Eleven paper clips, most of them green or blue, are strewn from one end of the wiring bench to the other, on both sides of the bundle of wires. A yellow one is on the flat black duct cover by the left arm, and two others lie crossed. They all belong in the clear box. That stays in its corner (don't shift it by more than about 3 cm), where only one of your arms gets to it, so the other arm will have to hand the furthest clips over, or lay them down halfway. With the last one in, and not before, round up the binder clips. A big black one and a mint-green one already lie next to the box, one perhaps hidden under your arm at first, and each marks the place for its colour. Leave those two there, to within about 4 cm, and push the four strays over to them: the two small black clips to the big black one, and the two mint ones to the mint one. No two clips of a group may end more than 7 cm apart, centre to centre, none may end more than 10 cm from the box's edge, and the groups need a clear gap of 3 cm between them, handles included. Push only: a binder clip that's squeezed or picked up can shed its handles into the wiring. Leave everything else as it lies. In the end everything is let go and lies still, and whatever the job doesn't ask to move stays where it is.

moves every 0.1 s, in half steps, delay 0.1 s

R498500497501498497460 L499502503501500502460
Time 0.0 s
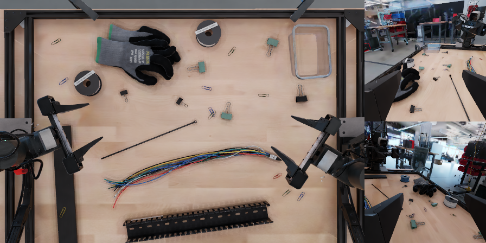C590 R556719244414502551550482585080 L447723250592510539539505408080

R496502493502496496460 L499504503501498504460
R483504475505486487468 L497510514500494514468
R473512460508478476487 L495518525501492526488
R465524437511466459500 L484534544498484544500
R463540419512458446500 L480542552496482558500
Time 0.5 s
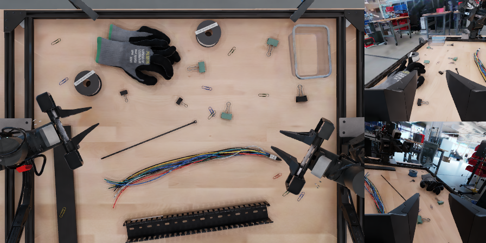C590 R551722236409515538533470590038 L446726254586525544542513410037

R476556410511454435500 L463554563486476569500
R489566411508454430500 L454558567478476575500
R512572417504458423500 L440560562466476576500
R528572423500464421500 L431556556459476571500
R552566431497472417500 L426550545450476565500
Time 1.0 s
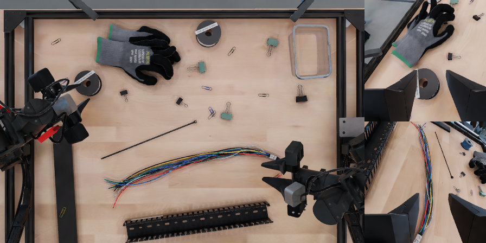C590 R551740215429570508474463589038 L433741270541579545549523416037

R565560439499476416500 L424544537445476558500
R576544449499484416500 L429534524444478545500
R582530457499490419500 L435528515446478534500
R569512466498496436500 L453518510457484522500
R554504476498500451500 L467512505467488515500
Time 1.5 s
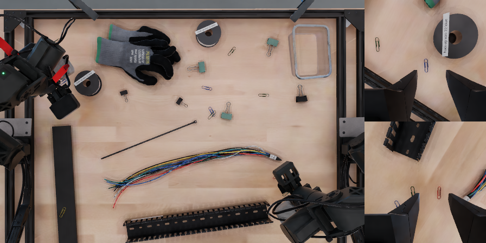C590 R569750203489599501447494585038 L417748276503600507559504419037

R530500487501502473500 L482506502481494508500
R517500493500502486500 L490502499491496504500
R505498497 L496502498
hold
hold
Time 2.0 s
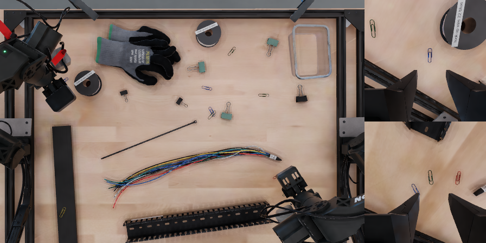C590 R573750201502600501448500585038 L414749276499600499561500421037

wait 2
R497512495500488500495 L505514504500498500495
R493526493501478502495 L511526505500496500495
R494544492500476500494 L508544504500496500494
R494554492500478500494 L503554501500498500494
R497552495500488500494 L500554500500500500494
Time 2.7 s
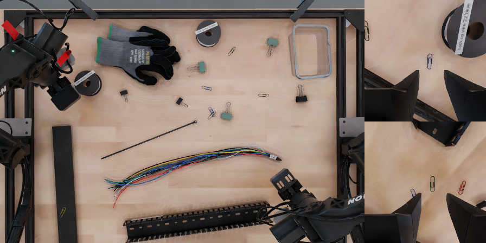C590 R572758200502600501436501577030 L415757277499600499563500422029

R499546498500496500494 L499548498500500500494
R500532500500500500494 L500532500500500500494
R500520500500500500494 L500522500500500500494
R500510500499500503494 L500510500500500500494
R500506500500500500494 L499506498500500500494
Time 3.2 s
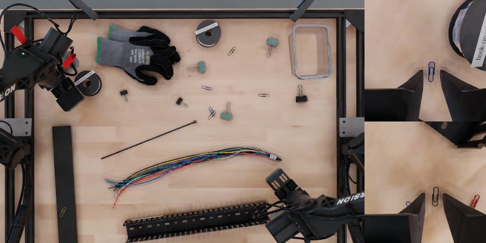C590 R572765200502600501434500576021 L415764277499600499563500422019

R500506500500500500494 L499504498500500500494
R501506502502500499494 L499506498500500500494
R502504499500498500494 L499506498500500500494
R506504501500498500495 L501506497498500501495
R504504502500500500495 L499506496498500501495
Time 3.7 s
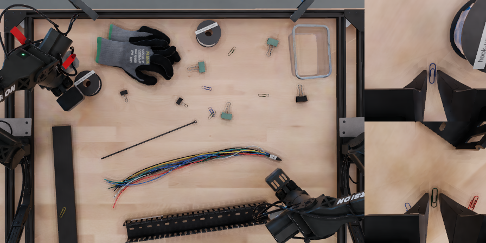C590 R572765200501600501435500576012 L416764277499600500563500422010

R504504502501500497495 L499504498498500501495
R504480502501500497495 L497478495498500501495
R503454501502500499495 L498454497498500501495
R503448501502500499495 L499448498500498500495
R499458503500500500495 L500460500500498500495
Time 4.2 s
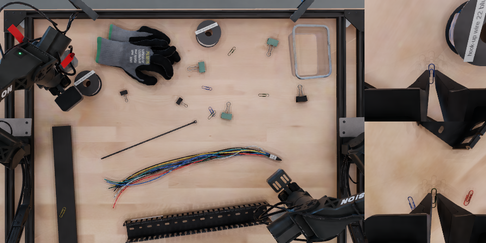C590 R573758200503600501434501575007 L415758277498600499563500422006

R500478500498500501495 L501478502500500500507
R499492498500500500507 L500492500
L500500500
hold
hold
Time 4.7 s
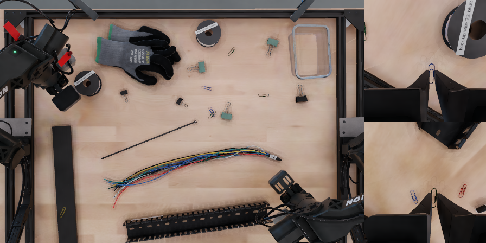C590 R572756200502600501435501576007 L415755277498600499563500422006

hold
R496484512500500500504 L509484496500500500504
R494466523 L520466491
R486454565499502503500 L559448477502506499500
R479454601500504500500 L591440460501510497500
R479472630500508500500 L618460450501518497500
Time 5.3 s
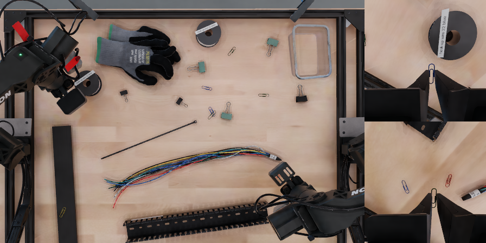C590 R569748212502600501436501577007 L426746273499600499559500420006

R485490635500512500500 L626486447501524497500
R494500639500514500500 L630500442501532497500
R499500638500518500500 L629500445501538494500
R509500636500520500500 L629498445501542494500
R515500634500522500500 L629500445501544494500
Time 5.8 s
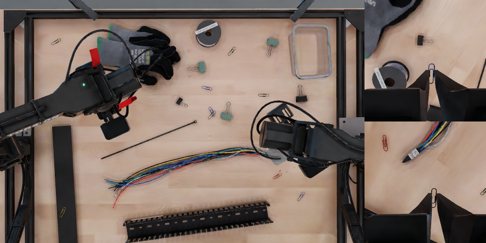C590 R568747246503600500448502585007 L458745259501600500535499406006

R523500634501520502500 L629500445502544496500
R530500634501520502500 L627500446502542496500
R540498635500516500500 L629500445502536496500
R546500633500514500500 L627500446502530496500
R551508622500510500500 L621518447502522496500
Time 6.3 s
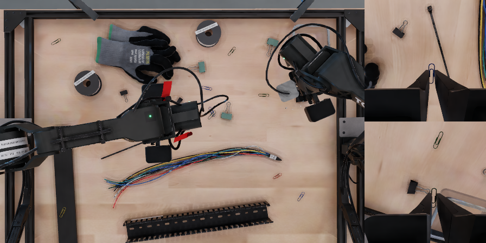C590 R577747280502600499463502593007 L491746245505600500502500400006

R551514612500508500500 L615536449502516496500
R536546575 L579560466502508499500
R521574542 L547572480
R505566511 L518562495
R502540503 L507540500
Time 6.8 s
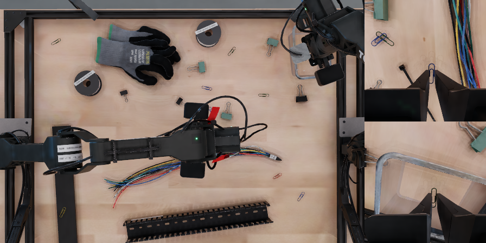C590 R585759296501600499467501594007 L508760237505600500494501400006

R500518500 L500518500
R500506500 L500508500
hold
hold
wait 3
R500500500500500500531 L501498502500502500530
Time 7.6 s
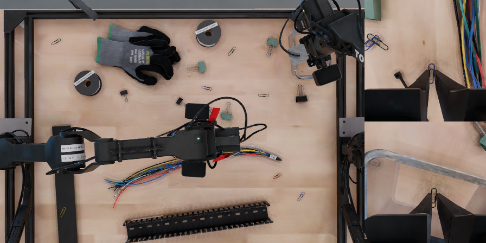C590 R585761296501600498466502594007 L508762237506600501494501400006

R500500500500500500531 L500498500501502502530
R498488501500500500522 L495468503500500500521
R500478500500500500505 L488438508
R493452493500502500500 L455420530500498500500
R486436483500504500500 L422422552498496501500
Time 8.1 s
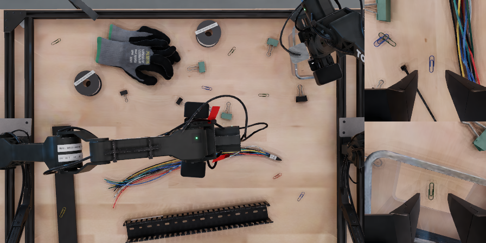C590 R584756296501600499466501594036 L504752240505600501495501400035

R465440466500512500500 L393456574498490501500
R451460449500518500500 L383484584499486503500
R435480435500526500500 L375500584499480503500
R430494429500530500500 L378498584499476503500
R428502425500530500500 L378498584498470504500
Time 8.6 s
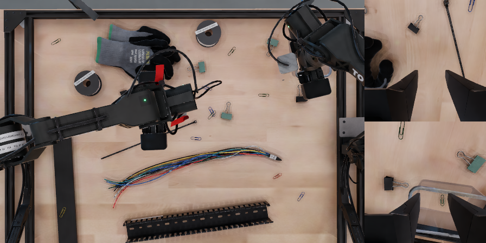C590 R571747282502600498483502598036 L475746260504600501510500400035

R428504425500530500500 L375500584496466505500
R439520438500524500500 L375500584498464504500
R449532450500518500500 L375498584499466503500
R472530468500510500500 L378498584499468503500
R484518484 L377498583498470504500
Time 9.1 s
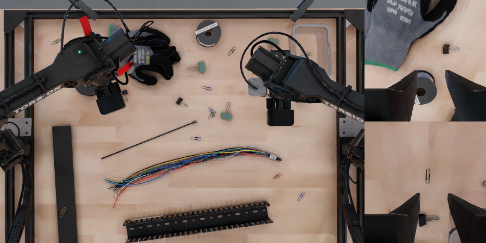C590 R557752268502600499501501600036 L444745281501600499539499408035

R497508495 L378498584499476503500
L375500584499480503500
L382516579499488503500
L388532578501490502500
L424536551
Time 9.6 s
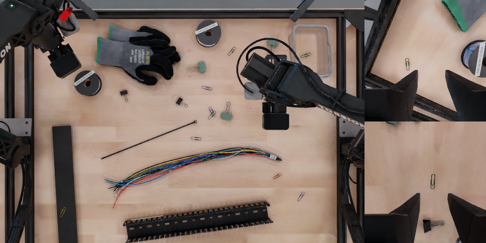C590 R557753267502600499501501600036 L415748301500600498554499416035

L457534529
L488518511
L495506503
hold
hold
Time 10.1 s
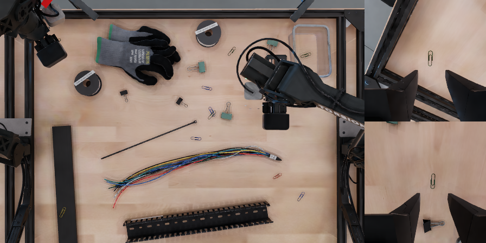C590 R557753267502600499501501600036 L409752304499600499554499416035

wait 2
R497512502500502500495 L504510502500500500495
R491524504500500500495 L509524506500498500495
R495540503500500500494 L505540504498498501494
R498546501500500500494 L501548502498498501494
R500546500500500500494 L497544499500500500494
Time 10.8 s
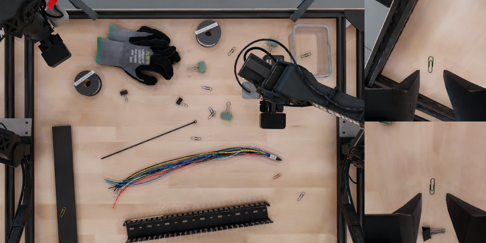C590 R556759268502600499502501600029 L410759305499600498555499417028

R499538498500500500494 L500538500500500500494
R502524499499500498494 L500526500500500500494
R500512500500500500494 L500514500500500500494
R500508500500500500494 L499506498500500500494
R500506500500500500494 L499506498500500500494
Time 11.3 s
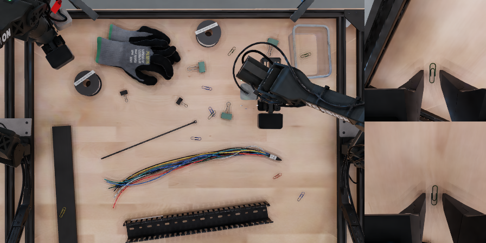C590 R556765268502600499502501600019 L410764305499600499555499417018

R502506499499500498494 L499506498498500501494
R502508499499500498494 L499506498498500501494
R502508499499500498494 L499506498498500501495
R502506496497500499495 L501506497498500501495
R502504496499498498495 L499506496498500501495
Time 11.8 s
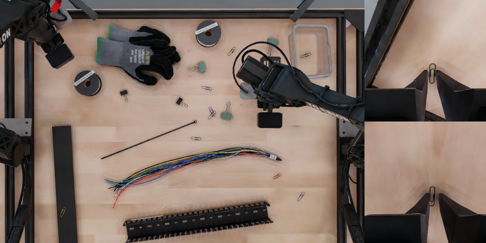C590 R556765269501600500502500600010 L410764306499600500555501417008

R502504496499498498495 L499506496497500499495
R502478496499500498495 L499480496497500499495
R504454495497500499495 L499456496498500501495
R501450497498500501495 L501450497500500500495
R499460498500500500495 L500458500500500500507
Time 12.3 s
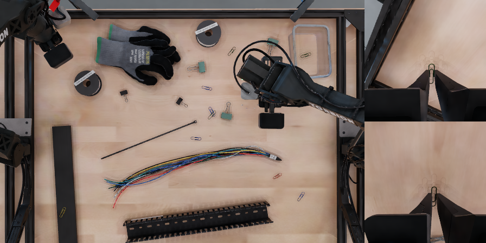C590 R557759268502600498502502600007 L410758305499600498555499416006

R498480501500500500507 L499480503
R500492500 L498492501
hold
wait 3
R507486507500500500504
R513470513
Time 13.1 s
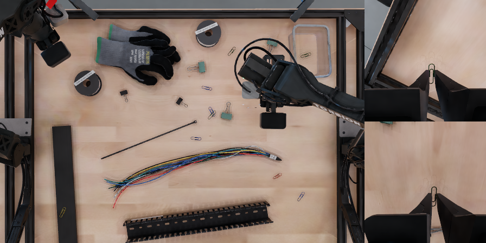C590 R556755269501600499502501600007 L410756305499600498555499417006

R543456536
R570450557
R590468577500502500500
R598490581
R592512576500504500500
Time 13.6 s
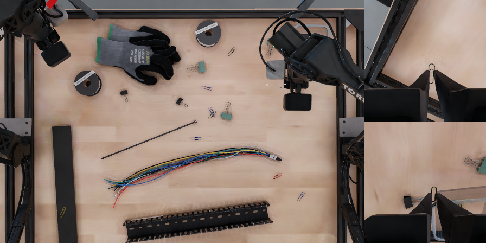C590 R574747283502600498503502600007 L410755305499600498555499417006

R581524566
R550552541
R525574519
R508562504
R504538502
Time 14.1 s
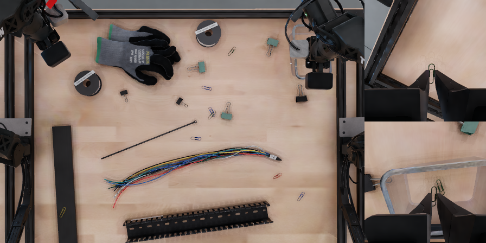C590 R585759293501600499505501600007 L410755305499600498555499417006

R500516500
R499506498
hold
hold
hold
R500500500500500500531
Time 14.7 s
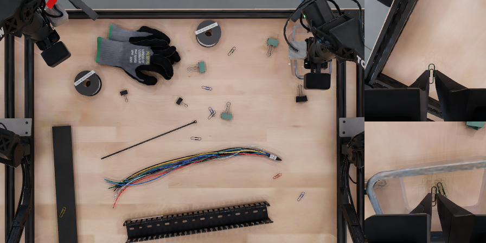C590 R585760292501600498504502600007 L410755305499600498555499417006

R502498499500500500531
R493462493500500500522
R487424487500500500505
R448420462
R415440439
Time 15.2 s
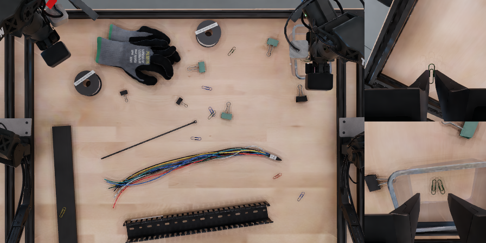C590 R581749289502600498503502600036 L410755305499600498555499417006

R389470421
R383488415
R377498409500502500500
R378500411
R379500410500504500500
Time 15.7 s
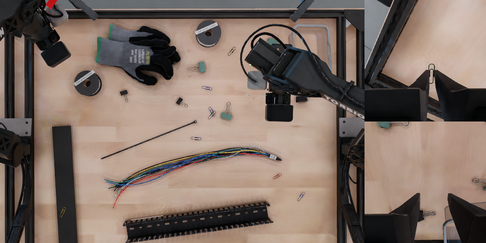C590 R552746268502600498505502600036 L410755305499600498555499417006

R378500411
R377500409
R378498408
R384508414
R389518421
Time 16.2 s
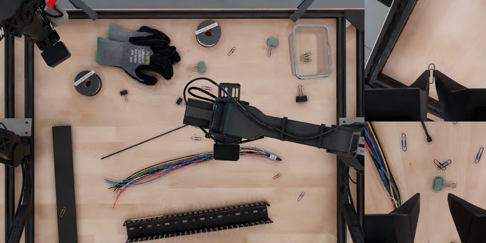C590 R521747245503600499505501600036 L410755305499600498555499417006

R425528446
R457530469
R484518491
R493504497
hold
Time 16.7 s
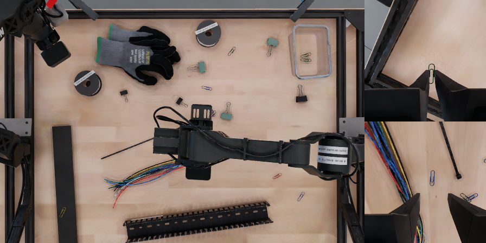C590 R511752237503600499506501600036 L410755305499600498555499417006

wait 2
R489510502501502502495
R482524502501504502495
R488540503500502500494
R496548501500500500494
R500546500500500500494
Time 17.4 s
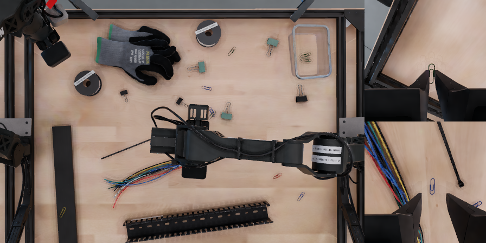C590 R509759238503600499508500600029 L410755305499600498555499417006

R502540499499500498494
R503526501499500498494
R500516500500500500494
R502510499500500500494
R500506500500500500494
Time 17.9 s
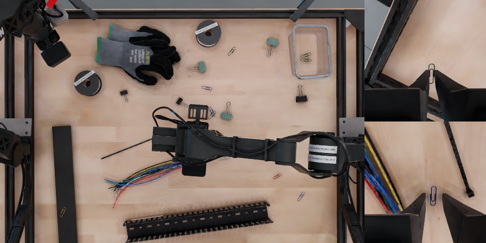C590 R509765238503600500508500600020 L410755305499600498555499417006

R500506500500500500494
R502508499500500500494
R503506498499500498494
R503506501501500497495
R502508499501500497495
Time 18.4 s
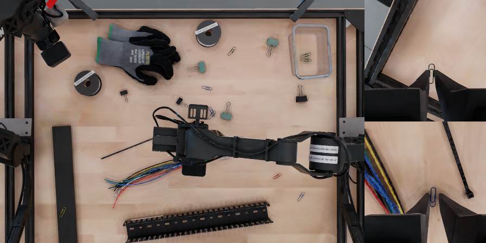C590 R509765238502600500508500600010 L410755305499600498555499417006

R502506499499500498495
R503482501499500498495
R503456501499500498495
R502452499500498500495
R500460500500500500495
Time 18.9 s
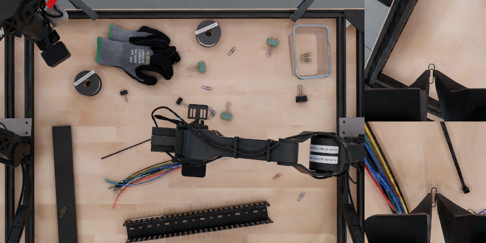C590 R509759238503600499508500600006 L410755305499600498555499417006

R498480501500500500507
R500492500
hold
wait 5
R506488506500500500504 L511482495502502499504
R512476511 L520464487
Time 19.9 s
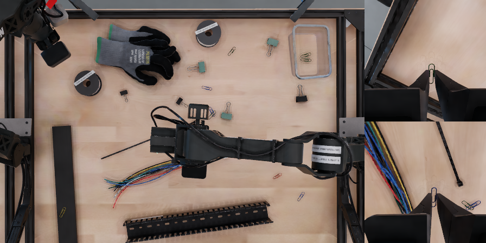C590 R509756238503600499508500600007 L411755305499600499555499416006

R540456534 L556446462500504500500
R565444553 L587440439500506500500
R583462570 L610462424501512497500
R592486576 L613486417499516498500
R598502578 L618498418501522497500
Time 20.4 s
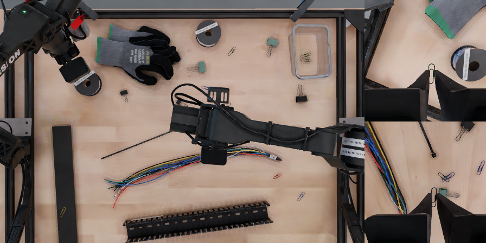C590 R525746251503600499508501600007 L432745290499600499548499412006

R597500580 L620500417501526497500
R596500578 L618500418501530494500
R596500578 L617500416501532494500
R596500578 L617502416502534496500
R597500580 L618500418502536496500
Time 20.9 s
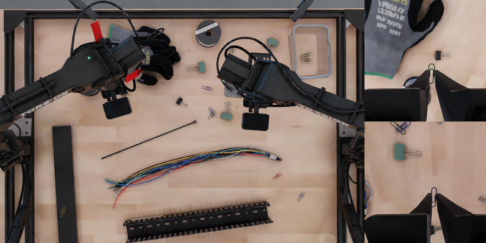C590 R549746271502600498508501600007 L461745270502600500523499403006

R597500580 L617500419502532496500
R596498578 L618500418501530494500
R596500578 L620500417502526496500
R596500578 L619500415501522497500
R586518570 L614516419502514499500
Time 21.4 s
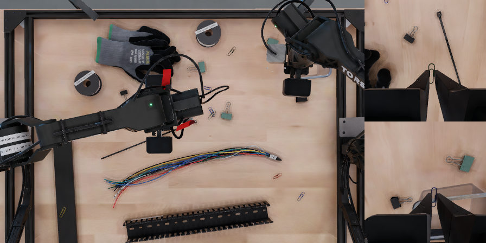C590 R574746291502600498508502600007 L492745249506600500498500400006

R573534562 L607532426502508499500
R545560538 L577558446502506499500
R522574519 L545574467
R505558504 L518566491
R503534501 L505546497
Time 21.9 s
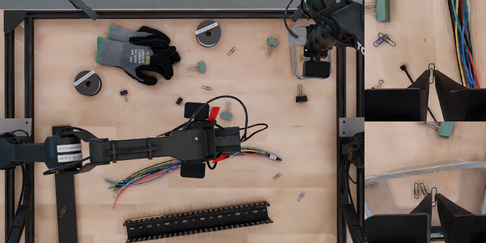C590 R584759300501600498508502600007 L508759237506600501494501400006

R499512503 L500520500
R500506500 L500506500
hold
hold
hold
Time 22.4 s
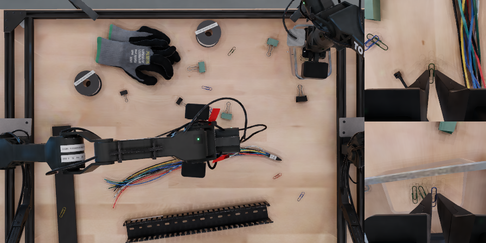C590 R585761299501600498508502600007 L508762237506600501494501400006

hold
R498498501500498500531 L500498500500500500530
R500498500500498500531 L500498500500500500530
R500490500500500500522 L495468496500502500521
R500480500500500500505 L489436495500504500500
R487452502501494502500 L454418475500522500500
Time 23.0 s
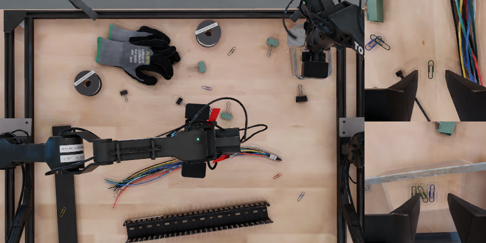C590 R584759299501600498507502600036 L507756237506600501493501400035

R478434500500490500500 L417422455499538503500
R451434502502476499500 L388456438499560506500
R431450501500464500500 L375484432499574506500
R411474500500448500500 L367502431498584504500
R402490498500440500500 L368502429497586502500
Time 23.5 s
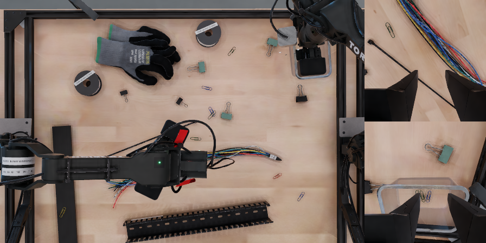C590 R571746300501600498483502599036 L480745223502600498445499417035

R395498498500434500500 L368500429496584501500
R396500500500434500500 L368500429496584501500
R399500500500436500500 L368500429496584501500
R399502500500440500500 L368500429494584499500
R415518499500452500500 L368504429492586498500
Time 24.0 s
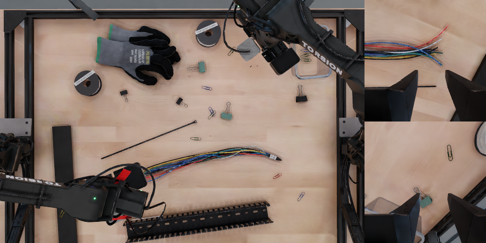C590 R544747300501600498433502575036 L447744206498600493403496476035

R430532499500462500500 L367508431492584498500
R460530501500478500500 L373524436493572497500
R477516501500490500500 L381540438493560497500
R494508502 L419528458494538499500
L454510475497520499500
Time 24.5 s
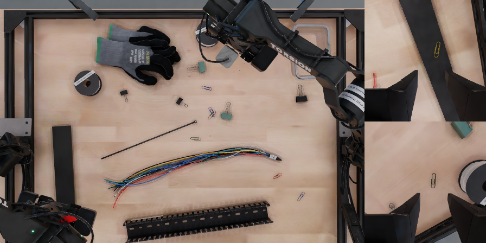C590 R535752299502600498421503561036 L418750190495599488406499534035

L484498491
L493500500
hold
hold
hold
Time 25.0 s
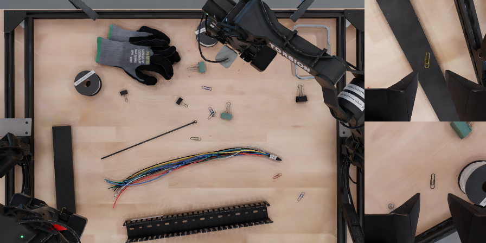C590 R534752299502600498421503561036 L416750189495599488407499536035

hold
R498514497500502500495 L501512494509502496495
R495526496500502500495 L502526489517506493495
R496540498500502500494 L505540489519506492494
R499548498500500500494 L506546491517504493494
R502546499500500500494 L502546496509502496494
R500538500500500500494 L501538497502500499494
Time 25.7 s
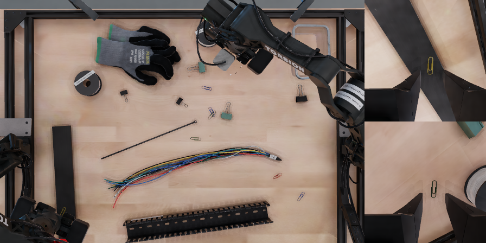C590 R534762299502600498421503562027 L417759188500600502408499540025

R498524501500500500494 L500526500500500500494
R500514500500500500494 L499516498500502500494
R502508499500500500494 L500508500500500500494
R500506500500500500494 L500506500500500500494
R500506500500500500494 L498506501500500500494
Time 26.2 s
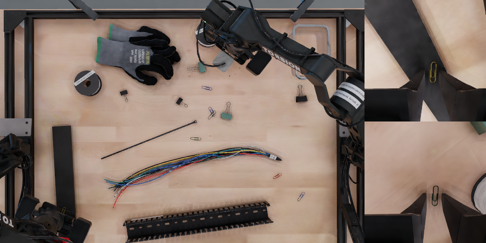C590 R534765299501600499421502562018 L417762187500600501408500540016

R500506500500500500494 L497508502501500502494
R502508499499500498494 L497508502501500502494
R502506496499500498495 L497508502501500502495
R503506498499500498495 L497502502501500502495
R505506497499500498495 L496504505502500503495
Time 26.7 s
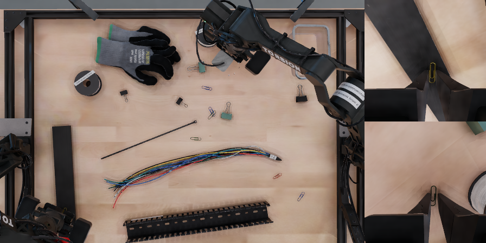C590 R533765299500600499421501562007 L418762187501600500408501540007

R503480498499500498495 L496480505501500502495
R503456498499500498495 L496454505503500501495
R502450499499500498495 L498450501500500500495
R498458501501500502507 L502458499500500500495
R499480498 L501478497500500500507
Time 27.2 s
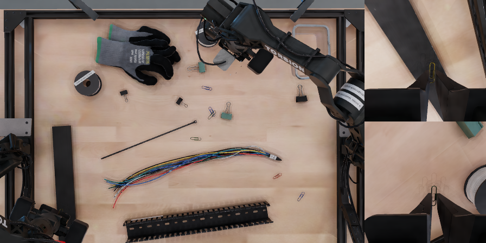C590 R534757299502600498421503562007 L417754187500600501408499540006

R500492500 L502492499
hold
hold
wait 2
R513480498500504500504
R527460494500506500500
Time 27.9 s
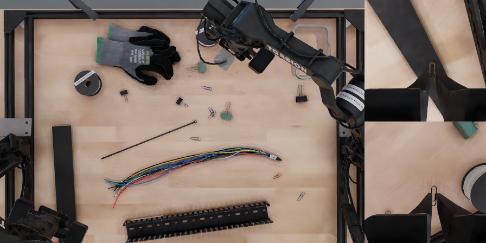C590 R534755299501600499422502562007 L417753188499600501408499540006

R573450487500516500500
R618456478499528498500
R641476477500542500500
R647492476500550500500
R647506476500546500500
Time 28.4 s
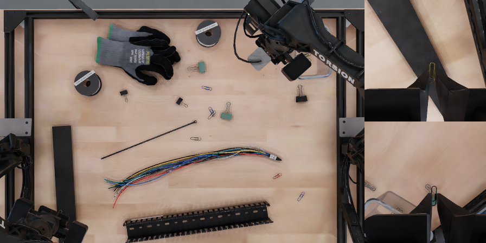C590 R562746294501600498442502581007 L417753188499600501408499540006

R645512475500540500500
R601548482502526499500
R563582486500514500500
R525572495
R510548501
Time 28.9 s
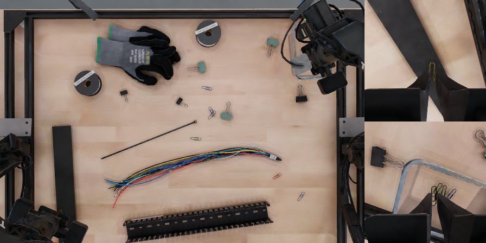C590 R586758290501600499460502592007 L417753188499600501408499540006

R498520501
R500508500
R498500501
hold
hold
R500498500500500500531
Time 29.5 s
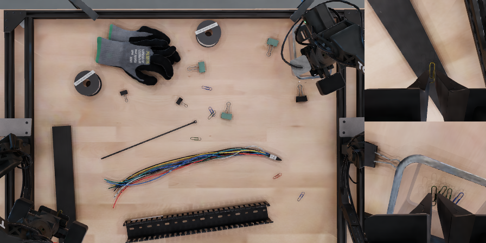C590 R586760290501600498460502591007 L417753188499600501408499540006

R497496499500500500531
R492460496500500500522
R486424490500500500505
R448422465500504500500
R414438440500508500500
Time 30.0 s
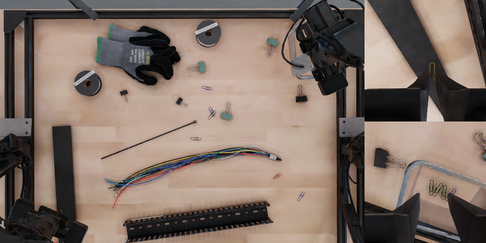C590 R581749287501600497460503591036 L417753188499600501408499540006

R388468423502516499500
R380488419501522502500
R378500416500528500500
R377500417500532500500
R377500414500534500500
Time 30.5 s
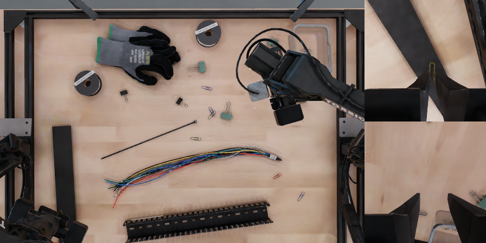C590 R551746266501600499478502598036 L417753188499600501408499540006

R374500413500534500500
R375500415500530500500
R375500415502528499500
R380510419502520499500
R387518424500516500500
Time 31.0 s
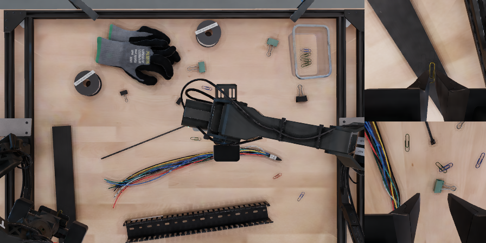C590 R520747245503600499503501600036 L417753188499600501408499540006

R425526449500508500500
R457530471
R483518492
R495506496
hold
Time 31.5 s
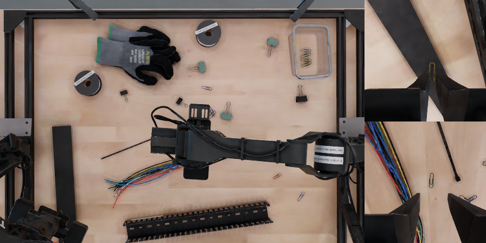C590 R510752238504600499506501600036 L417753188499600501408499540006

hold
hold
hold
R493512500501502502495
R490524499500504500495
R492540498500502500494
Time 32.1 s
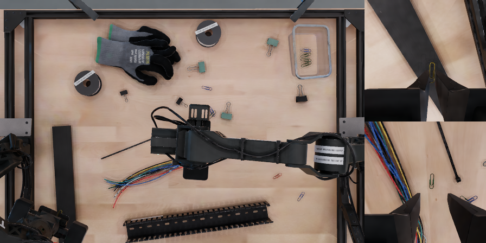C590 R509754238503600499508500600032 L417753188499600501408499540006

R498548501500500500494
R500548500500500500494
R500540500500500500494
R500526500500500500494
R500514500500498500494
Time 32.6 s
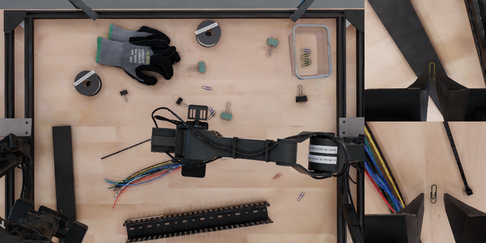C590 R509764238503600499508500600023 L417753188499600501408499540006

R500508500500500500494
R499506498500500500494
R500506500500500500494
R500506500500500500494
R503510501499500498494
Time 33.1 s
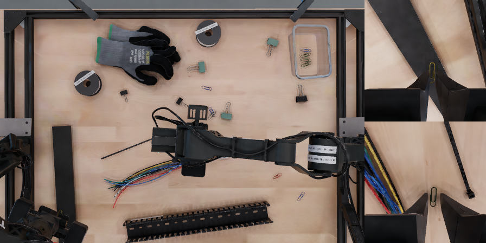C590 R508765238502600500508500600014 L417753187499600501408499540006

R503508501499500498495
R502506499501500497495
R503508498501500497495
R503482498499500498495
R502456499499500498495
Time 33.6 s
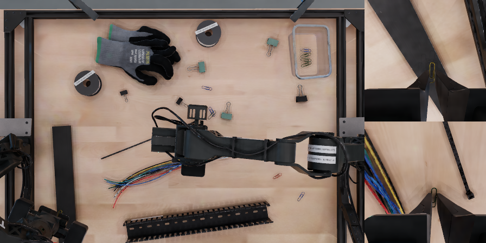C590 R508765238502600500508500600006 L417753187499600501408499540006

R500452500500500500495
R500458500500500500495
R500482500500500500507
R497494499
hold
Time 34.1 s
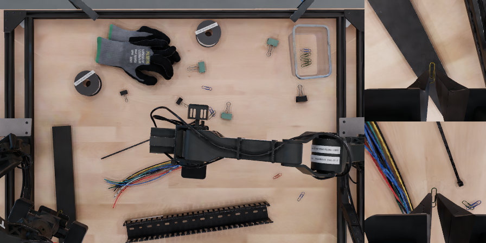C590 R509756238503600500508500600007 L417753187499600501408499540006

hold
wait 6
R509482506500500500504 L509482506500496500504
R518466512 L521464510500490500500
R548452543 L560454532499472498500
R576448567 L592452551499456498500
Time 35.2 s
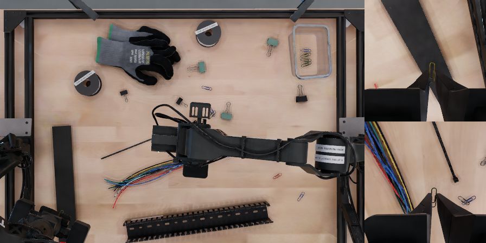C590 R513751241503600499508500600007 L422748190499600501405499532006

R597470584 L617470563499436496500
R604490587 L624490566499424496500
R606502590 L625502571498418497500
R606500593 L625500571498416497500
R607498592 L626500569498416497500
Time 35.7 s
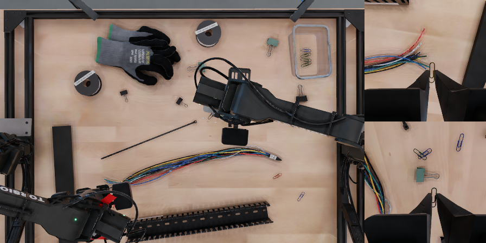C590 R538746263503600499508501600007 L452745207502600501405502469006

R606500590 L628500568498418497500
R606500590 L626500569497418495500
R606500590 L626500569495418496500
R606500590 L625500568495418496500
R605500591 L626498569495418496500
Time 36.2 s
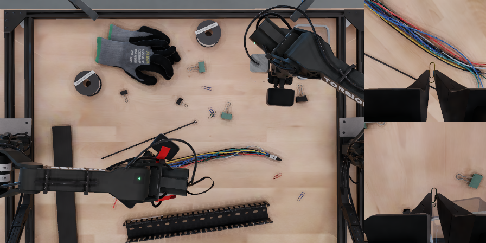C590 R565746286502600498508502600007 L484745224504600501449503414006

R600510585 L620516567495426496500
R592520580 L616534564495436496500
R563550554 L581558542496460498500
R536576531 L549572527497478499500
R511566509 L520566508500492500500
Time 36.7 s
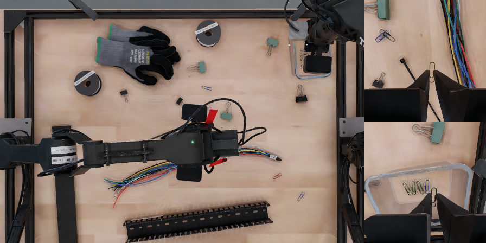C590 R583755302501600498508502600007 L507756237505600501493501400006

R504542502 L506546506
R500516500 L500518500
R499508498 L500504500
hold
hold
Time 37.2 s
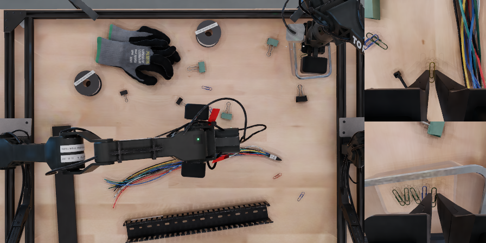C590 R584760302501600498508502600007 L508762237506600501495501400006

hold
hold
R500498500500498500531 L500500500498502501530
R500496500500498500531 L500498500500502500530
R493462497500500500522 L497470499500500500521
R488430496500500500505 L492444498
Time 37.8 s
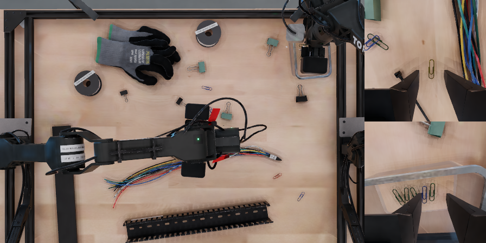C590 R583758303501600498507502600036 L508761237506600501494501400035

R447426478500502500500 L456410498
R413438460 L420394496
R382466447500508500500 L386406495499500503500
R374488442500510500500 L365426492499500506500
R369502438500512500500 L357462492498500508500
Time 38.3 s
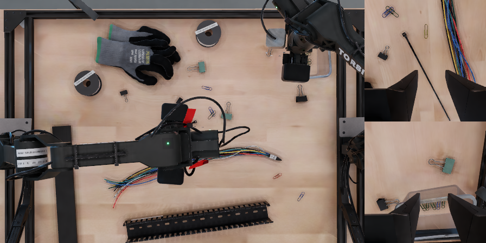C590 R561746292502600498512502599036 L487737236504600501494501400035

R368498439500514500500 L357488492498500508500
R368500439500514500500 L357502492500500507500
R368500439500512500500 L356502491500500507500
R374510442500510500500 L366510494
R381520445500508500500 L375522493
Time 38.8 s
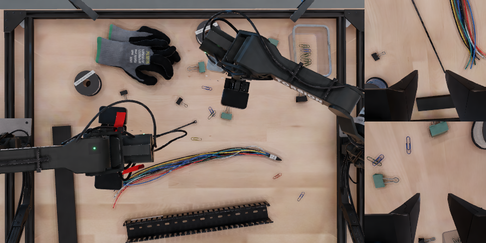C590 R528747277502600498522501598036 L451735234499600501494501400035

R421526464 L416516494
R458528480 L455506497
R486518497 L484498498
R494506499 L494500499
hold
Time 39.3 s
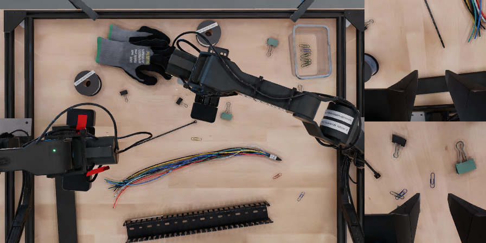C590 R517752272502600498523501597036 L439737233499600501494501400035

hold
hold
R497512502500498500495
R494524506500494500495
R495542503500494500494
R498550501501498497494
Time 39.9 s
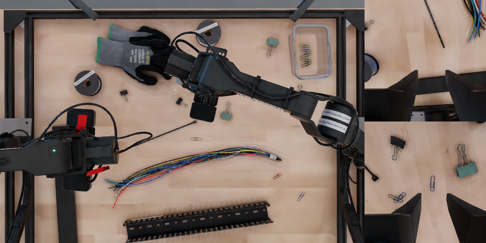C590 R517756273502600498521501598031 L439737233499600501494501400035

R500546500501500497494
R501538502500500500494
R500526500500500500494
R500516500500500500494
R500506500500500500494
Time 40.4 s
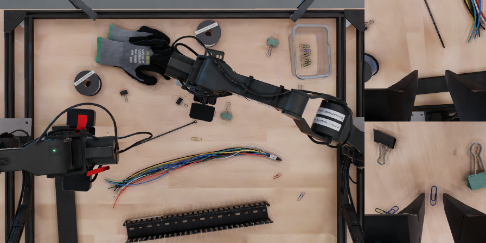C590 R517765273503600499521501598021 L439737233499600501494501400035

R502506499500500500494
R500506500500500500494
R502506499500500500494
R501506497500500500494
R502506496499498498495
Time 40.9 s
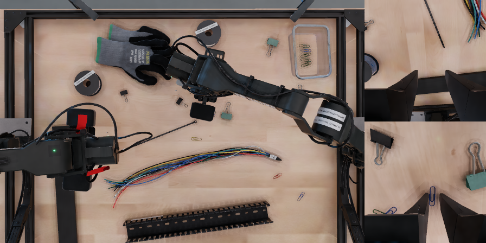C590 R517765273502600500522500598012 L439737233499600501494501400035

R501506497499498498495
R501504497499500498495
R502482496499500498495
R502456499499500498495
R498448501500500500495
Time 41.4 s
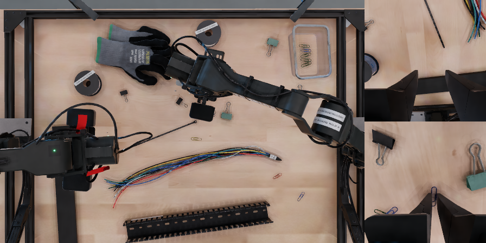C590 R517762273503600499521500598006 L439737233499600501494501400035

R497454499501500502495
R497478499501500502507
R500490500
hold
hold
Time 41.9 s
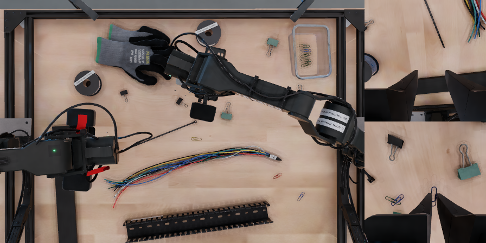C590 R517756273503600499521501598007 L439737233499600501494501400035

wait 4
R509484503500500500504
R521466505
R561452522500498500500
R597450533
R624472544500496500500
R630490543500494500500
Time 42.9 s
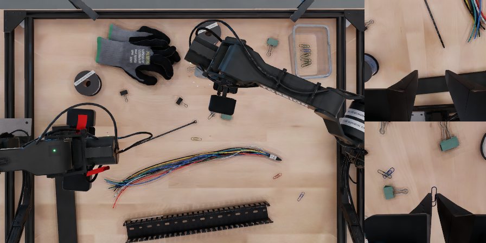C590 R534746279503600499521501598007 L439737233499600501494501400035

R634502545500492500500
R632500546500492500500
R635500547500494500500
R634502545500494500500
R627512542
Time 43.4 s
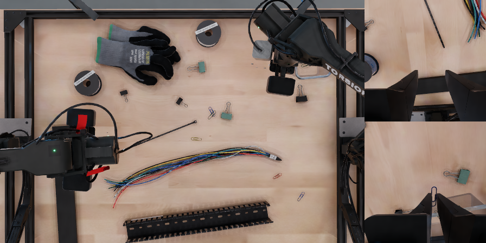C590 R568746290502600498515502599007 L439737233499600501494501400035

R619520541500496500500
R582550529
R548578514
R518566505
R505542504
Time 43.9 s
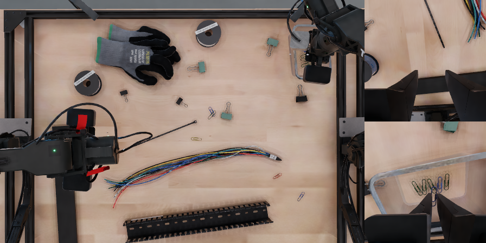C590 R586758296501600499514501599007 L439737233499600501494501400035

R498518501
R502508499
hold
hold
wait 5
R498498501501500502531
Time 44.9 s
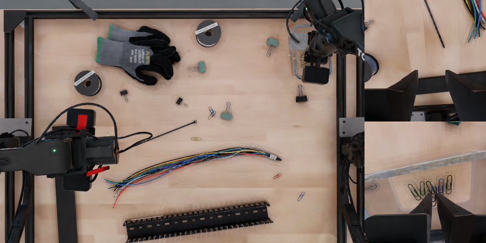C590 R586760296502600498513502599007 L439737233499600501494501400035

R498498501500498500531
R495468496500498500522
R491436494500500500505
R462426468
R433432446
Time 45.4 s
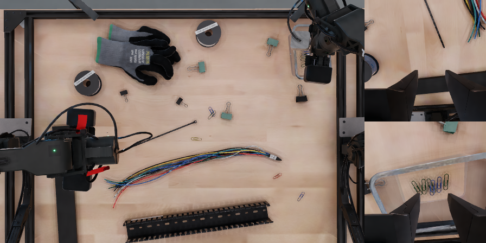C590 R583750294502600498512502599036 L439737233499600501494501400035

R407460425500498500500
R397486418500498500500
R389500413501496502500
R390500412500496500500
R390500412500494500500
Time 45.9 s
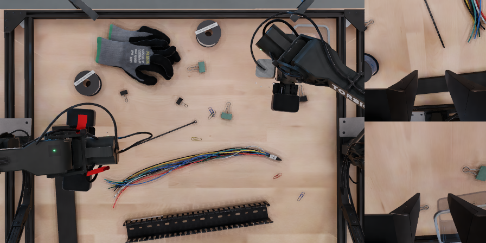C590 R557746274502600499510501600036 L439737233499600501494501400035

R390500415500494500500
R390500415
R392500414500496500500
R392498414
R390500412500496500500
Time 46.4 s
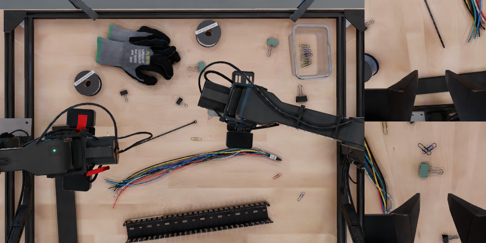C590 R529746252503600499505501600036 L439737233499600501494501400035

R397512418
R404524425
R436528451
R464526471
R490516492
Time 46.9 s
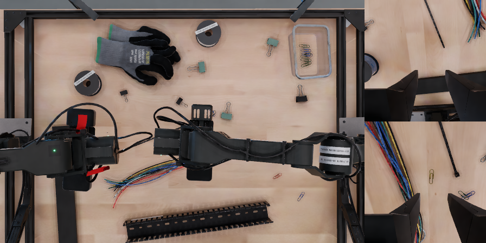C590 R510752237503600499505501600036 L439737233499600501494501400035

R495504496
hold
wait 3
R498512504500502500495
R496524508500506500495
R497540507500506500494
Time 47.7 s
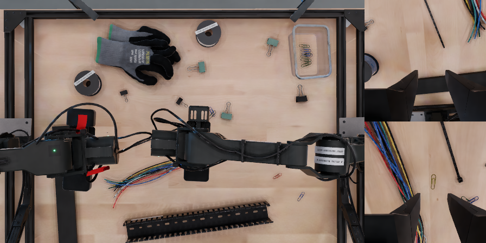C590 R509754237503600499506500600032 L439737233499600501494501400035

R498548501500502500494
R502546499500500500494
R501540497500500500494
R499526498500500500494
R500514500500498500494
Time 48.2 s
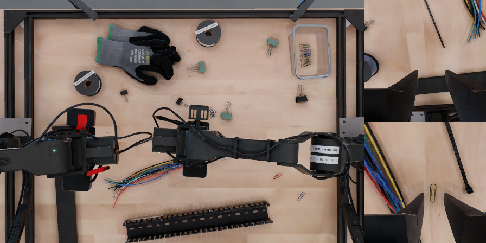C590 R509764238503600500507500600023 L439737233499600501494501400035

R502508499499498498494
R502506499500500500494
R500506500500500500494
R500506500500500500494
R503508501499500498494
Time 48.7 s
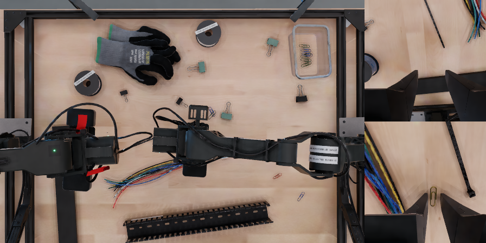C590 R509765238502600500507500600014 L439737233499600501494501400035

R503508501499500498495
R502506499501500497495
R503506498501500497495
R503482498499500498495
R504456499499500498495
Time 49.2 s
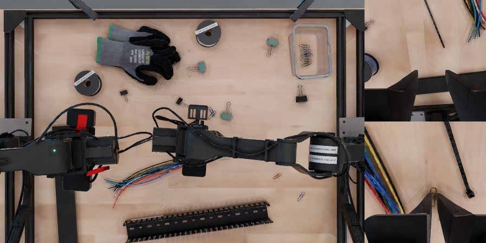C590 R509765238502600500507500600006 L439737233499600501494501400035

R499450498500500500495
R499456498501500502495
R499478498501500502507
R500492500
hold
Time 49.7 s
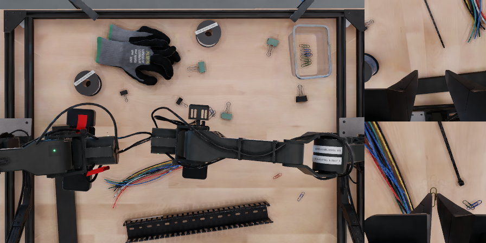C590 R509756238503600500507500600007 L439737233499600501494501400035

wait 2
R510480508500500500504
R522462514
R558452543500506500500
R592454566499508498500
R613472583500516500500
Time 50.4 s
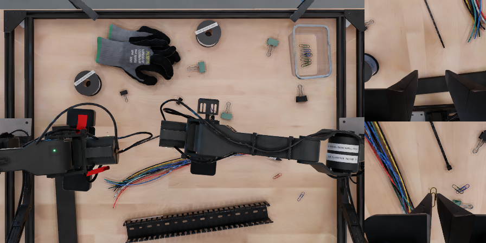C590 R520748245503600499511500599007 L439737233499600501494501400035

R620492586500520500500
R623502586500526500500
R621500587498532501500
R623500586500532500500
R622500584500532500500
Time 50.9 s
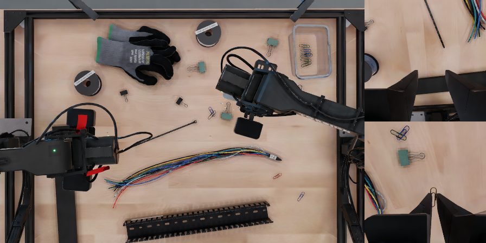C590 R550745267502600499534500594007 L439737233499600501494501400035

R622500584500528500500
R623500586500526500500
R619508584500520500500
R612512581500514500500
R580548557498508501500
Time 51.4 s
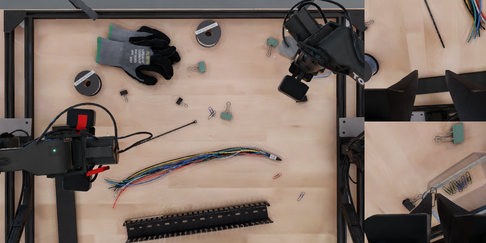C590 R580746288502600498552501585007 L439737233499600501494501400035

R551580536
R521572513
R506546506
R500520500
R502508496
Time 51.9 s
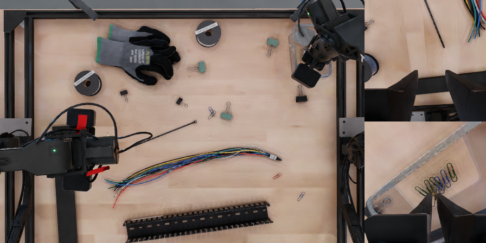C590 R587760293501600498553501585007 L439737233499600501494501400035

hold
hold
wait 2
R500498500500500500531
R500498500500500500531
R491462497500500500522
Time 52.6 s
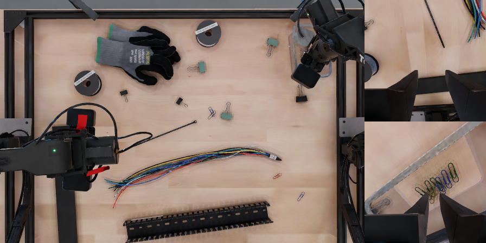C590 R587760292501600497553502585032 L439737233499600501494501400035

R483428490500502500505
R446424469500508500500
R412442448500512500500
R383470434502522499500
R377490428502528499500
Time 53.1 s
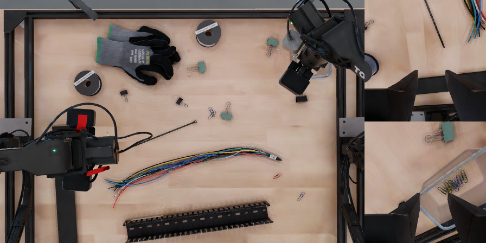C590 R571746283501600498559501580036 L439737233499600501494501400035

R372500427500536500500
R372500427500540500500
R370500426500538500500
R370500426500536500500
R377508431500526500500
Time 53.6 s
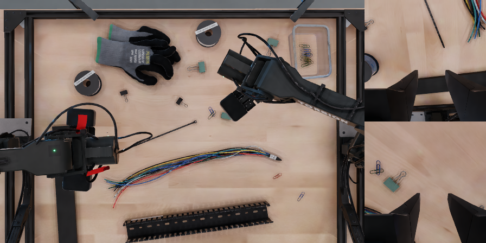C590 R538746265502600498581499558036 L439737233499600501494501400035

R386520434502520499500
R422526456502512499500
R456530474500506500500
R486518493
R494506499
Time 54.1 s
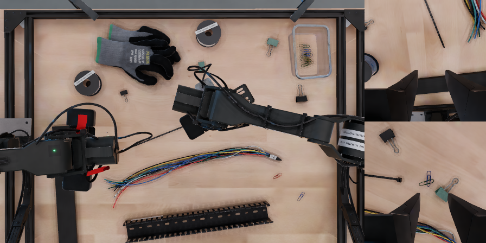C590 R521752255503600499586499550036 L439737233499600501494501400035

hold
hold
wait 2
R492512513500502500495
R484524523500502500495
R486540519500502500494
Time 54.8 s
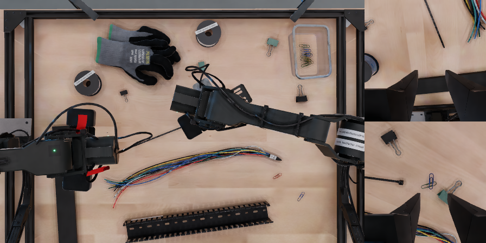C590 R519755257503600499587498549032 L439737233499600501494501400035

R491548508500500500494
R498546501500500500494
R500540500500500500494
R501526502500500500494
R500516500500498500494
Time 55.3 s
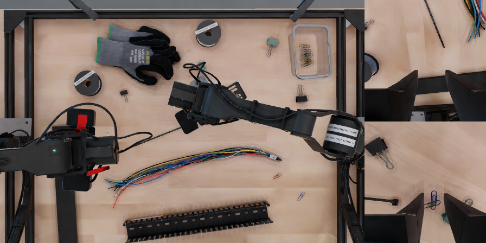C590 R519764258503600499587498549023 L439737233499600501494501400035

R500508500500500500494
R500504500500500500494
R502508499499500498494
R502508499499500498494
R503506501502500499494
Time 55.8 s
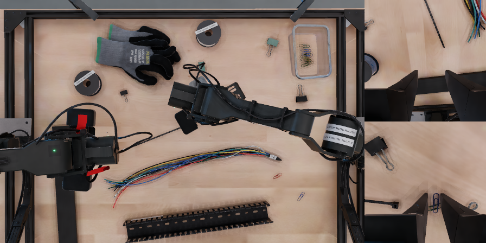C590 R518765258501600498587500549014 L439737233499600501494501400035

R504506499501500497495
R504506499501500497495
R506506501501500497495
R504482502499500498495
R506458501499500498495
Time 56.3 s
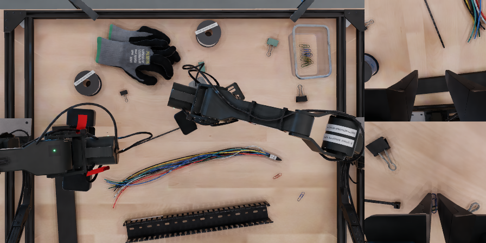C590 R518764258502600498587499549007 L439737233499600501494501400035

R504452502502500499495
R502458499500500500507
R500480500
R500494500
hold
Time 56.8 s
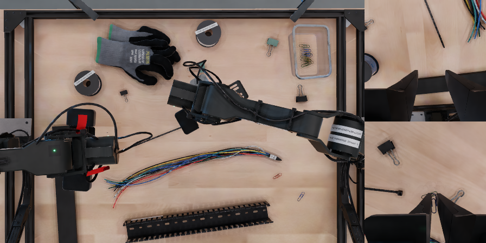C590 R518756258502600499587498549007 L439737233499600501494501400035

hold
hold
R510482508500498500504
R521460513500496500500
R559450538500482500500
R594450557502472499500
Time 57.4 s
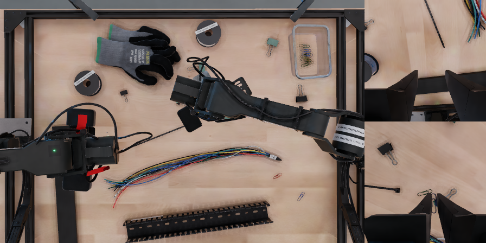C590 R524750261503600498585499553007 L439737233499600501494501400035

R620472574500456500500
R625490575500444500500
R626502577500434500500
R625500578500432500500
R626500577500434500500
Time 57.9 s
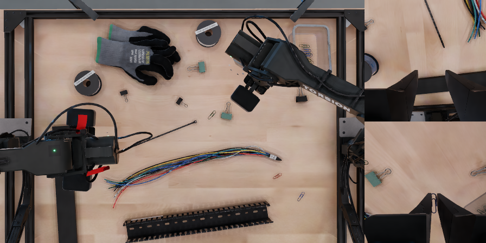C590 R554746281502600498551501586007 L439737233499600501494501400035

R626498577501436502500
R621506573500446500500
R617510573500456500500
R583546552500474500500
R552576530500486500500
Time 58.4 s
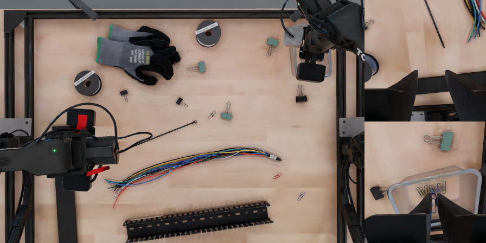C590 R583749298501600498510502599007 L439737233499600501494501400035

R519568511
R506544506
R498520501
R501506497
hold
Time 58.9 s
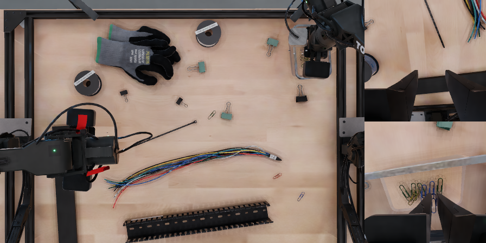C590 R585760300501600498509502600007 L439737233499600501494501400035

hold
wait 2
R501498502500500500530
R500500500500500500530
R496470498500500500522
R491444494500498500505
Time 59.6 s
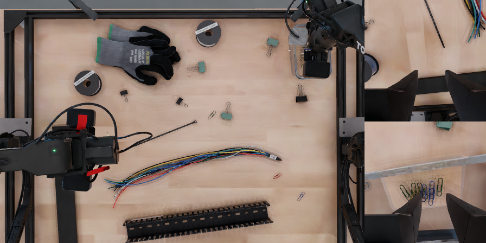C590 R585758300501600498509502600035 L439737233499600501494501400035

R462430475500490500500
R434434455500484500500
R409460436500470500500
R396484428501458502500
R388500423500446500500
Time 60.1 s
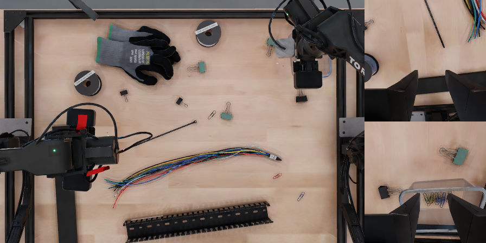C590 R568746288501600498489502599036 L439737233499600501494501400035

R388500423500442500500
R388500423500438500500
R388500423500438500500
R388500423502442499500
R388500423502446499500
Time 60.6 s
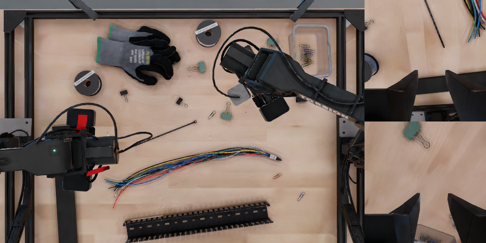C590 R539746269502600498442502581036 L439737233499600501494501400035

R396512428500458500500
R405522434500468500500
R438528458500482500500
R464526476500492500500
R488516493
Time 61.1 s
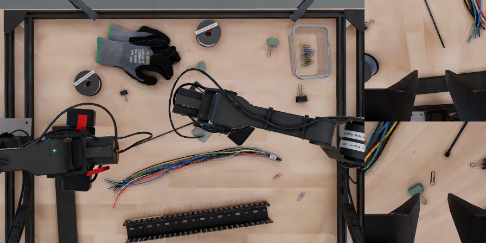C590 R520752255503600499424502564036 L439737233499600501494501400035

R496504498
hold
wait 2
R500512500500502500495
R502526499500502500495
R502540499500502500494
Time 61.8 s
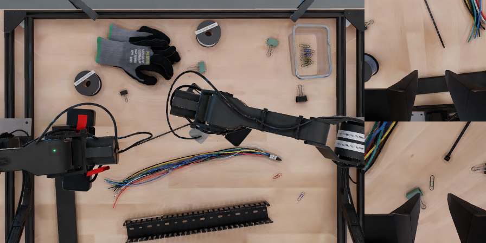C590 R520754255503600499424503565032 L439737233499600501494501400035

R502548499500500500494
R501546502500500500494
R500538500500500500494
R500526500500500500494
R501516502500502500494
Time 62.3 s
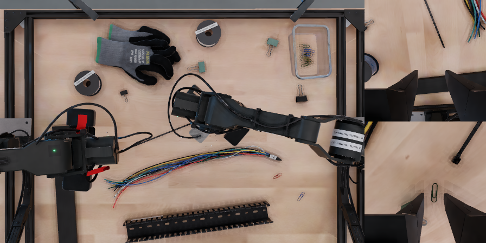C590 R520764255503600499424503565023 L439737233499600501494501400035

R500508500500500500494
R499504498500500500494
R501506502500500500494
R502506499500500500494
R502506499499500498494
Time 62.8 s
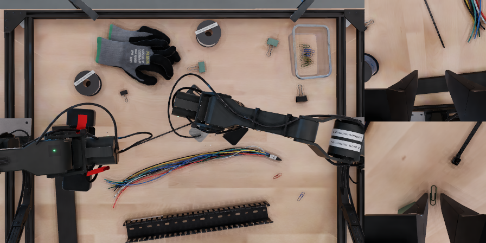C590 R520765255501600500425501566014 L439737233499600501494501400035

R503506498499500498495
R502504499500500500495
R503506498499500498495
R505482497499500496495
R503454498501500497495
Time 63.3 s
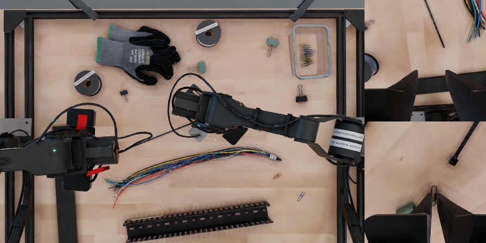C590 R520764255502600500424502566006 L439737233499600501494501400035

R500450500500500500495
R498456501499500503495
R498478501501500502507
R498490501
R497496502
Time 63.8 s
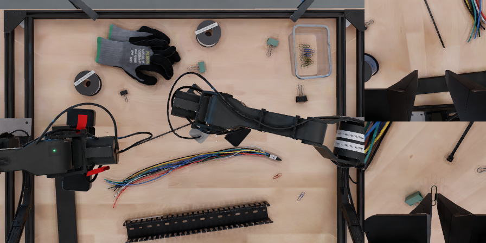C590 R520756254503600499424503565007 L439737233499600501494501400035

R499498503
R497498502
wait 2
R512480507500500500504
R521464510
R560452532500506500500
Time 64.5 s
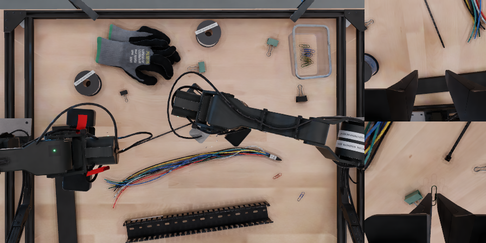C590 R522753256502600500425502566007 L439737233499600501494501400035

R594450550500510500500
R617472563499516498500
R626492565499520498500
R629502567500526500500
R627502567500528500500
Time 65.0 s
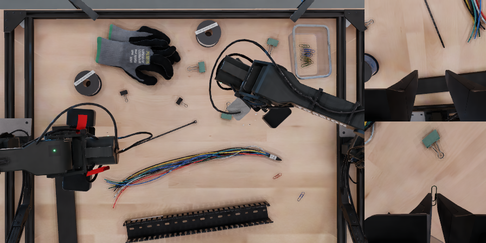C590 R550746271502600499436502576007 L439737233499600501494501400035

R626500565500526500500
R626500565500524500500
R622508563500518500500
R616516562498514501500
R581548542500508500500
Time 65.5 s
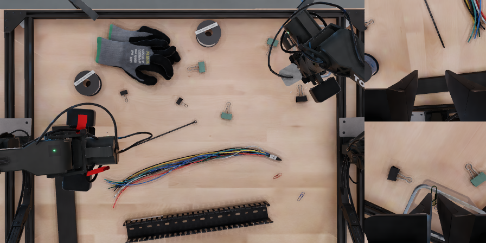C590 R580747287501600498451502587007 L439737233499600501494501400035

R548576525
R517570508
R507544503
R501520497
R500506500
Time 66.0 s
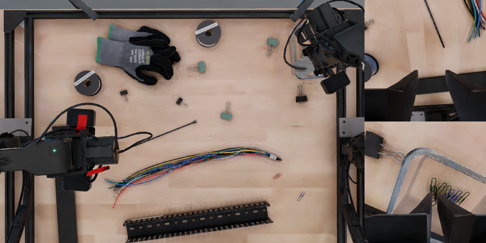C590 R587760289501600499452502588007 L439737233499600501494501400035

hold
hold
hold
hold
R500500500498500501531
R500500500498500501531
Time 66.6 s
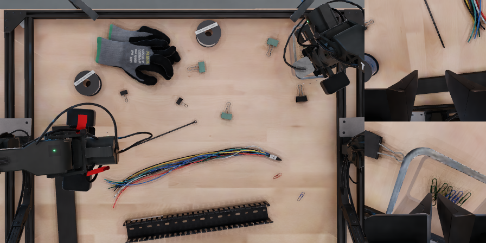C590 R587760290501600499452501588014 L439737233499600501494501400035

R497470495500500500522
R495440489500500500505
R474432457
R459442424
R447470393
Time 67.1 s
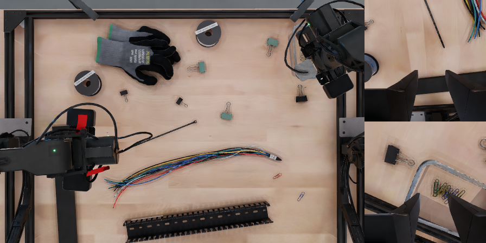C590 R582748282501600499452502588036 L439737233499600501494501400035

R445490378500498500500
R449502370
R456500370500498500500
R464500368499496498500
R470500366
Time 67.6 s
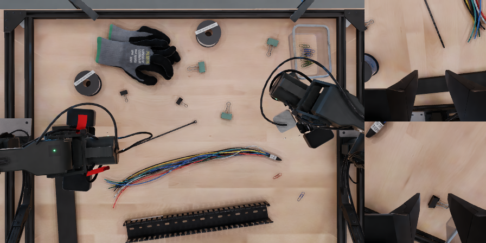C590 R569746250501600499450501586036 L439737233499600501494501400035

R479500365
R485500363500498500500
R492512370
R495524378
R499530419
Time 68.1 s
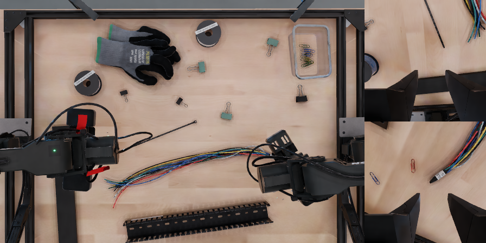C590 R566749217503600500448501586036 L439737233499600501494501400035

R502528456
R502516484
R501506494
hold
hold
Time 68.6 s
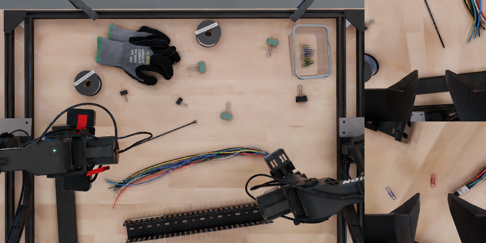C590 R566752212502600500449501586036 L439737233499600501494501400035

hold
R496512501500498500495
R493524500500496500495
R494540499500496500494
R499548498500498500494
R500546500500500500494
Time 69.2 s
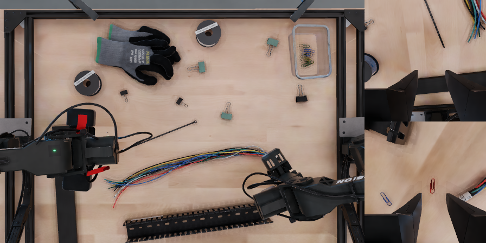C590 R566759212502600500447501585029 L439737233499600501494501400035

R501538502500500500494
R500524500500500500494
R502514499500500500494
R500508500500500500494
R500506500500500500494
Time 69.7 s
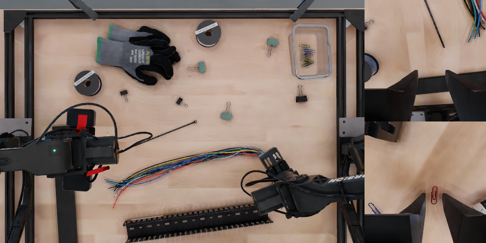C590 R566765212502600501447501585019 L439737233499600501494501400035

R502506499500500500494
R502506499500500500494
R503504501499498498494
R503504498499498498495
R504504499501500497495
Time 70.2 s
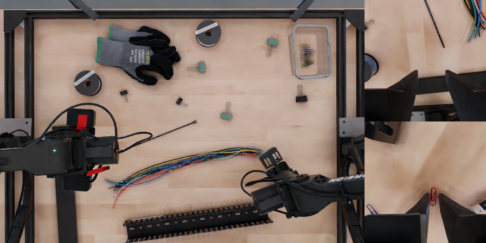C590 R565765212501600501448500585010 L439737233499600501494501400035

R504504499501498497495
R504478499501500497495
R504454499501500497495
R500448500500500500496
R500458500
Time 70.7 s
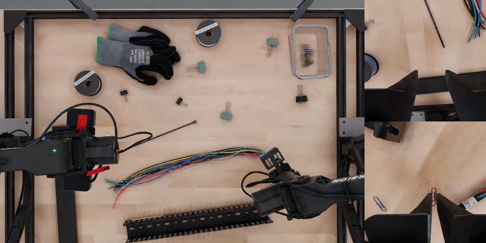C590 R566758212503600501447501585006 L439737233499600501494501400035

R499478498498500501507
R499492498
hold
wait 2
R501482512500500500504
R502462525
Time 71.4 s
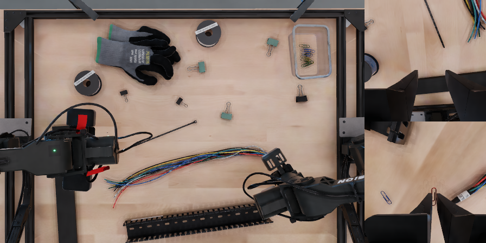C590 R565755212501600500448500585006 L439737233499600501494501400035

R506454573
R510454611500502500500
R515474637
R518492642500504500500
R523500646500506500500
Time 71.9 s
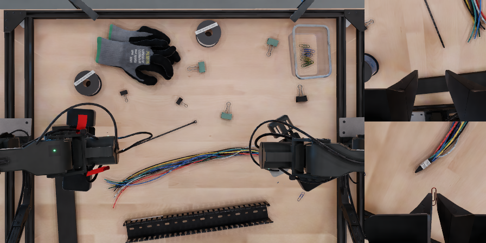C590 R568746239502600500449501586006 L439737233499600501494501400035

R527500644500508500500
R529500644500508500500
R533500642500506500500
R537500644500506500500
R540500642500506500500
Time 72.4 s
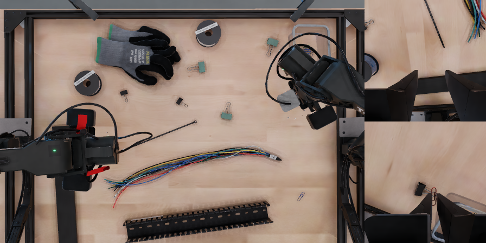C590 R576746275502600499455502590006 L439737233499600501494501400035

R541504636
R545508631
R534540593
R519570557500500500500
R507566522
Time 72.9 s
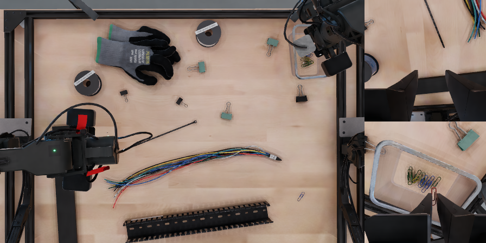C590 R585754302501600498457502590006 L439737233499600501494501400035

R502546506
R500522500
R499508498
hold
hold
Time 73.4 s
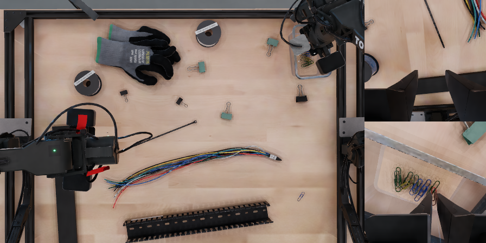C590 R585760303501600498457502590006 L439737233499600501494501400035

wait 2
R500498500498500501531
R500498500500500500531
R492466496500500500522
R488436489500500500505
R449432457
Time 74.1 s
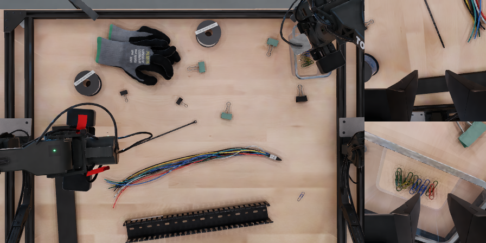C590 R584754302501600498457502590035 L439737233499600501494501400035

R417448426500498500500
R398472402501492502500
R400490391500490500500
R413500385499486498500
R425500384500482500500
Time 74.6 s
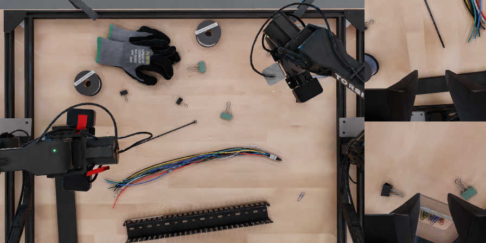C590 R561747278502600498451502587035 L439737233499600501494501400035

R445498385500478500500
R458500384500476500500
R476498386500474500500
R491500386500472500500
R510500385500472500500
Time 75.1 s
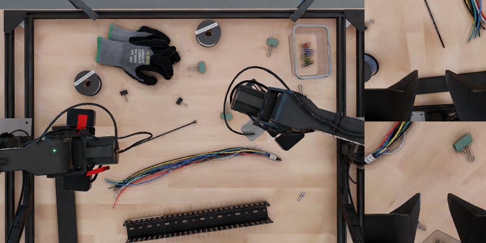C590 R551747249502600499432502573035 L439737233499600501494501400035

R524500385500472500500
R542500383500474500500
R554500384500478500500
R572500384500484500500
R585500383500486500500
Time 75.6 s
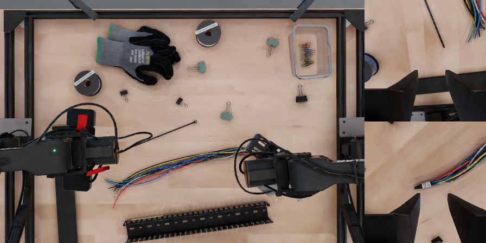C590 R562747219501600500418501557035 L439737233499600501494501400035

R597514389500490500500
R601528396500494500500
R574532431
R544528461
R515516487
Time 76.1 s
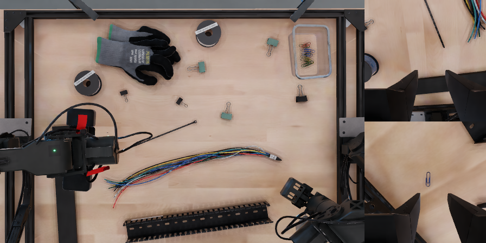C590 R582752198502600501415501553035 L439737233499600501494501400035

R505506497
hold
hold
hold
R496510498500502500495
R493524497502502499495
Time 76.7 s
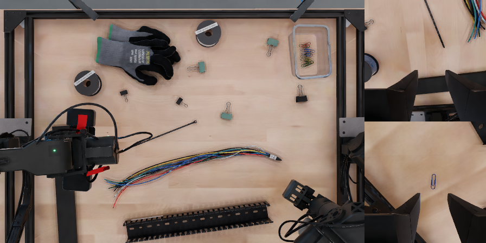C590 R583753198502600501416501554035 L439737233499600501494501400035

R494538499500502500494
R498546501500502500494
R500544500500500500494
R500536500500500500494
R500524500500500500494
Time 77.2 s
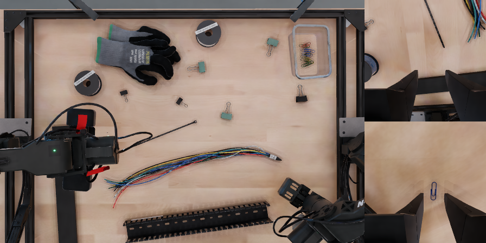C590 R582763198502600501416501555025 L439737233499600501494501400035

R500514500500500500494
R498506501500500500494
R501504502500500500494
R500504500500500500494
R501506502502502499494
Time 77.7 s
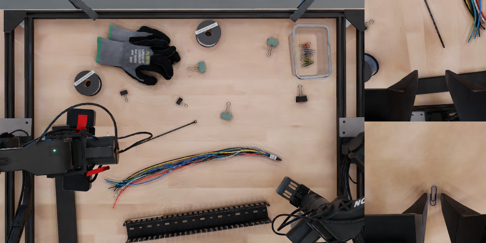C590 R582765198501600501416500555016 L439737233499600501494501400035

R503504501501500497494
R503502501499500498495
R503502501500500500495
R504502502502500499495
R504478502501500497495
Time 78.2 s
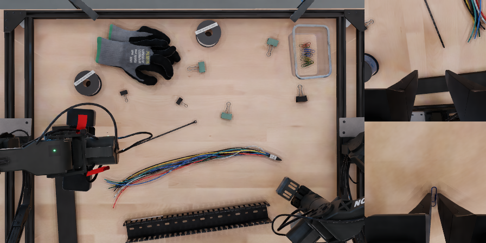C590 R581765198501600501416500554007 L439737233499600501494501400035

R501454502500500500495
R500448500500500500495
R503458501502500499495
R499478498500500500507
R500494500
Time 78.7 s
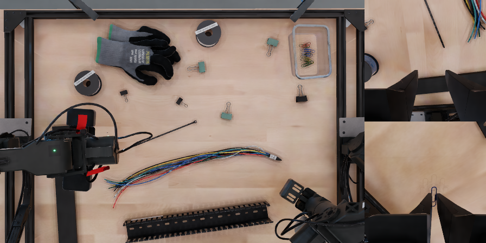C590 R582756198502600502416501554007 L439737233499600501494501400035

hold
hold
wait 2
R489482509500500500504
R481466518
R450452555500504500500
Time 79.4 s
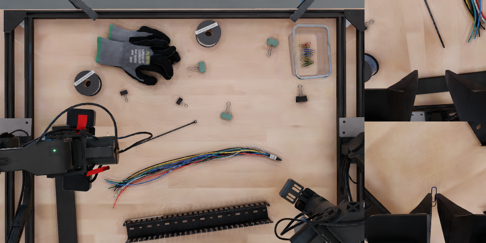C590 R580753199502600501416501555007 L439737233499600501494501400035

R427448588
R418466611500510500500
R425488618500512500500
R440500622500518500500
R450500623500520500500
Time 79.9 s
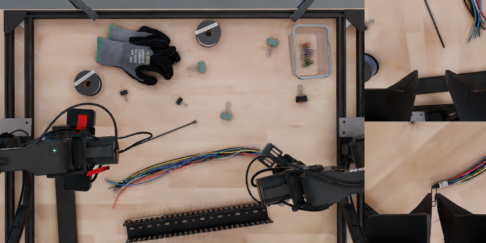C590 R562746226502600501422501563007 L439737233499600501494501400035

R468502620499522498500
R479502620500526500500
R497500620498528501500
R509500621500526500500
R528500621500524500500
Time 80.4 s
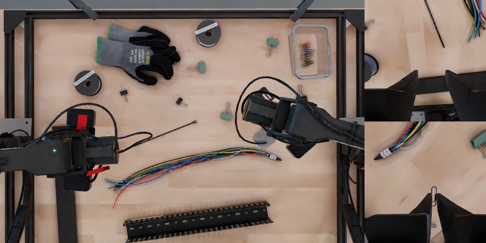C590 R559746256502600499438502579007 L439737233499600501494501400035

R540500617500522500500
R559500620500520500500
R569500620500516500500
R580508612498510501500
R586512606498506501500
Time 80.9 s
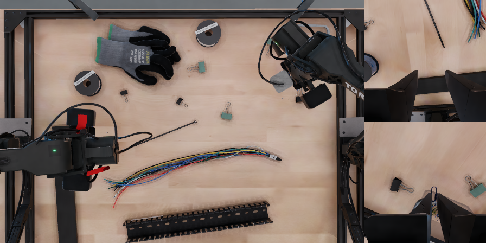C590 R574747286501600499451502587007 L439737233499600501494501400035

R564542570
R541568543
R514564514
R506542506
R499518498
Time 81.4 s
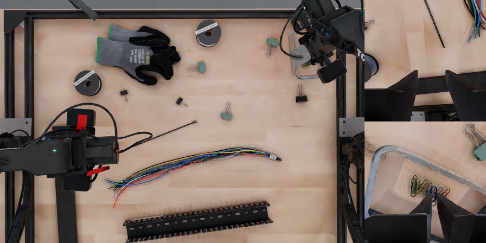C590 R583758296501600498451502587007 L439737233499600501494501400035

R500506500
hold
hold
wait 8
R500500500500502500514
R500500500500502500510
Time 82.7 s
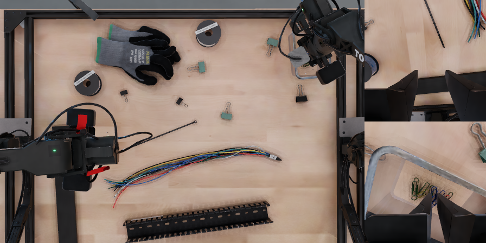C590 R583759296501600498452502588009 L439737233499600501494501400035

R495474496502508499506
R490448492500514500500
R470432477500544500500
R456434460500568500500
R435460443502590499500
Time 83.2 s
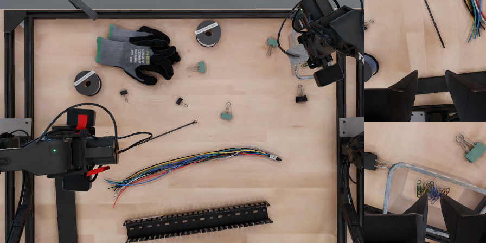C590 R578748291501600498478502597016 L439737233499600501494501400035

R425486435500600500500
R418500428500604500500
R417500430500604500500
R416500429500602500500
R417500430500602500500
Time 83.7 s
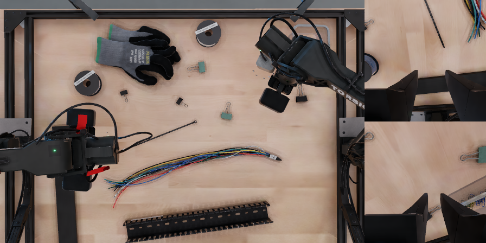C590 R558746274502600498560501580016 L439737233499600501494501400035

R416500429500604500500
R416498429500604500500
R418500428501602497500
R418500428500602500500
R428522440500594500500
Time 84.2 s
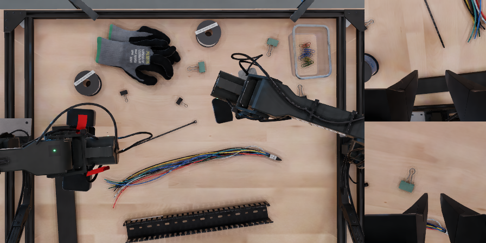C590 R537747255502600498600498503016 L439737233499600501494501400035

R439544449500588500500
R463542470500556500500
R480528485500530500500
R493512497500510500500
R499506498
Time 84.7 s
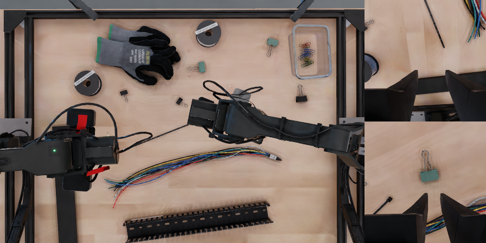C590 R529755248502600498592497460016 L439737233499600501494501400035

hold
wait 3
R491510497502504499500
R484522494500506500500
R486534497
R496540501
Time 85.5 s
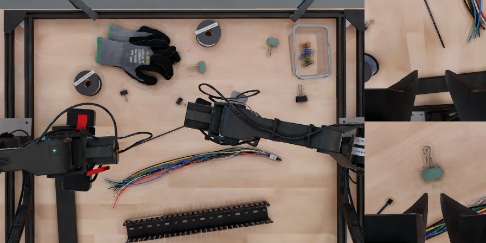C590 R526758247502600498591497458016 L439737233499600501494501400035

R500536500
R500528500
R502516503
R502508503500502500500
R511502524
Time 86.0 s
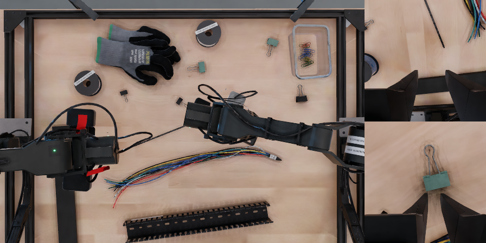C590 R527764248502600498590497457016 L439737233499600501494501400035

R521500542
R529500558500498500500
R529500565
R531500568
R532498570
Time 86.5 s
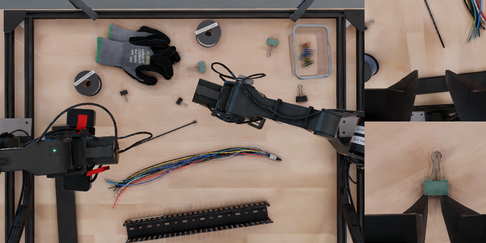C590 R533765261502600498590497457016 L439737233499600501494501400035

R533500567
R533500567
R532500565
R533498567
R531498568
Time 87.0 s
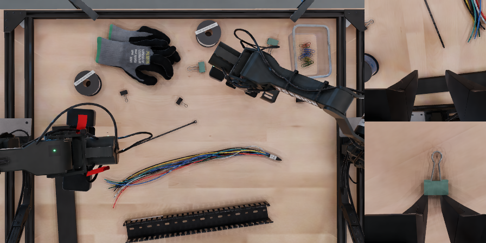C590 R542765278502600497590497457016 L439737233499600501494501400035

R531500568
R532500565
R530500562
R519498543503504501500
R511500524
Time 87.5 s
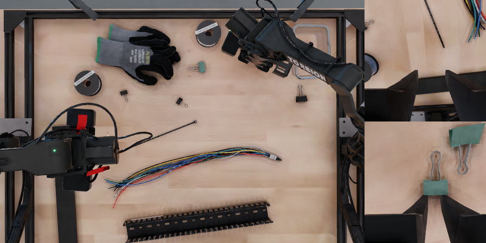C590 R549765293502600497590497457016 L439737233499600501494501400035

R504500509
R501498504
hold
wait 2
R497486499500504500500
R494470499500508500500
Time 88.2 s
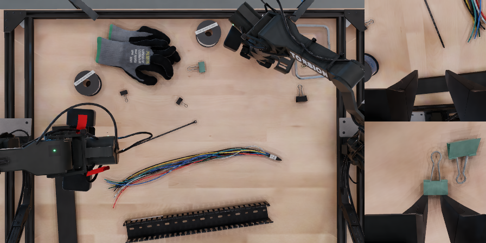C590 R549764294501600498590498456016 L439737233499600501494501400035

R473434499501530504500
R452406496502552506500
R422420495502574511500
R408448492501588512500
R395478491500594514500
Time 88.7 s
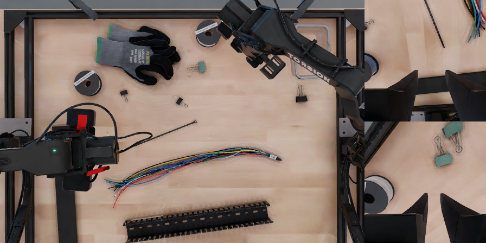C590 R535748294496600501559503419016 L439737233499600501494501400035

R395492491499594513500
R394500489496594515500
R395500491495594518500
R410516491494584516500
R426530494494574516500
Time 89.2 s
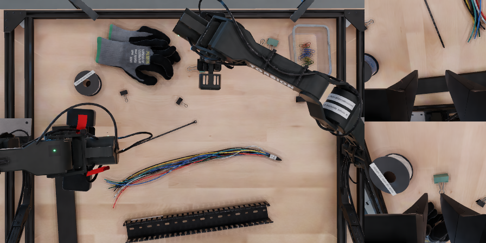C590 R509748291487599506482503402016 L439737233499600501494501400035

R456532498496546508500
R476524500498526504500
R491510501498508501500
R500504500
hold
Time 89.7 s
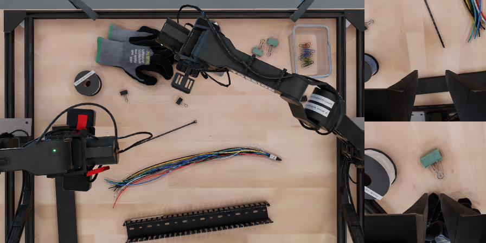C590 R503754291486599507460501408016 L439737233499600501494501400035

hold
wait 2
R495510503
R493520507
R494530506
R499536503498502497500
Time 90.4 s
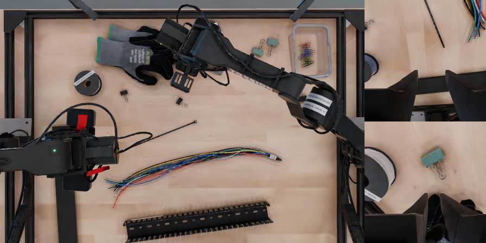C590 R502757292485599507460501408016 L439737233499600501494501400035

R500534500
R500532500497500495500
R500518500
R502510499
R513504494498500494500
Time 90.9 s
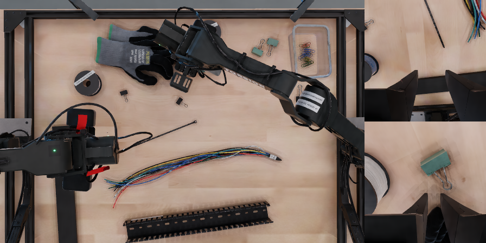C590 R502764292489599505460500408016 L439737233499600501494501400035

R526504485495500489500
R541502475491500482500
R554504469488500479500
R559504465493488486500
R560504464497474492500
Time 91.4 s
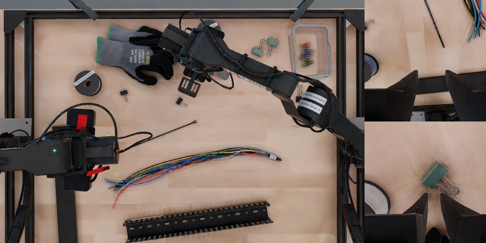C590 R513764285502600498461499408016 L439737233499600501494501400035

R561504469499456498500
R562504470500444500500
R565504478501434502500
R567502481500428500500
R570502489500426500500
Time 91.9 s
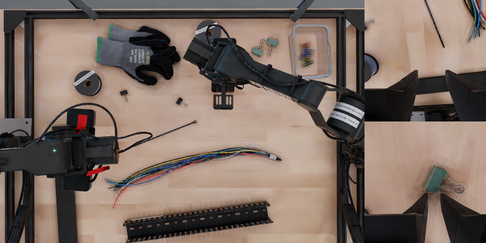C590 R529765278502600498511498401016 L439737233499600501494501400035

R569502499500428500500
R563504508500436500500
R558502514500444500500
R539500512500464500500
R523500506500482500500
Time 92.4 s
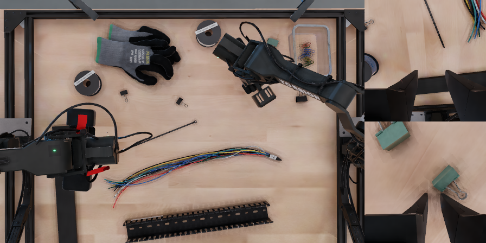C590 R544765280502600498559497419016 L439737233499600501494501400035

R507500503
hold
hold
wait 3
R499484498
R499470496
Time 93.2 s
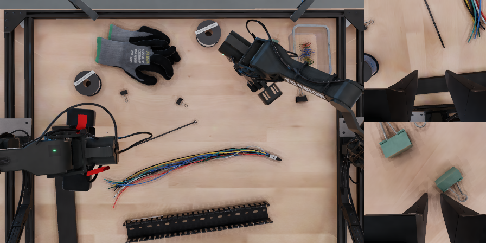C590 R544764280501600498560498420016 L439737233499600501494501400035

R501436473500490500500
R503410450500482500500
R501442458500484500500
R502486477500492500500
R500520493
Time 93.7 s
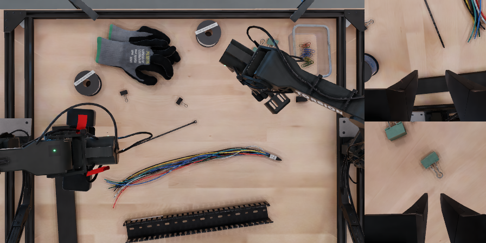C590 R545751273502600498567497426016 L439737233499600501494501400035

R499528498
R501520502
R503508501
hold
hold
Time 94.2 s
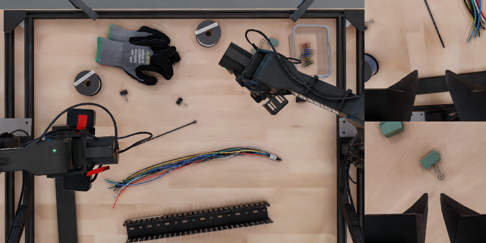C590 R545755272502600498568497426016 L439737233499600501494501400035

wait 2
R499510498
R497520502
R498534501
R500542500
R501538502
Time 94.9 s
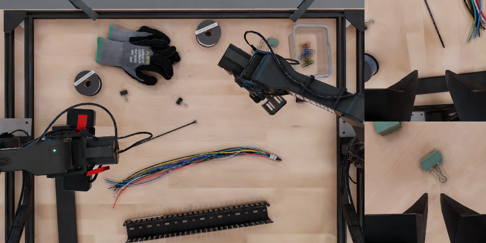C590 R545760272502600498568497426016 L439737233499600501494501400035

R501530502
R504518502500502500500
R504508502
R521504517
R536502529500502500500
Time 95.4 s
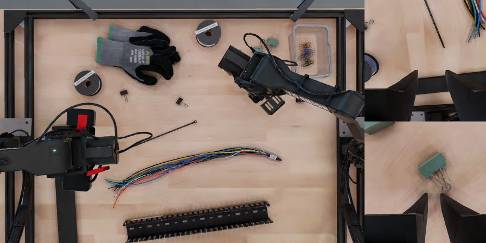C590 R546764274501600498567497425016 L439737233499600501494501400035

R550502539499488498500
R551500540500474500500
R534500530500476500500
R518500517500488500500
R504498507
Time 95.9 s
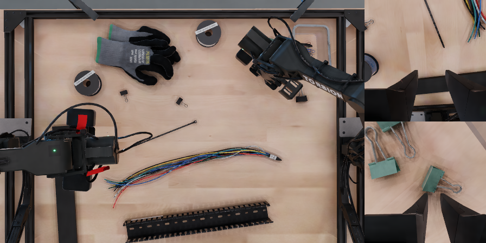C590 R555765281502600497576497435016 L439737233499600501494501400035

R502500503
hold
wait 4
R501500502500496500500
R504500502500492500500
R508500504500472500500
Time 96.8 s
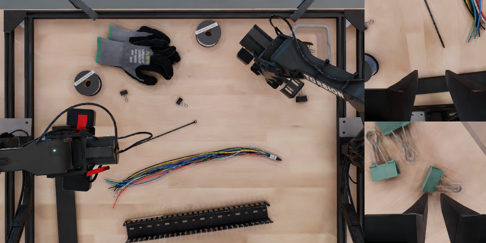C590 R556765282502600497578497437016 L439737233499600501494501400035

R516502509500454500500
R516500516500460500500
R514500522500474500500
R509498520500494500500
R507500514
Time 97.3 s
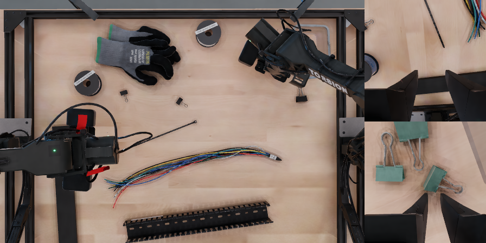C590 R560765286501600498591498459016 L439737233499600501494501400035

R504500507
hold
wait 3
R500490500500504500500
R499478498501506502500
R499456496500518500500
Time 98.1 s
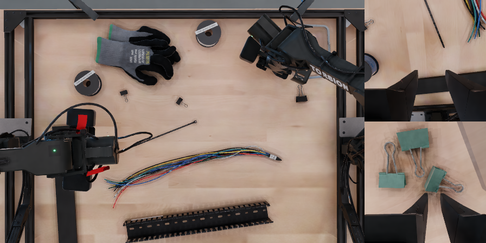C590 R560763287501600498590498456016 L439737233499600501494501400035

R500442493500530500500
R499456496500528500500
R503482493500520500500
R499496498501508502500
hold
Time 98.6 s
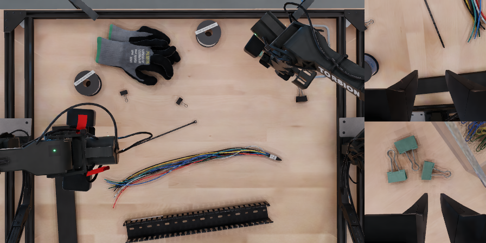C590 R560755285501600498580498440016 L439737233499600501494501400035

hold
hold
R500512500
R501522502499498498500
R499536503
R501542502
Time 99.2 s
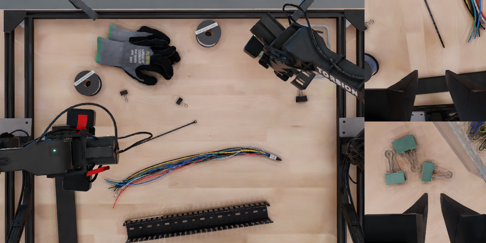C590 R560758286502600497581497441016 L439737233499600501494501400035

R500538500
R500528500
R503514505501502502500
R508506509500504500500
R510502515
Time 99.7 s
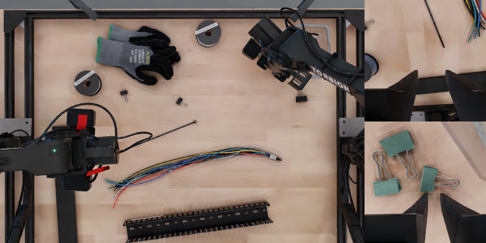C590 R561764286501600498580498440016 L439737233499600501494501400035

R512502518
R508500512
R503498505
hold
hold
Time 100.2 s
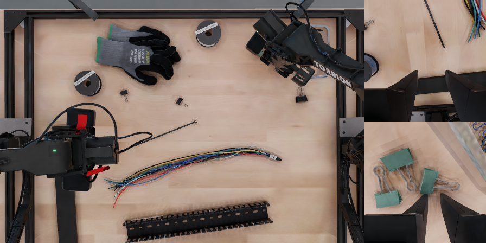C590 R562765289502600497580497440016 L439737233499600501494501400035

R499480498
R497460499
R498450497501496502500
R497450492500490500500
R498468494500492500500
R499488498
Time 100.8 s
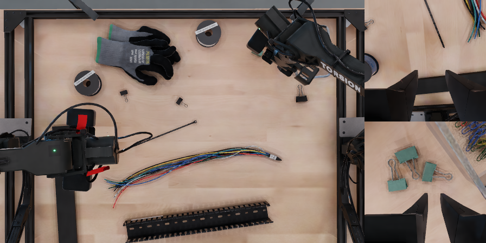C590 R562754287502600497583497444016 L439737233499600501494501400035

hold
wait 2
R498512501500512500500
R498526504500522500500
R497538502500520500500
R497542502500512500500
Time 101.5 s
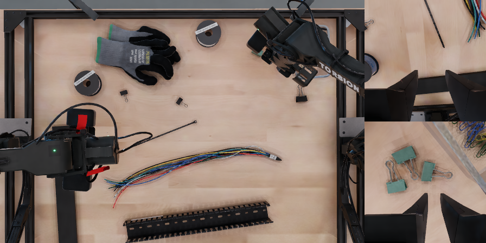C590 R561759288501600498576497435016 L439737233499600501494501400035

R500536500
R500526500
R504516502
R508506509500504500500
R512502514
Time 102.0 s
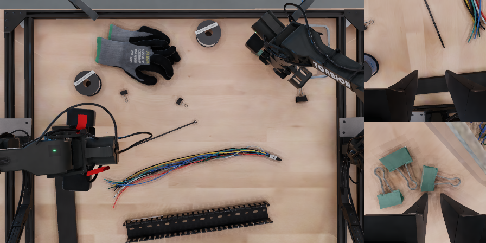C590 R562764289501600497574497433016 L439737233499600501494501400035

R514500517
R509500511
hold
hold
hold
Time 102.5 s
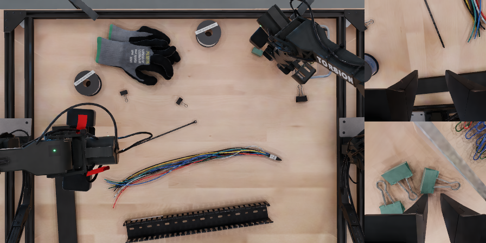C590 R564765291501600497574497433016 L439737233499600501494501400035

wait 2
R496484498500500500493
R494468499501500502493
R466432489502508503500
R438406476501516504500
R399418464500530507500
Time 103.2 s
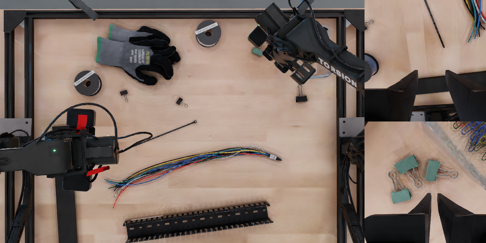C590 R557753289500600499570499429008 L439737233499600501494501400035

R382446457501542509500
R368476451501554512500
R370492450500562514500
R371502452496566515500
R369500453497566517500
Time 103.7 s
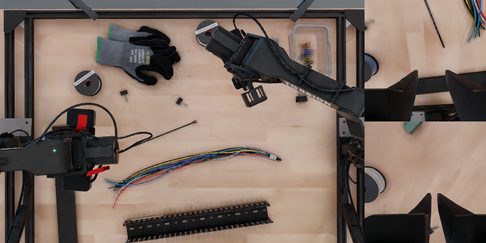C590 R526747277491600501531504405008 L439737233499600501494501400035

R368498451496562515500
R369498448494558516500
R379510453493546512500
R391524460496534508500
R431532476498518504500
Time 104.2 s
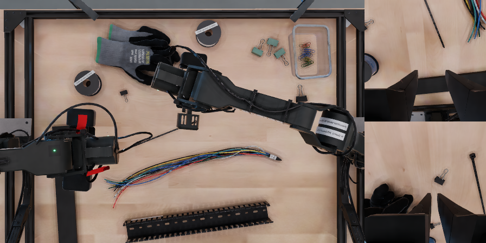C590 R495750266482598504486501401008 L439737233499600501494501400035

R464532486499510503500
R488520496
R496508501
hold
hold
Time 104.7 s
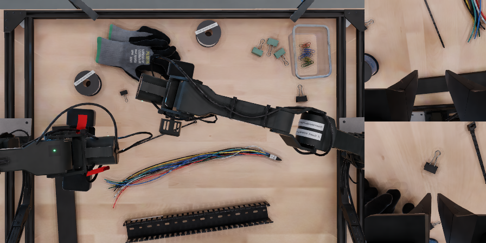C590 R490754264481598504482501402008 L439737233499600501494501400035

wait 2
R504510502499500498500
R508522502498500494500
R507534503497500492500
R501538502497500492500
R500536500
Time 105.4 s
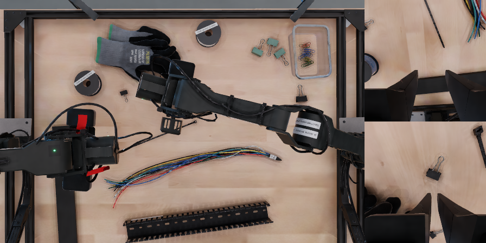C590 R491760265486599503481501402008 L439737233499600501494501400035

R499530498
R502516499499500498500
R504510499
R523504494498492489500
R541504489497486481500
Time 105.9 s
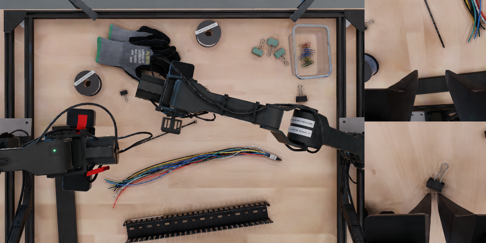C590 R493764265489599503483500402008 L439737233499600501494501400035

R557504491495484479500
R567504491495486479500
R570502494498490489500
R573502494499494496500
R573504494500496500500
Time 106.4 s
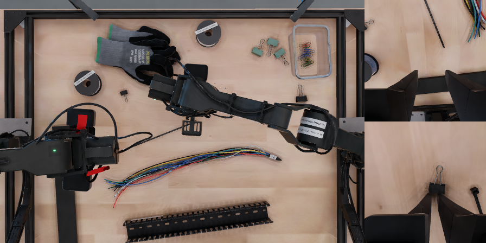C590 R509765262502600499493499400008 L439737233499600501494501400035

R573504494
R574504496500496500500
R574502496
R573502497
R573502497
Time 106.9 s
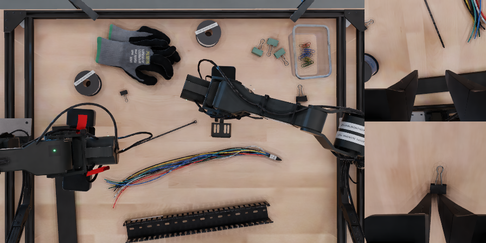C590 R528765261502600498495498400008 L439737233499600501494501400035

R574504496
R575502498
R574502496
R574502496
R573504497
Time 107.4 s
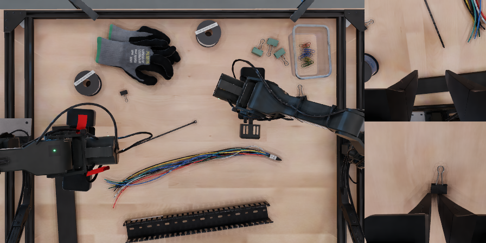C590 R547765260502600498495498400008 L439737233499600501494501400035

R573504497
R573502497
R574502496
R570502496
R567502496500502500500
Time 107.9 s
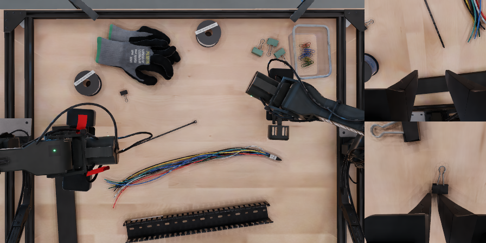C590 R565765259502600498495498400008 L439737233499600501494501400035

R544500497
R524500496498504501500
R507500500
hold
hold
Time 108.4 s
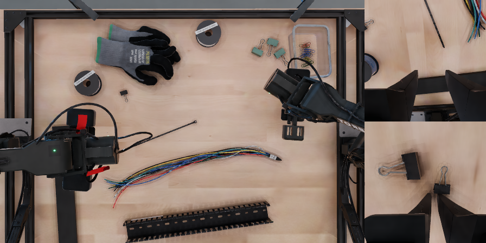C590 R571765259501600498493498400008 L439737233499600501494501400035

hold
R501494497 L505518511499506503473
R500486500 L509536520499512503473
R498460501 L522550562500536500483
R500438500 L539554597500556500500
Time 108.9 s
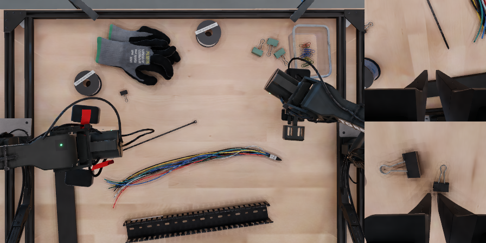C590 R571761259501600498493498400008 L441743238498600500486500401008

R497428499 L549536624500578500500
R500428500 L553512629500588500500
R500450500 L549510624500580500500
R500472500500500500505 L544522612500568500500
R500490500 L526532571501540502500
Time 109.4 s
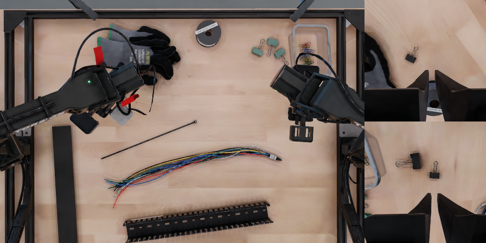C590 R571747259501600498493498400009 L454750269498600499427498432007

R498496501 L516534538500522500500
L505522511498506501500
L501508504
hold
hold
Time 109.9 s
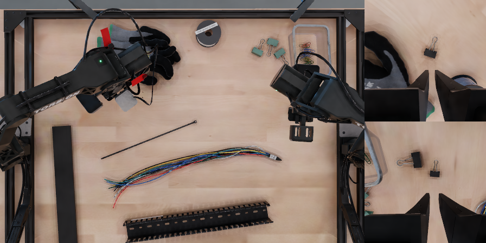C590 R571747259501600498493498400012 L456754273498600499421498439007

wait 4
L496510501502490499500
L493522500500482500500
L492532503500482500500
L495538503501486502500
L496538501500492500500
L498532501
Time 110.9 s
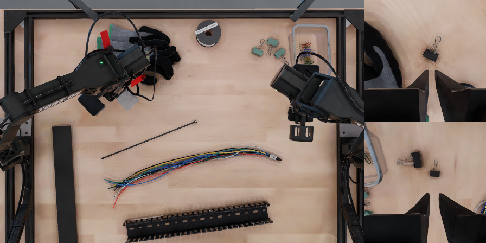C590 R571747259501600498493498400012 L454761273498600499429498429007

L499520498
L499512498
L508504490500492500500
L515502480500484500500
L523502470501458502500
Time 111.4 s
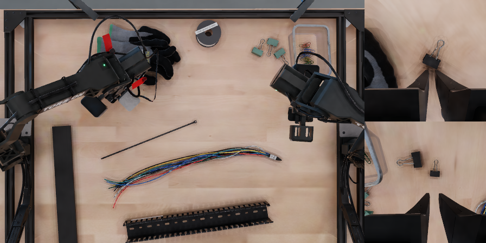C590 R570747259501600498493498400012 L456764272499600499432499426007

L528500467501436502500
L543498464500432500500
L556498465500438500500
L564500469500450500500
L565498475500456500500
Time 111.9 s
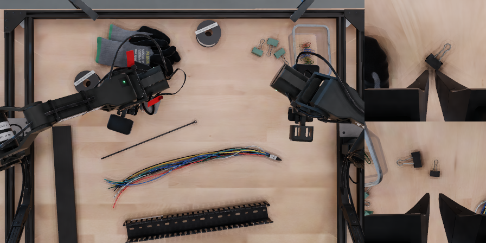C590 R571747259501600498493498400012 L467764263498600500478499402007

L568498483500466500500
L569498488501470502500
L567498491500476500500
L563498496500482500500
L540500499500490500500
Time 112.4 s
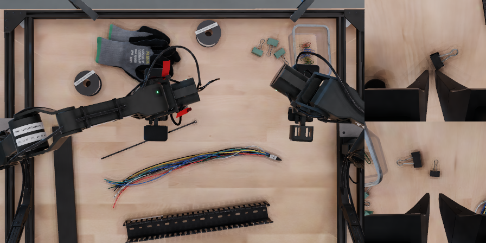C590 R570747259501600498493498400012 L484764260497600500502500400007

L522500500
L507502500
hold
hold
hold
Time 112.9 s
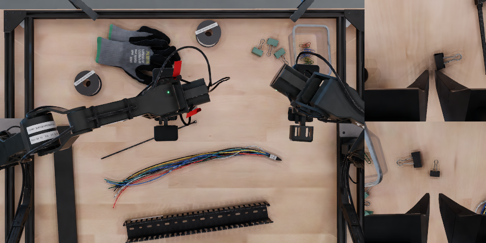C590 R570747259501600498493498400012 L487764260497600500503500400007

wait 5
L501482497500492500500
L500462493500486500500
L502450477500464500500
L502446467500446500500
L500468471500452500500
L499488481500470500500
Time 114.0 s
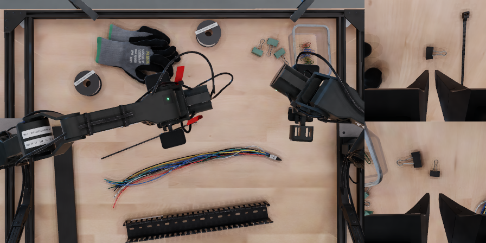C590 R570747259501600498493498400012 L487754254497600500534501406007

L498502494500488500500
hold
hold
hold
hold
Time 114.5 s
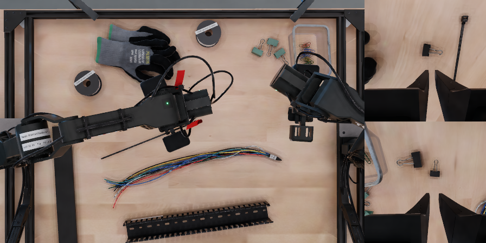C590 R570747259501600498493498400012 L487754254497600500538501408007

L499510503500510500500
L499518503500518500500
L499532503500518500500
L499540503500512500500
L499536503
L500530500
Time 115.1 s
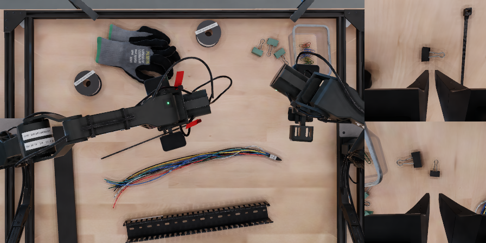C590 R570747259501600498493498400012 L487761254497600500527500404007

L502520499
L501512502
L519502507
L534500511
L549498515
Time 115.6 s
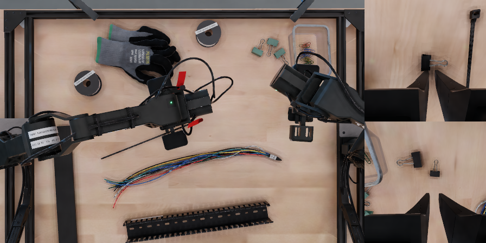C590 R570747259501600498493498400012 L491764255498600500527500404007

L554498516
L539498512
L522498504
L509500503
L504500502
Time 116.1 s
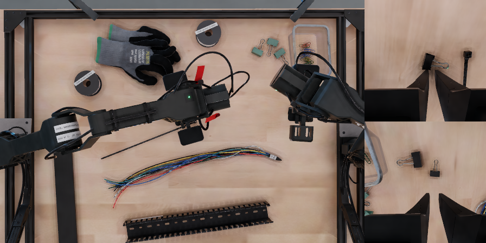C590 R570747259501600498493498400012 L498763258497600500528500404007

hold
hold
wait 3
L499494498500500500529
L498486501500500500529
L488456496500500500518
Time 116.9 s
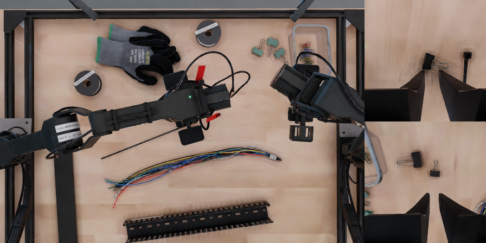C590 R570747259501600498493498400012 L498763257497600500527500404033

L474432493
R491496501 L448416487
R483492500 L423416482
R437492499501496502500 L406420479
R398498496501494502500 L400422473
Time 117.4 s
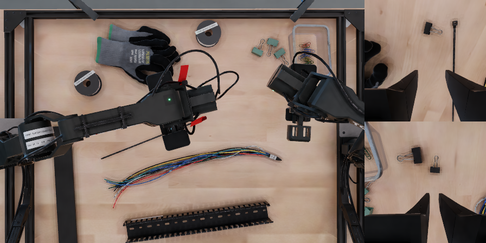C590 R566746259502600498494498400012 L484743254497600500528500404035

R369498494502490503500 L396448474
R360498496502488506500 L396470474
R355498496502486506500 L397490475
R356500498502484506500 L397496475
R357500495501486504500 L397504473
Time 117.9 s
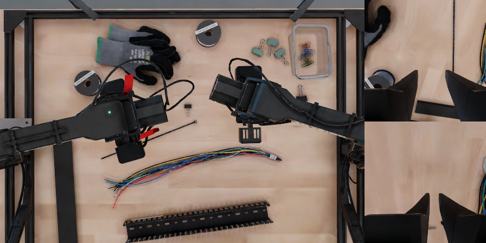C590 R530747258497600500505500400012 L458735248497600500528501404035

R357500495501486504500 L398508474
R367510495502490503500 L413512479
R377522496502492503500 L428512483
R421530498 L456506489
R460530501 L477502494
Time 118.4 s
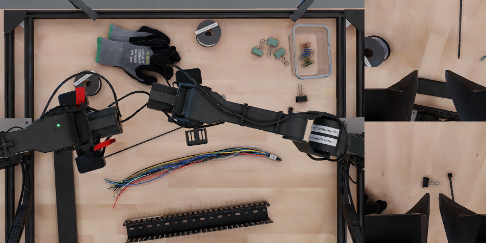C590 R501752257496600500514501401012 L439737243497600500528501404035

R487520502 L493498497
R494506499
hold
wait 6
R494510502
R485520503501502504500
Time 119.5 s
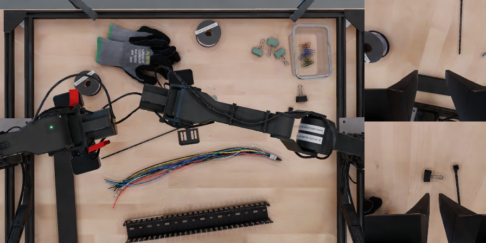C590 R499755258495600500513501401012 L438737243498600500527501404035

R488532503500502500500
R496542501498500494500
R500536500498500494500
R500530500
R501518502
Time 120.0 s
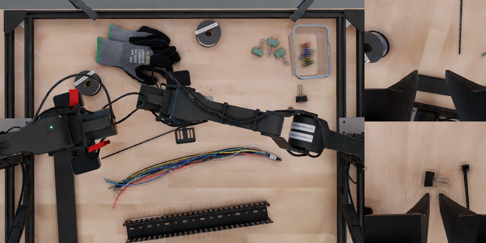C590 R497763258497600500512500401012 L438737243498600500527501404035

R503510501499500498500
R521506503499500491500
R537504504498500489500
R556506508497498492500
R567504510
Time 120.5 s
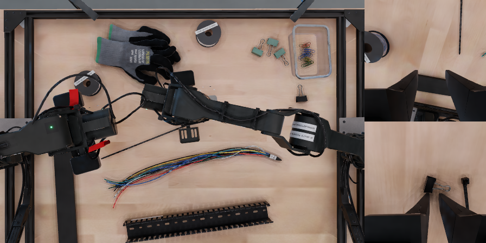C590 R504765258503600498512498401012 L438737243498600500527501404035

R572504510
R572504507
R570504508
R570502508
R572504510
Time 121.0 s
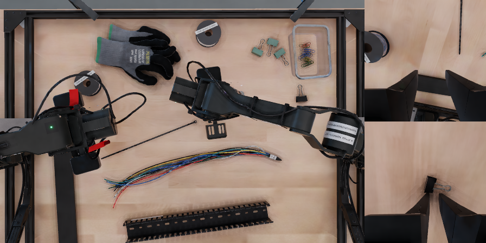C590 R522765261502600498513498401012 L438737243498600500527501404035

R570502508
R570502508
R573502509
R572502510
R570502508500498500500
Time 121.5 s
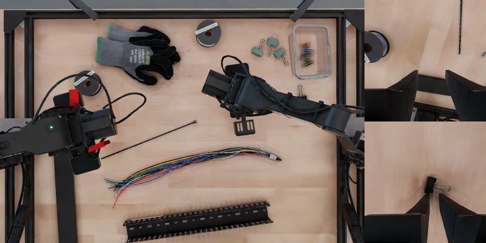C590 R540765263502600498513498401012 L438737243498600500527501404035

R570502508
R573502509
R572502510
R570502508
R567502506
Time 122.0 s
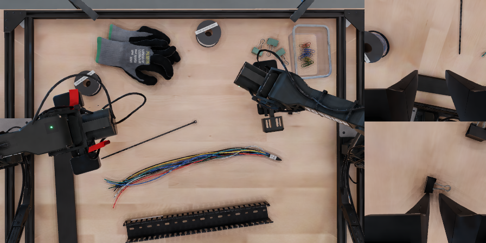C590 R558765265502600498513498401012 L438737243498600500527501404035

R563502508
R542502505
R523500502500504500500
R507500500
hold
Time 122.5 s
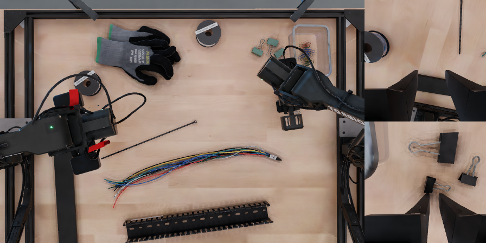C590 R567765266501600498512498401012 L438737243498600500527501404035

hold
hold
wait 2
R501480502500500500538
R501462502500500500538
R488422529500506500526
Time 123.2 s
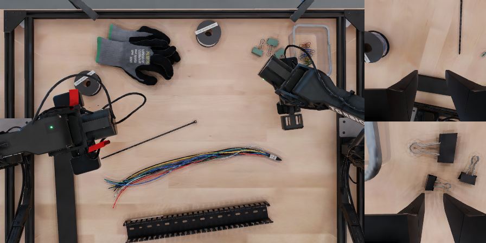C590 R567761266501600498512498401042 L438737243498600500527501404035

R477392559500512500508
R471376572501516502500
R477380566500516500500
R486410541500510500500
R496438512
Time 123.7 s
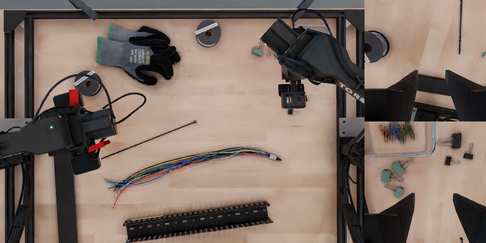C590 R562734280501600498501498400050 L438737243498600500527501404035

R498474501
R498490501
hold
hold
hold
R492516510500504500460
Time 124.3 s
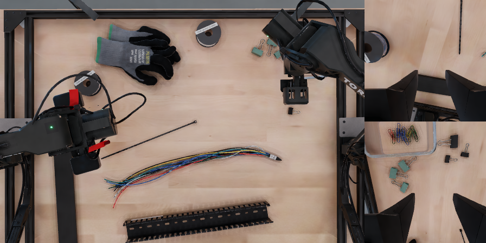C590 R561731280501600498501498400050 L438737243498600500527501404035

R486534519500510500460
R461566553500532500469
R438590583500550500489
R428578597501558502500
R427554592501556502500
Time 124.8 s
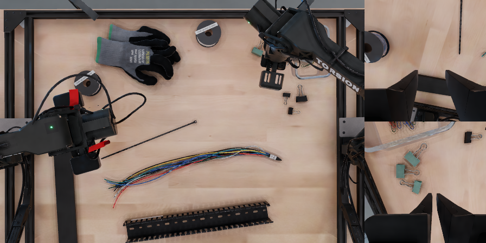C590 R550748295501600498472499404006 L438737243498600500527501404035

R450538562501536502500
R475536531500518500500
R493520512
R498506504
hold
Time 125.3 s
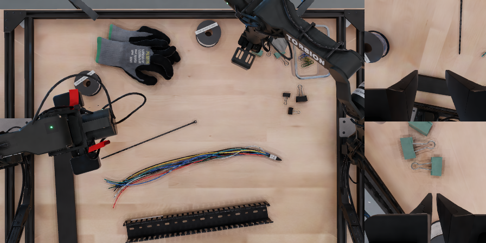C590 R544755303501600498455499411006 L438737243498600500527501404035

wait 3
R500508493500498500500
R501518487
R501532490
R501540497
R500536500
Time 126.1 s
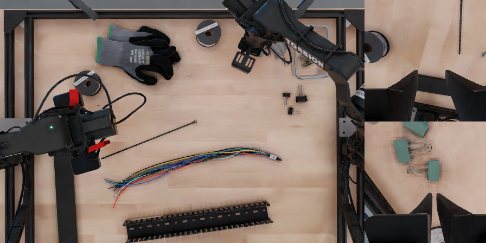C590 R544760301501600498456499410006 L438737243498600500527501404035

R500530500
R502520499
R502512499
R514506493
R522502490
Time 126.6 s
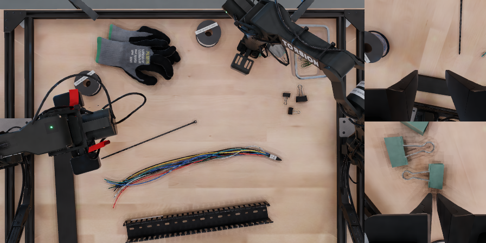C590 R545764301501600498456499410006 L438737243498600500527501404035

R524502489
R518500491
R509500496
R503502498
hold
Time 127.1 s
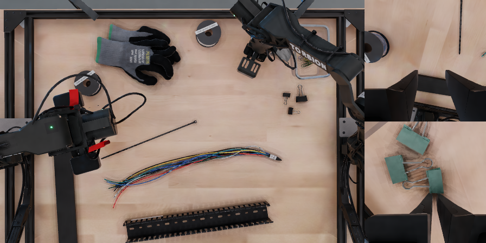C590 R549765299501600498456498410006 L438737243498600500527501404035

hold
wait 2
R500500500500498500540
R500500500500498500540
R500500500500500500533
R500500500500500500514
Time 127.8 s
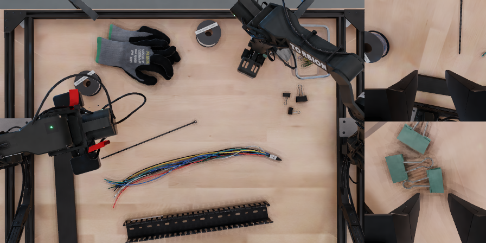C590 R549765299501600498456499410046 L438737243498600500527501404035

hold
hold
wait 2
R502482499
R502460499
R523422480
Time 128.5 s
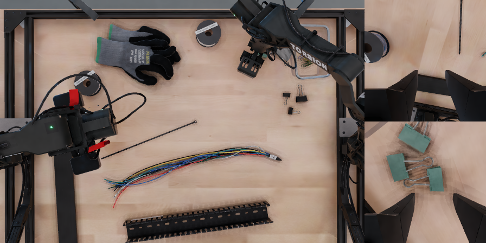C590 R549761299501600498456499410050 L438737243498600500527501404035

R543392459
R555380446
R557382445
R534416465
R513446487
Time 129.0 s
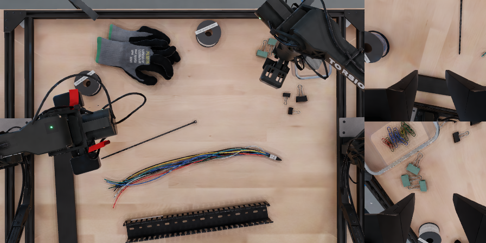C590 R560734288501600497456498410050 L438737243498600500527501404035

R502476499
R500492500
hold
hold
hold
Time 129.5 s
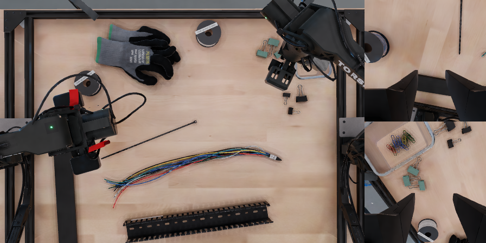C590 R560732288501600498456498410050 L438737243498600500527501404035

hold
hold
hold
hold
hold
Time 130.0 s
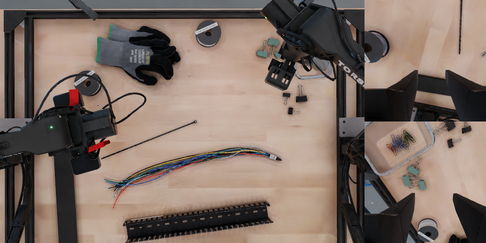C590 R560731289501600498456498410050 L438737243498600500527501404035

hold
hold
hold
hold
hold
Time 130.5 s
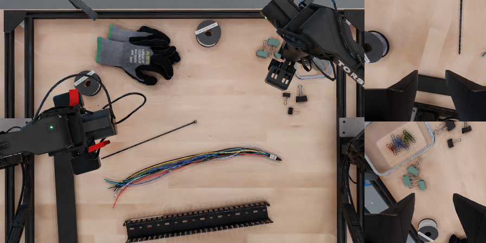C590 R560731289501600498456498410050 L438737243498600500527500404035

done
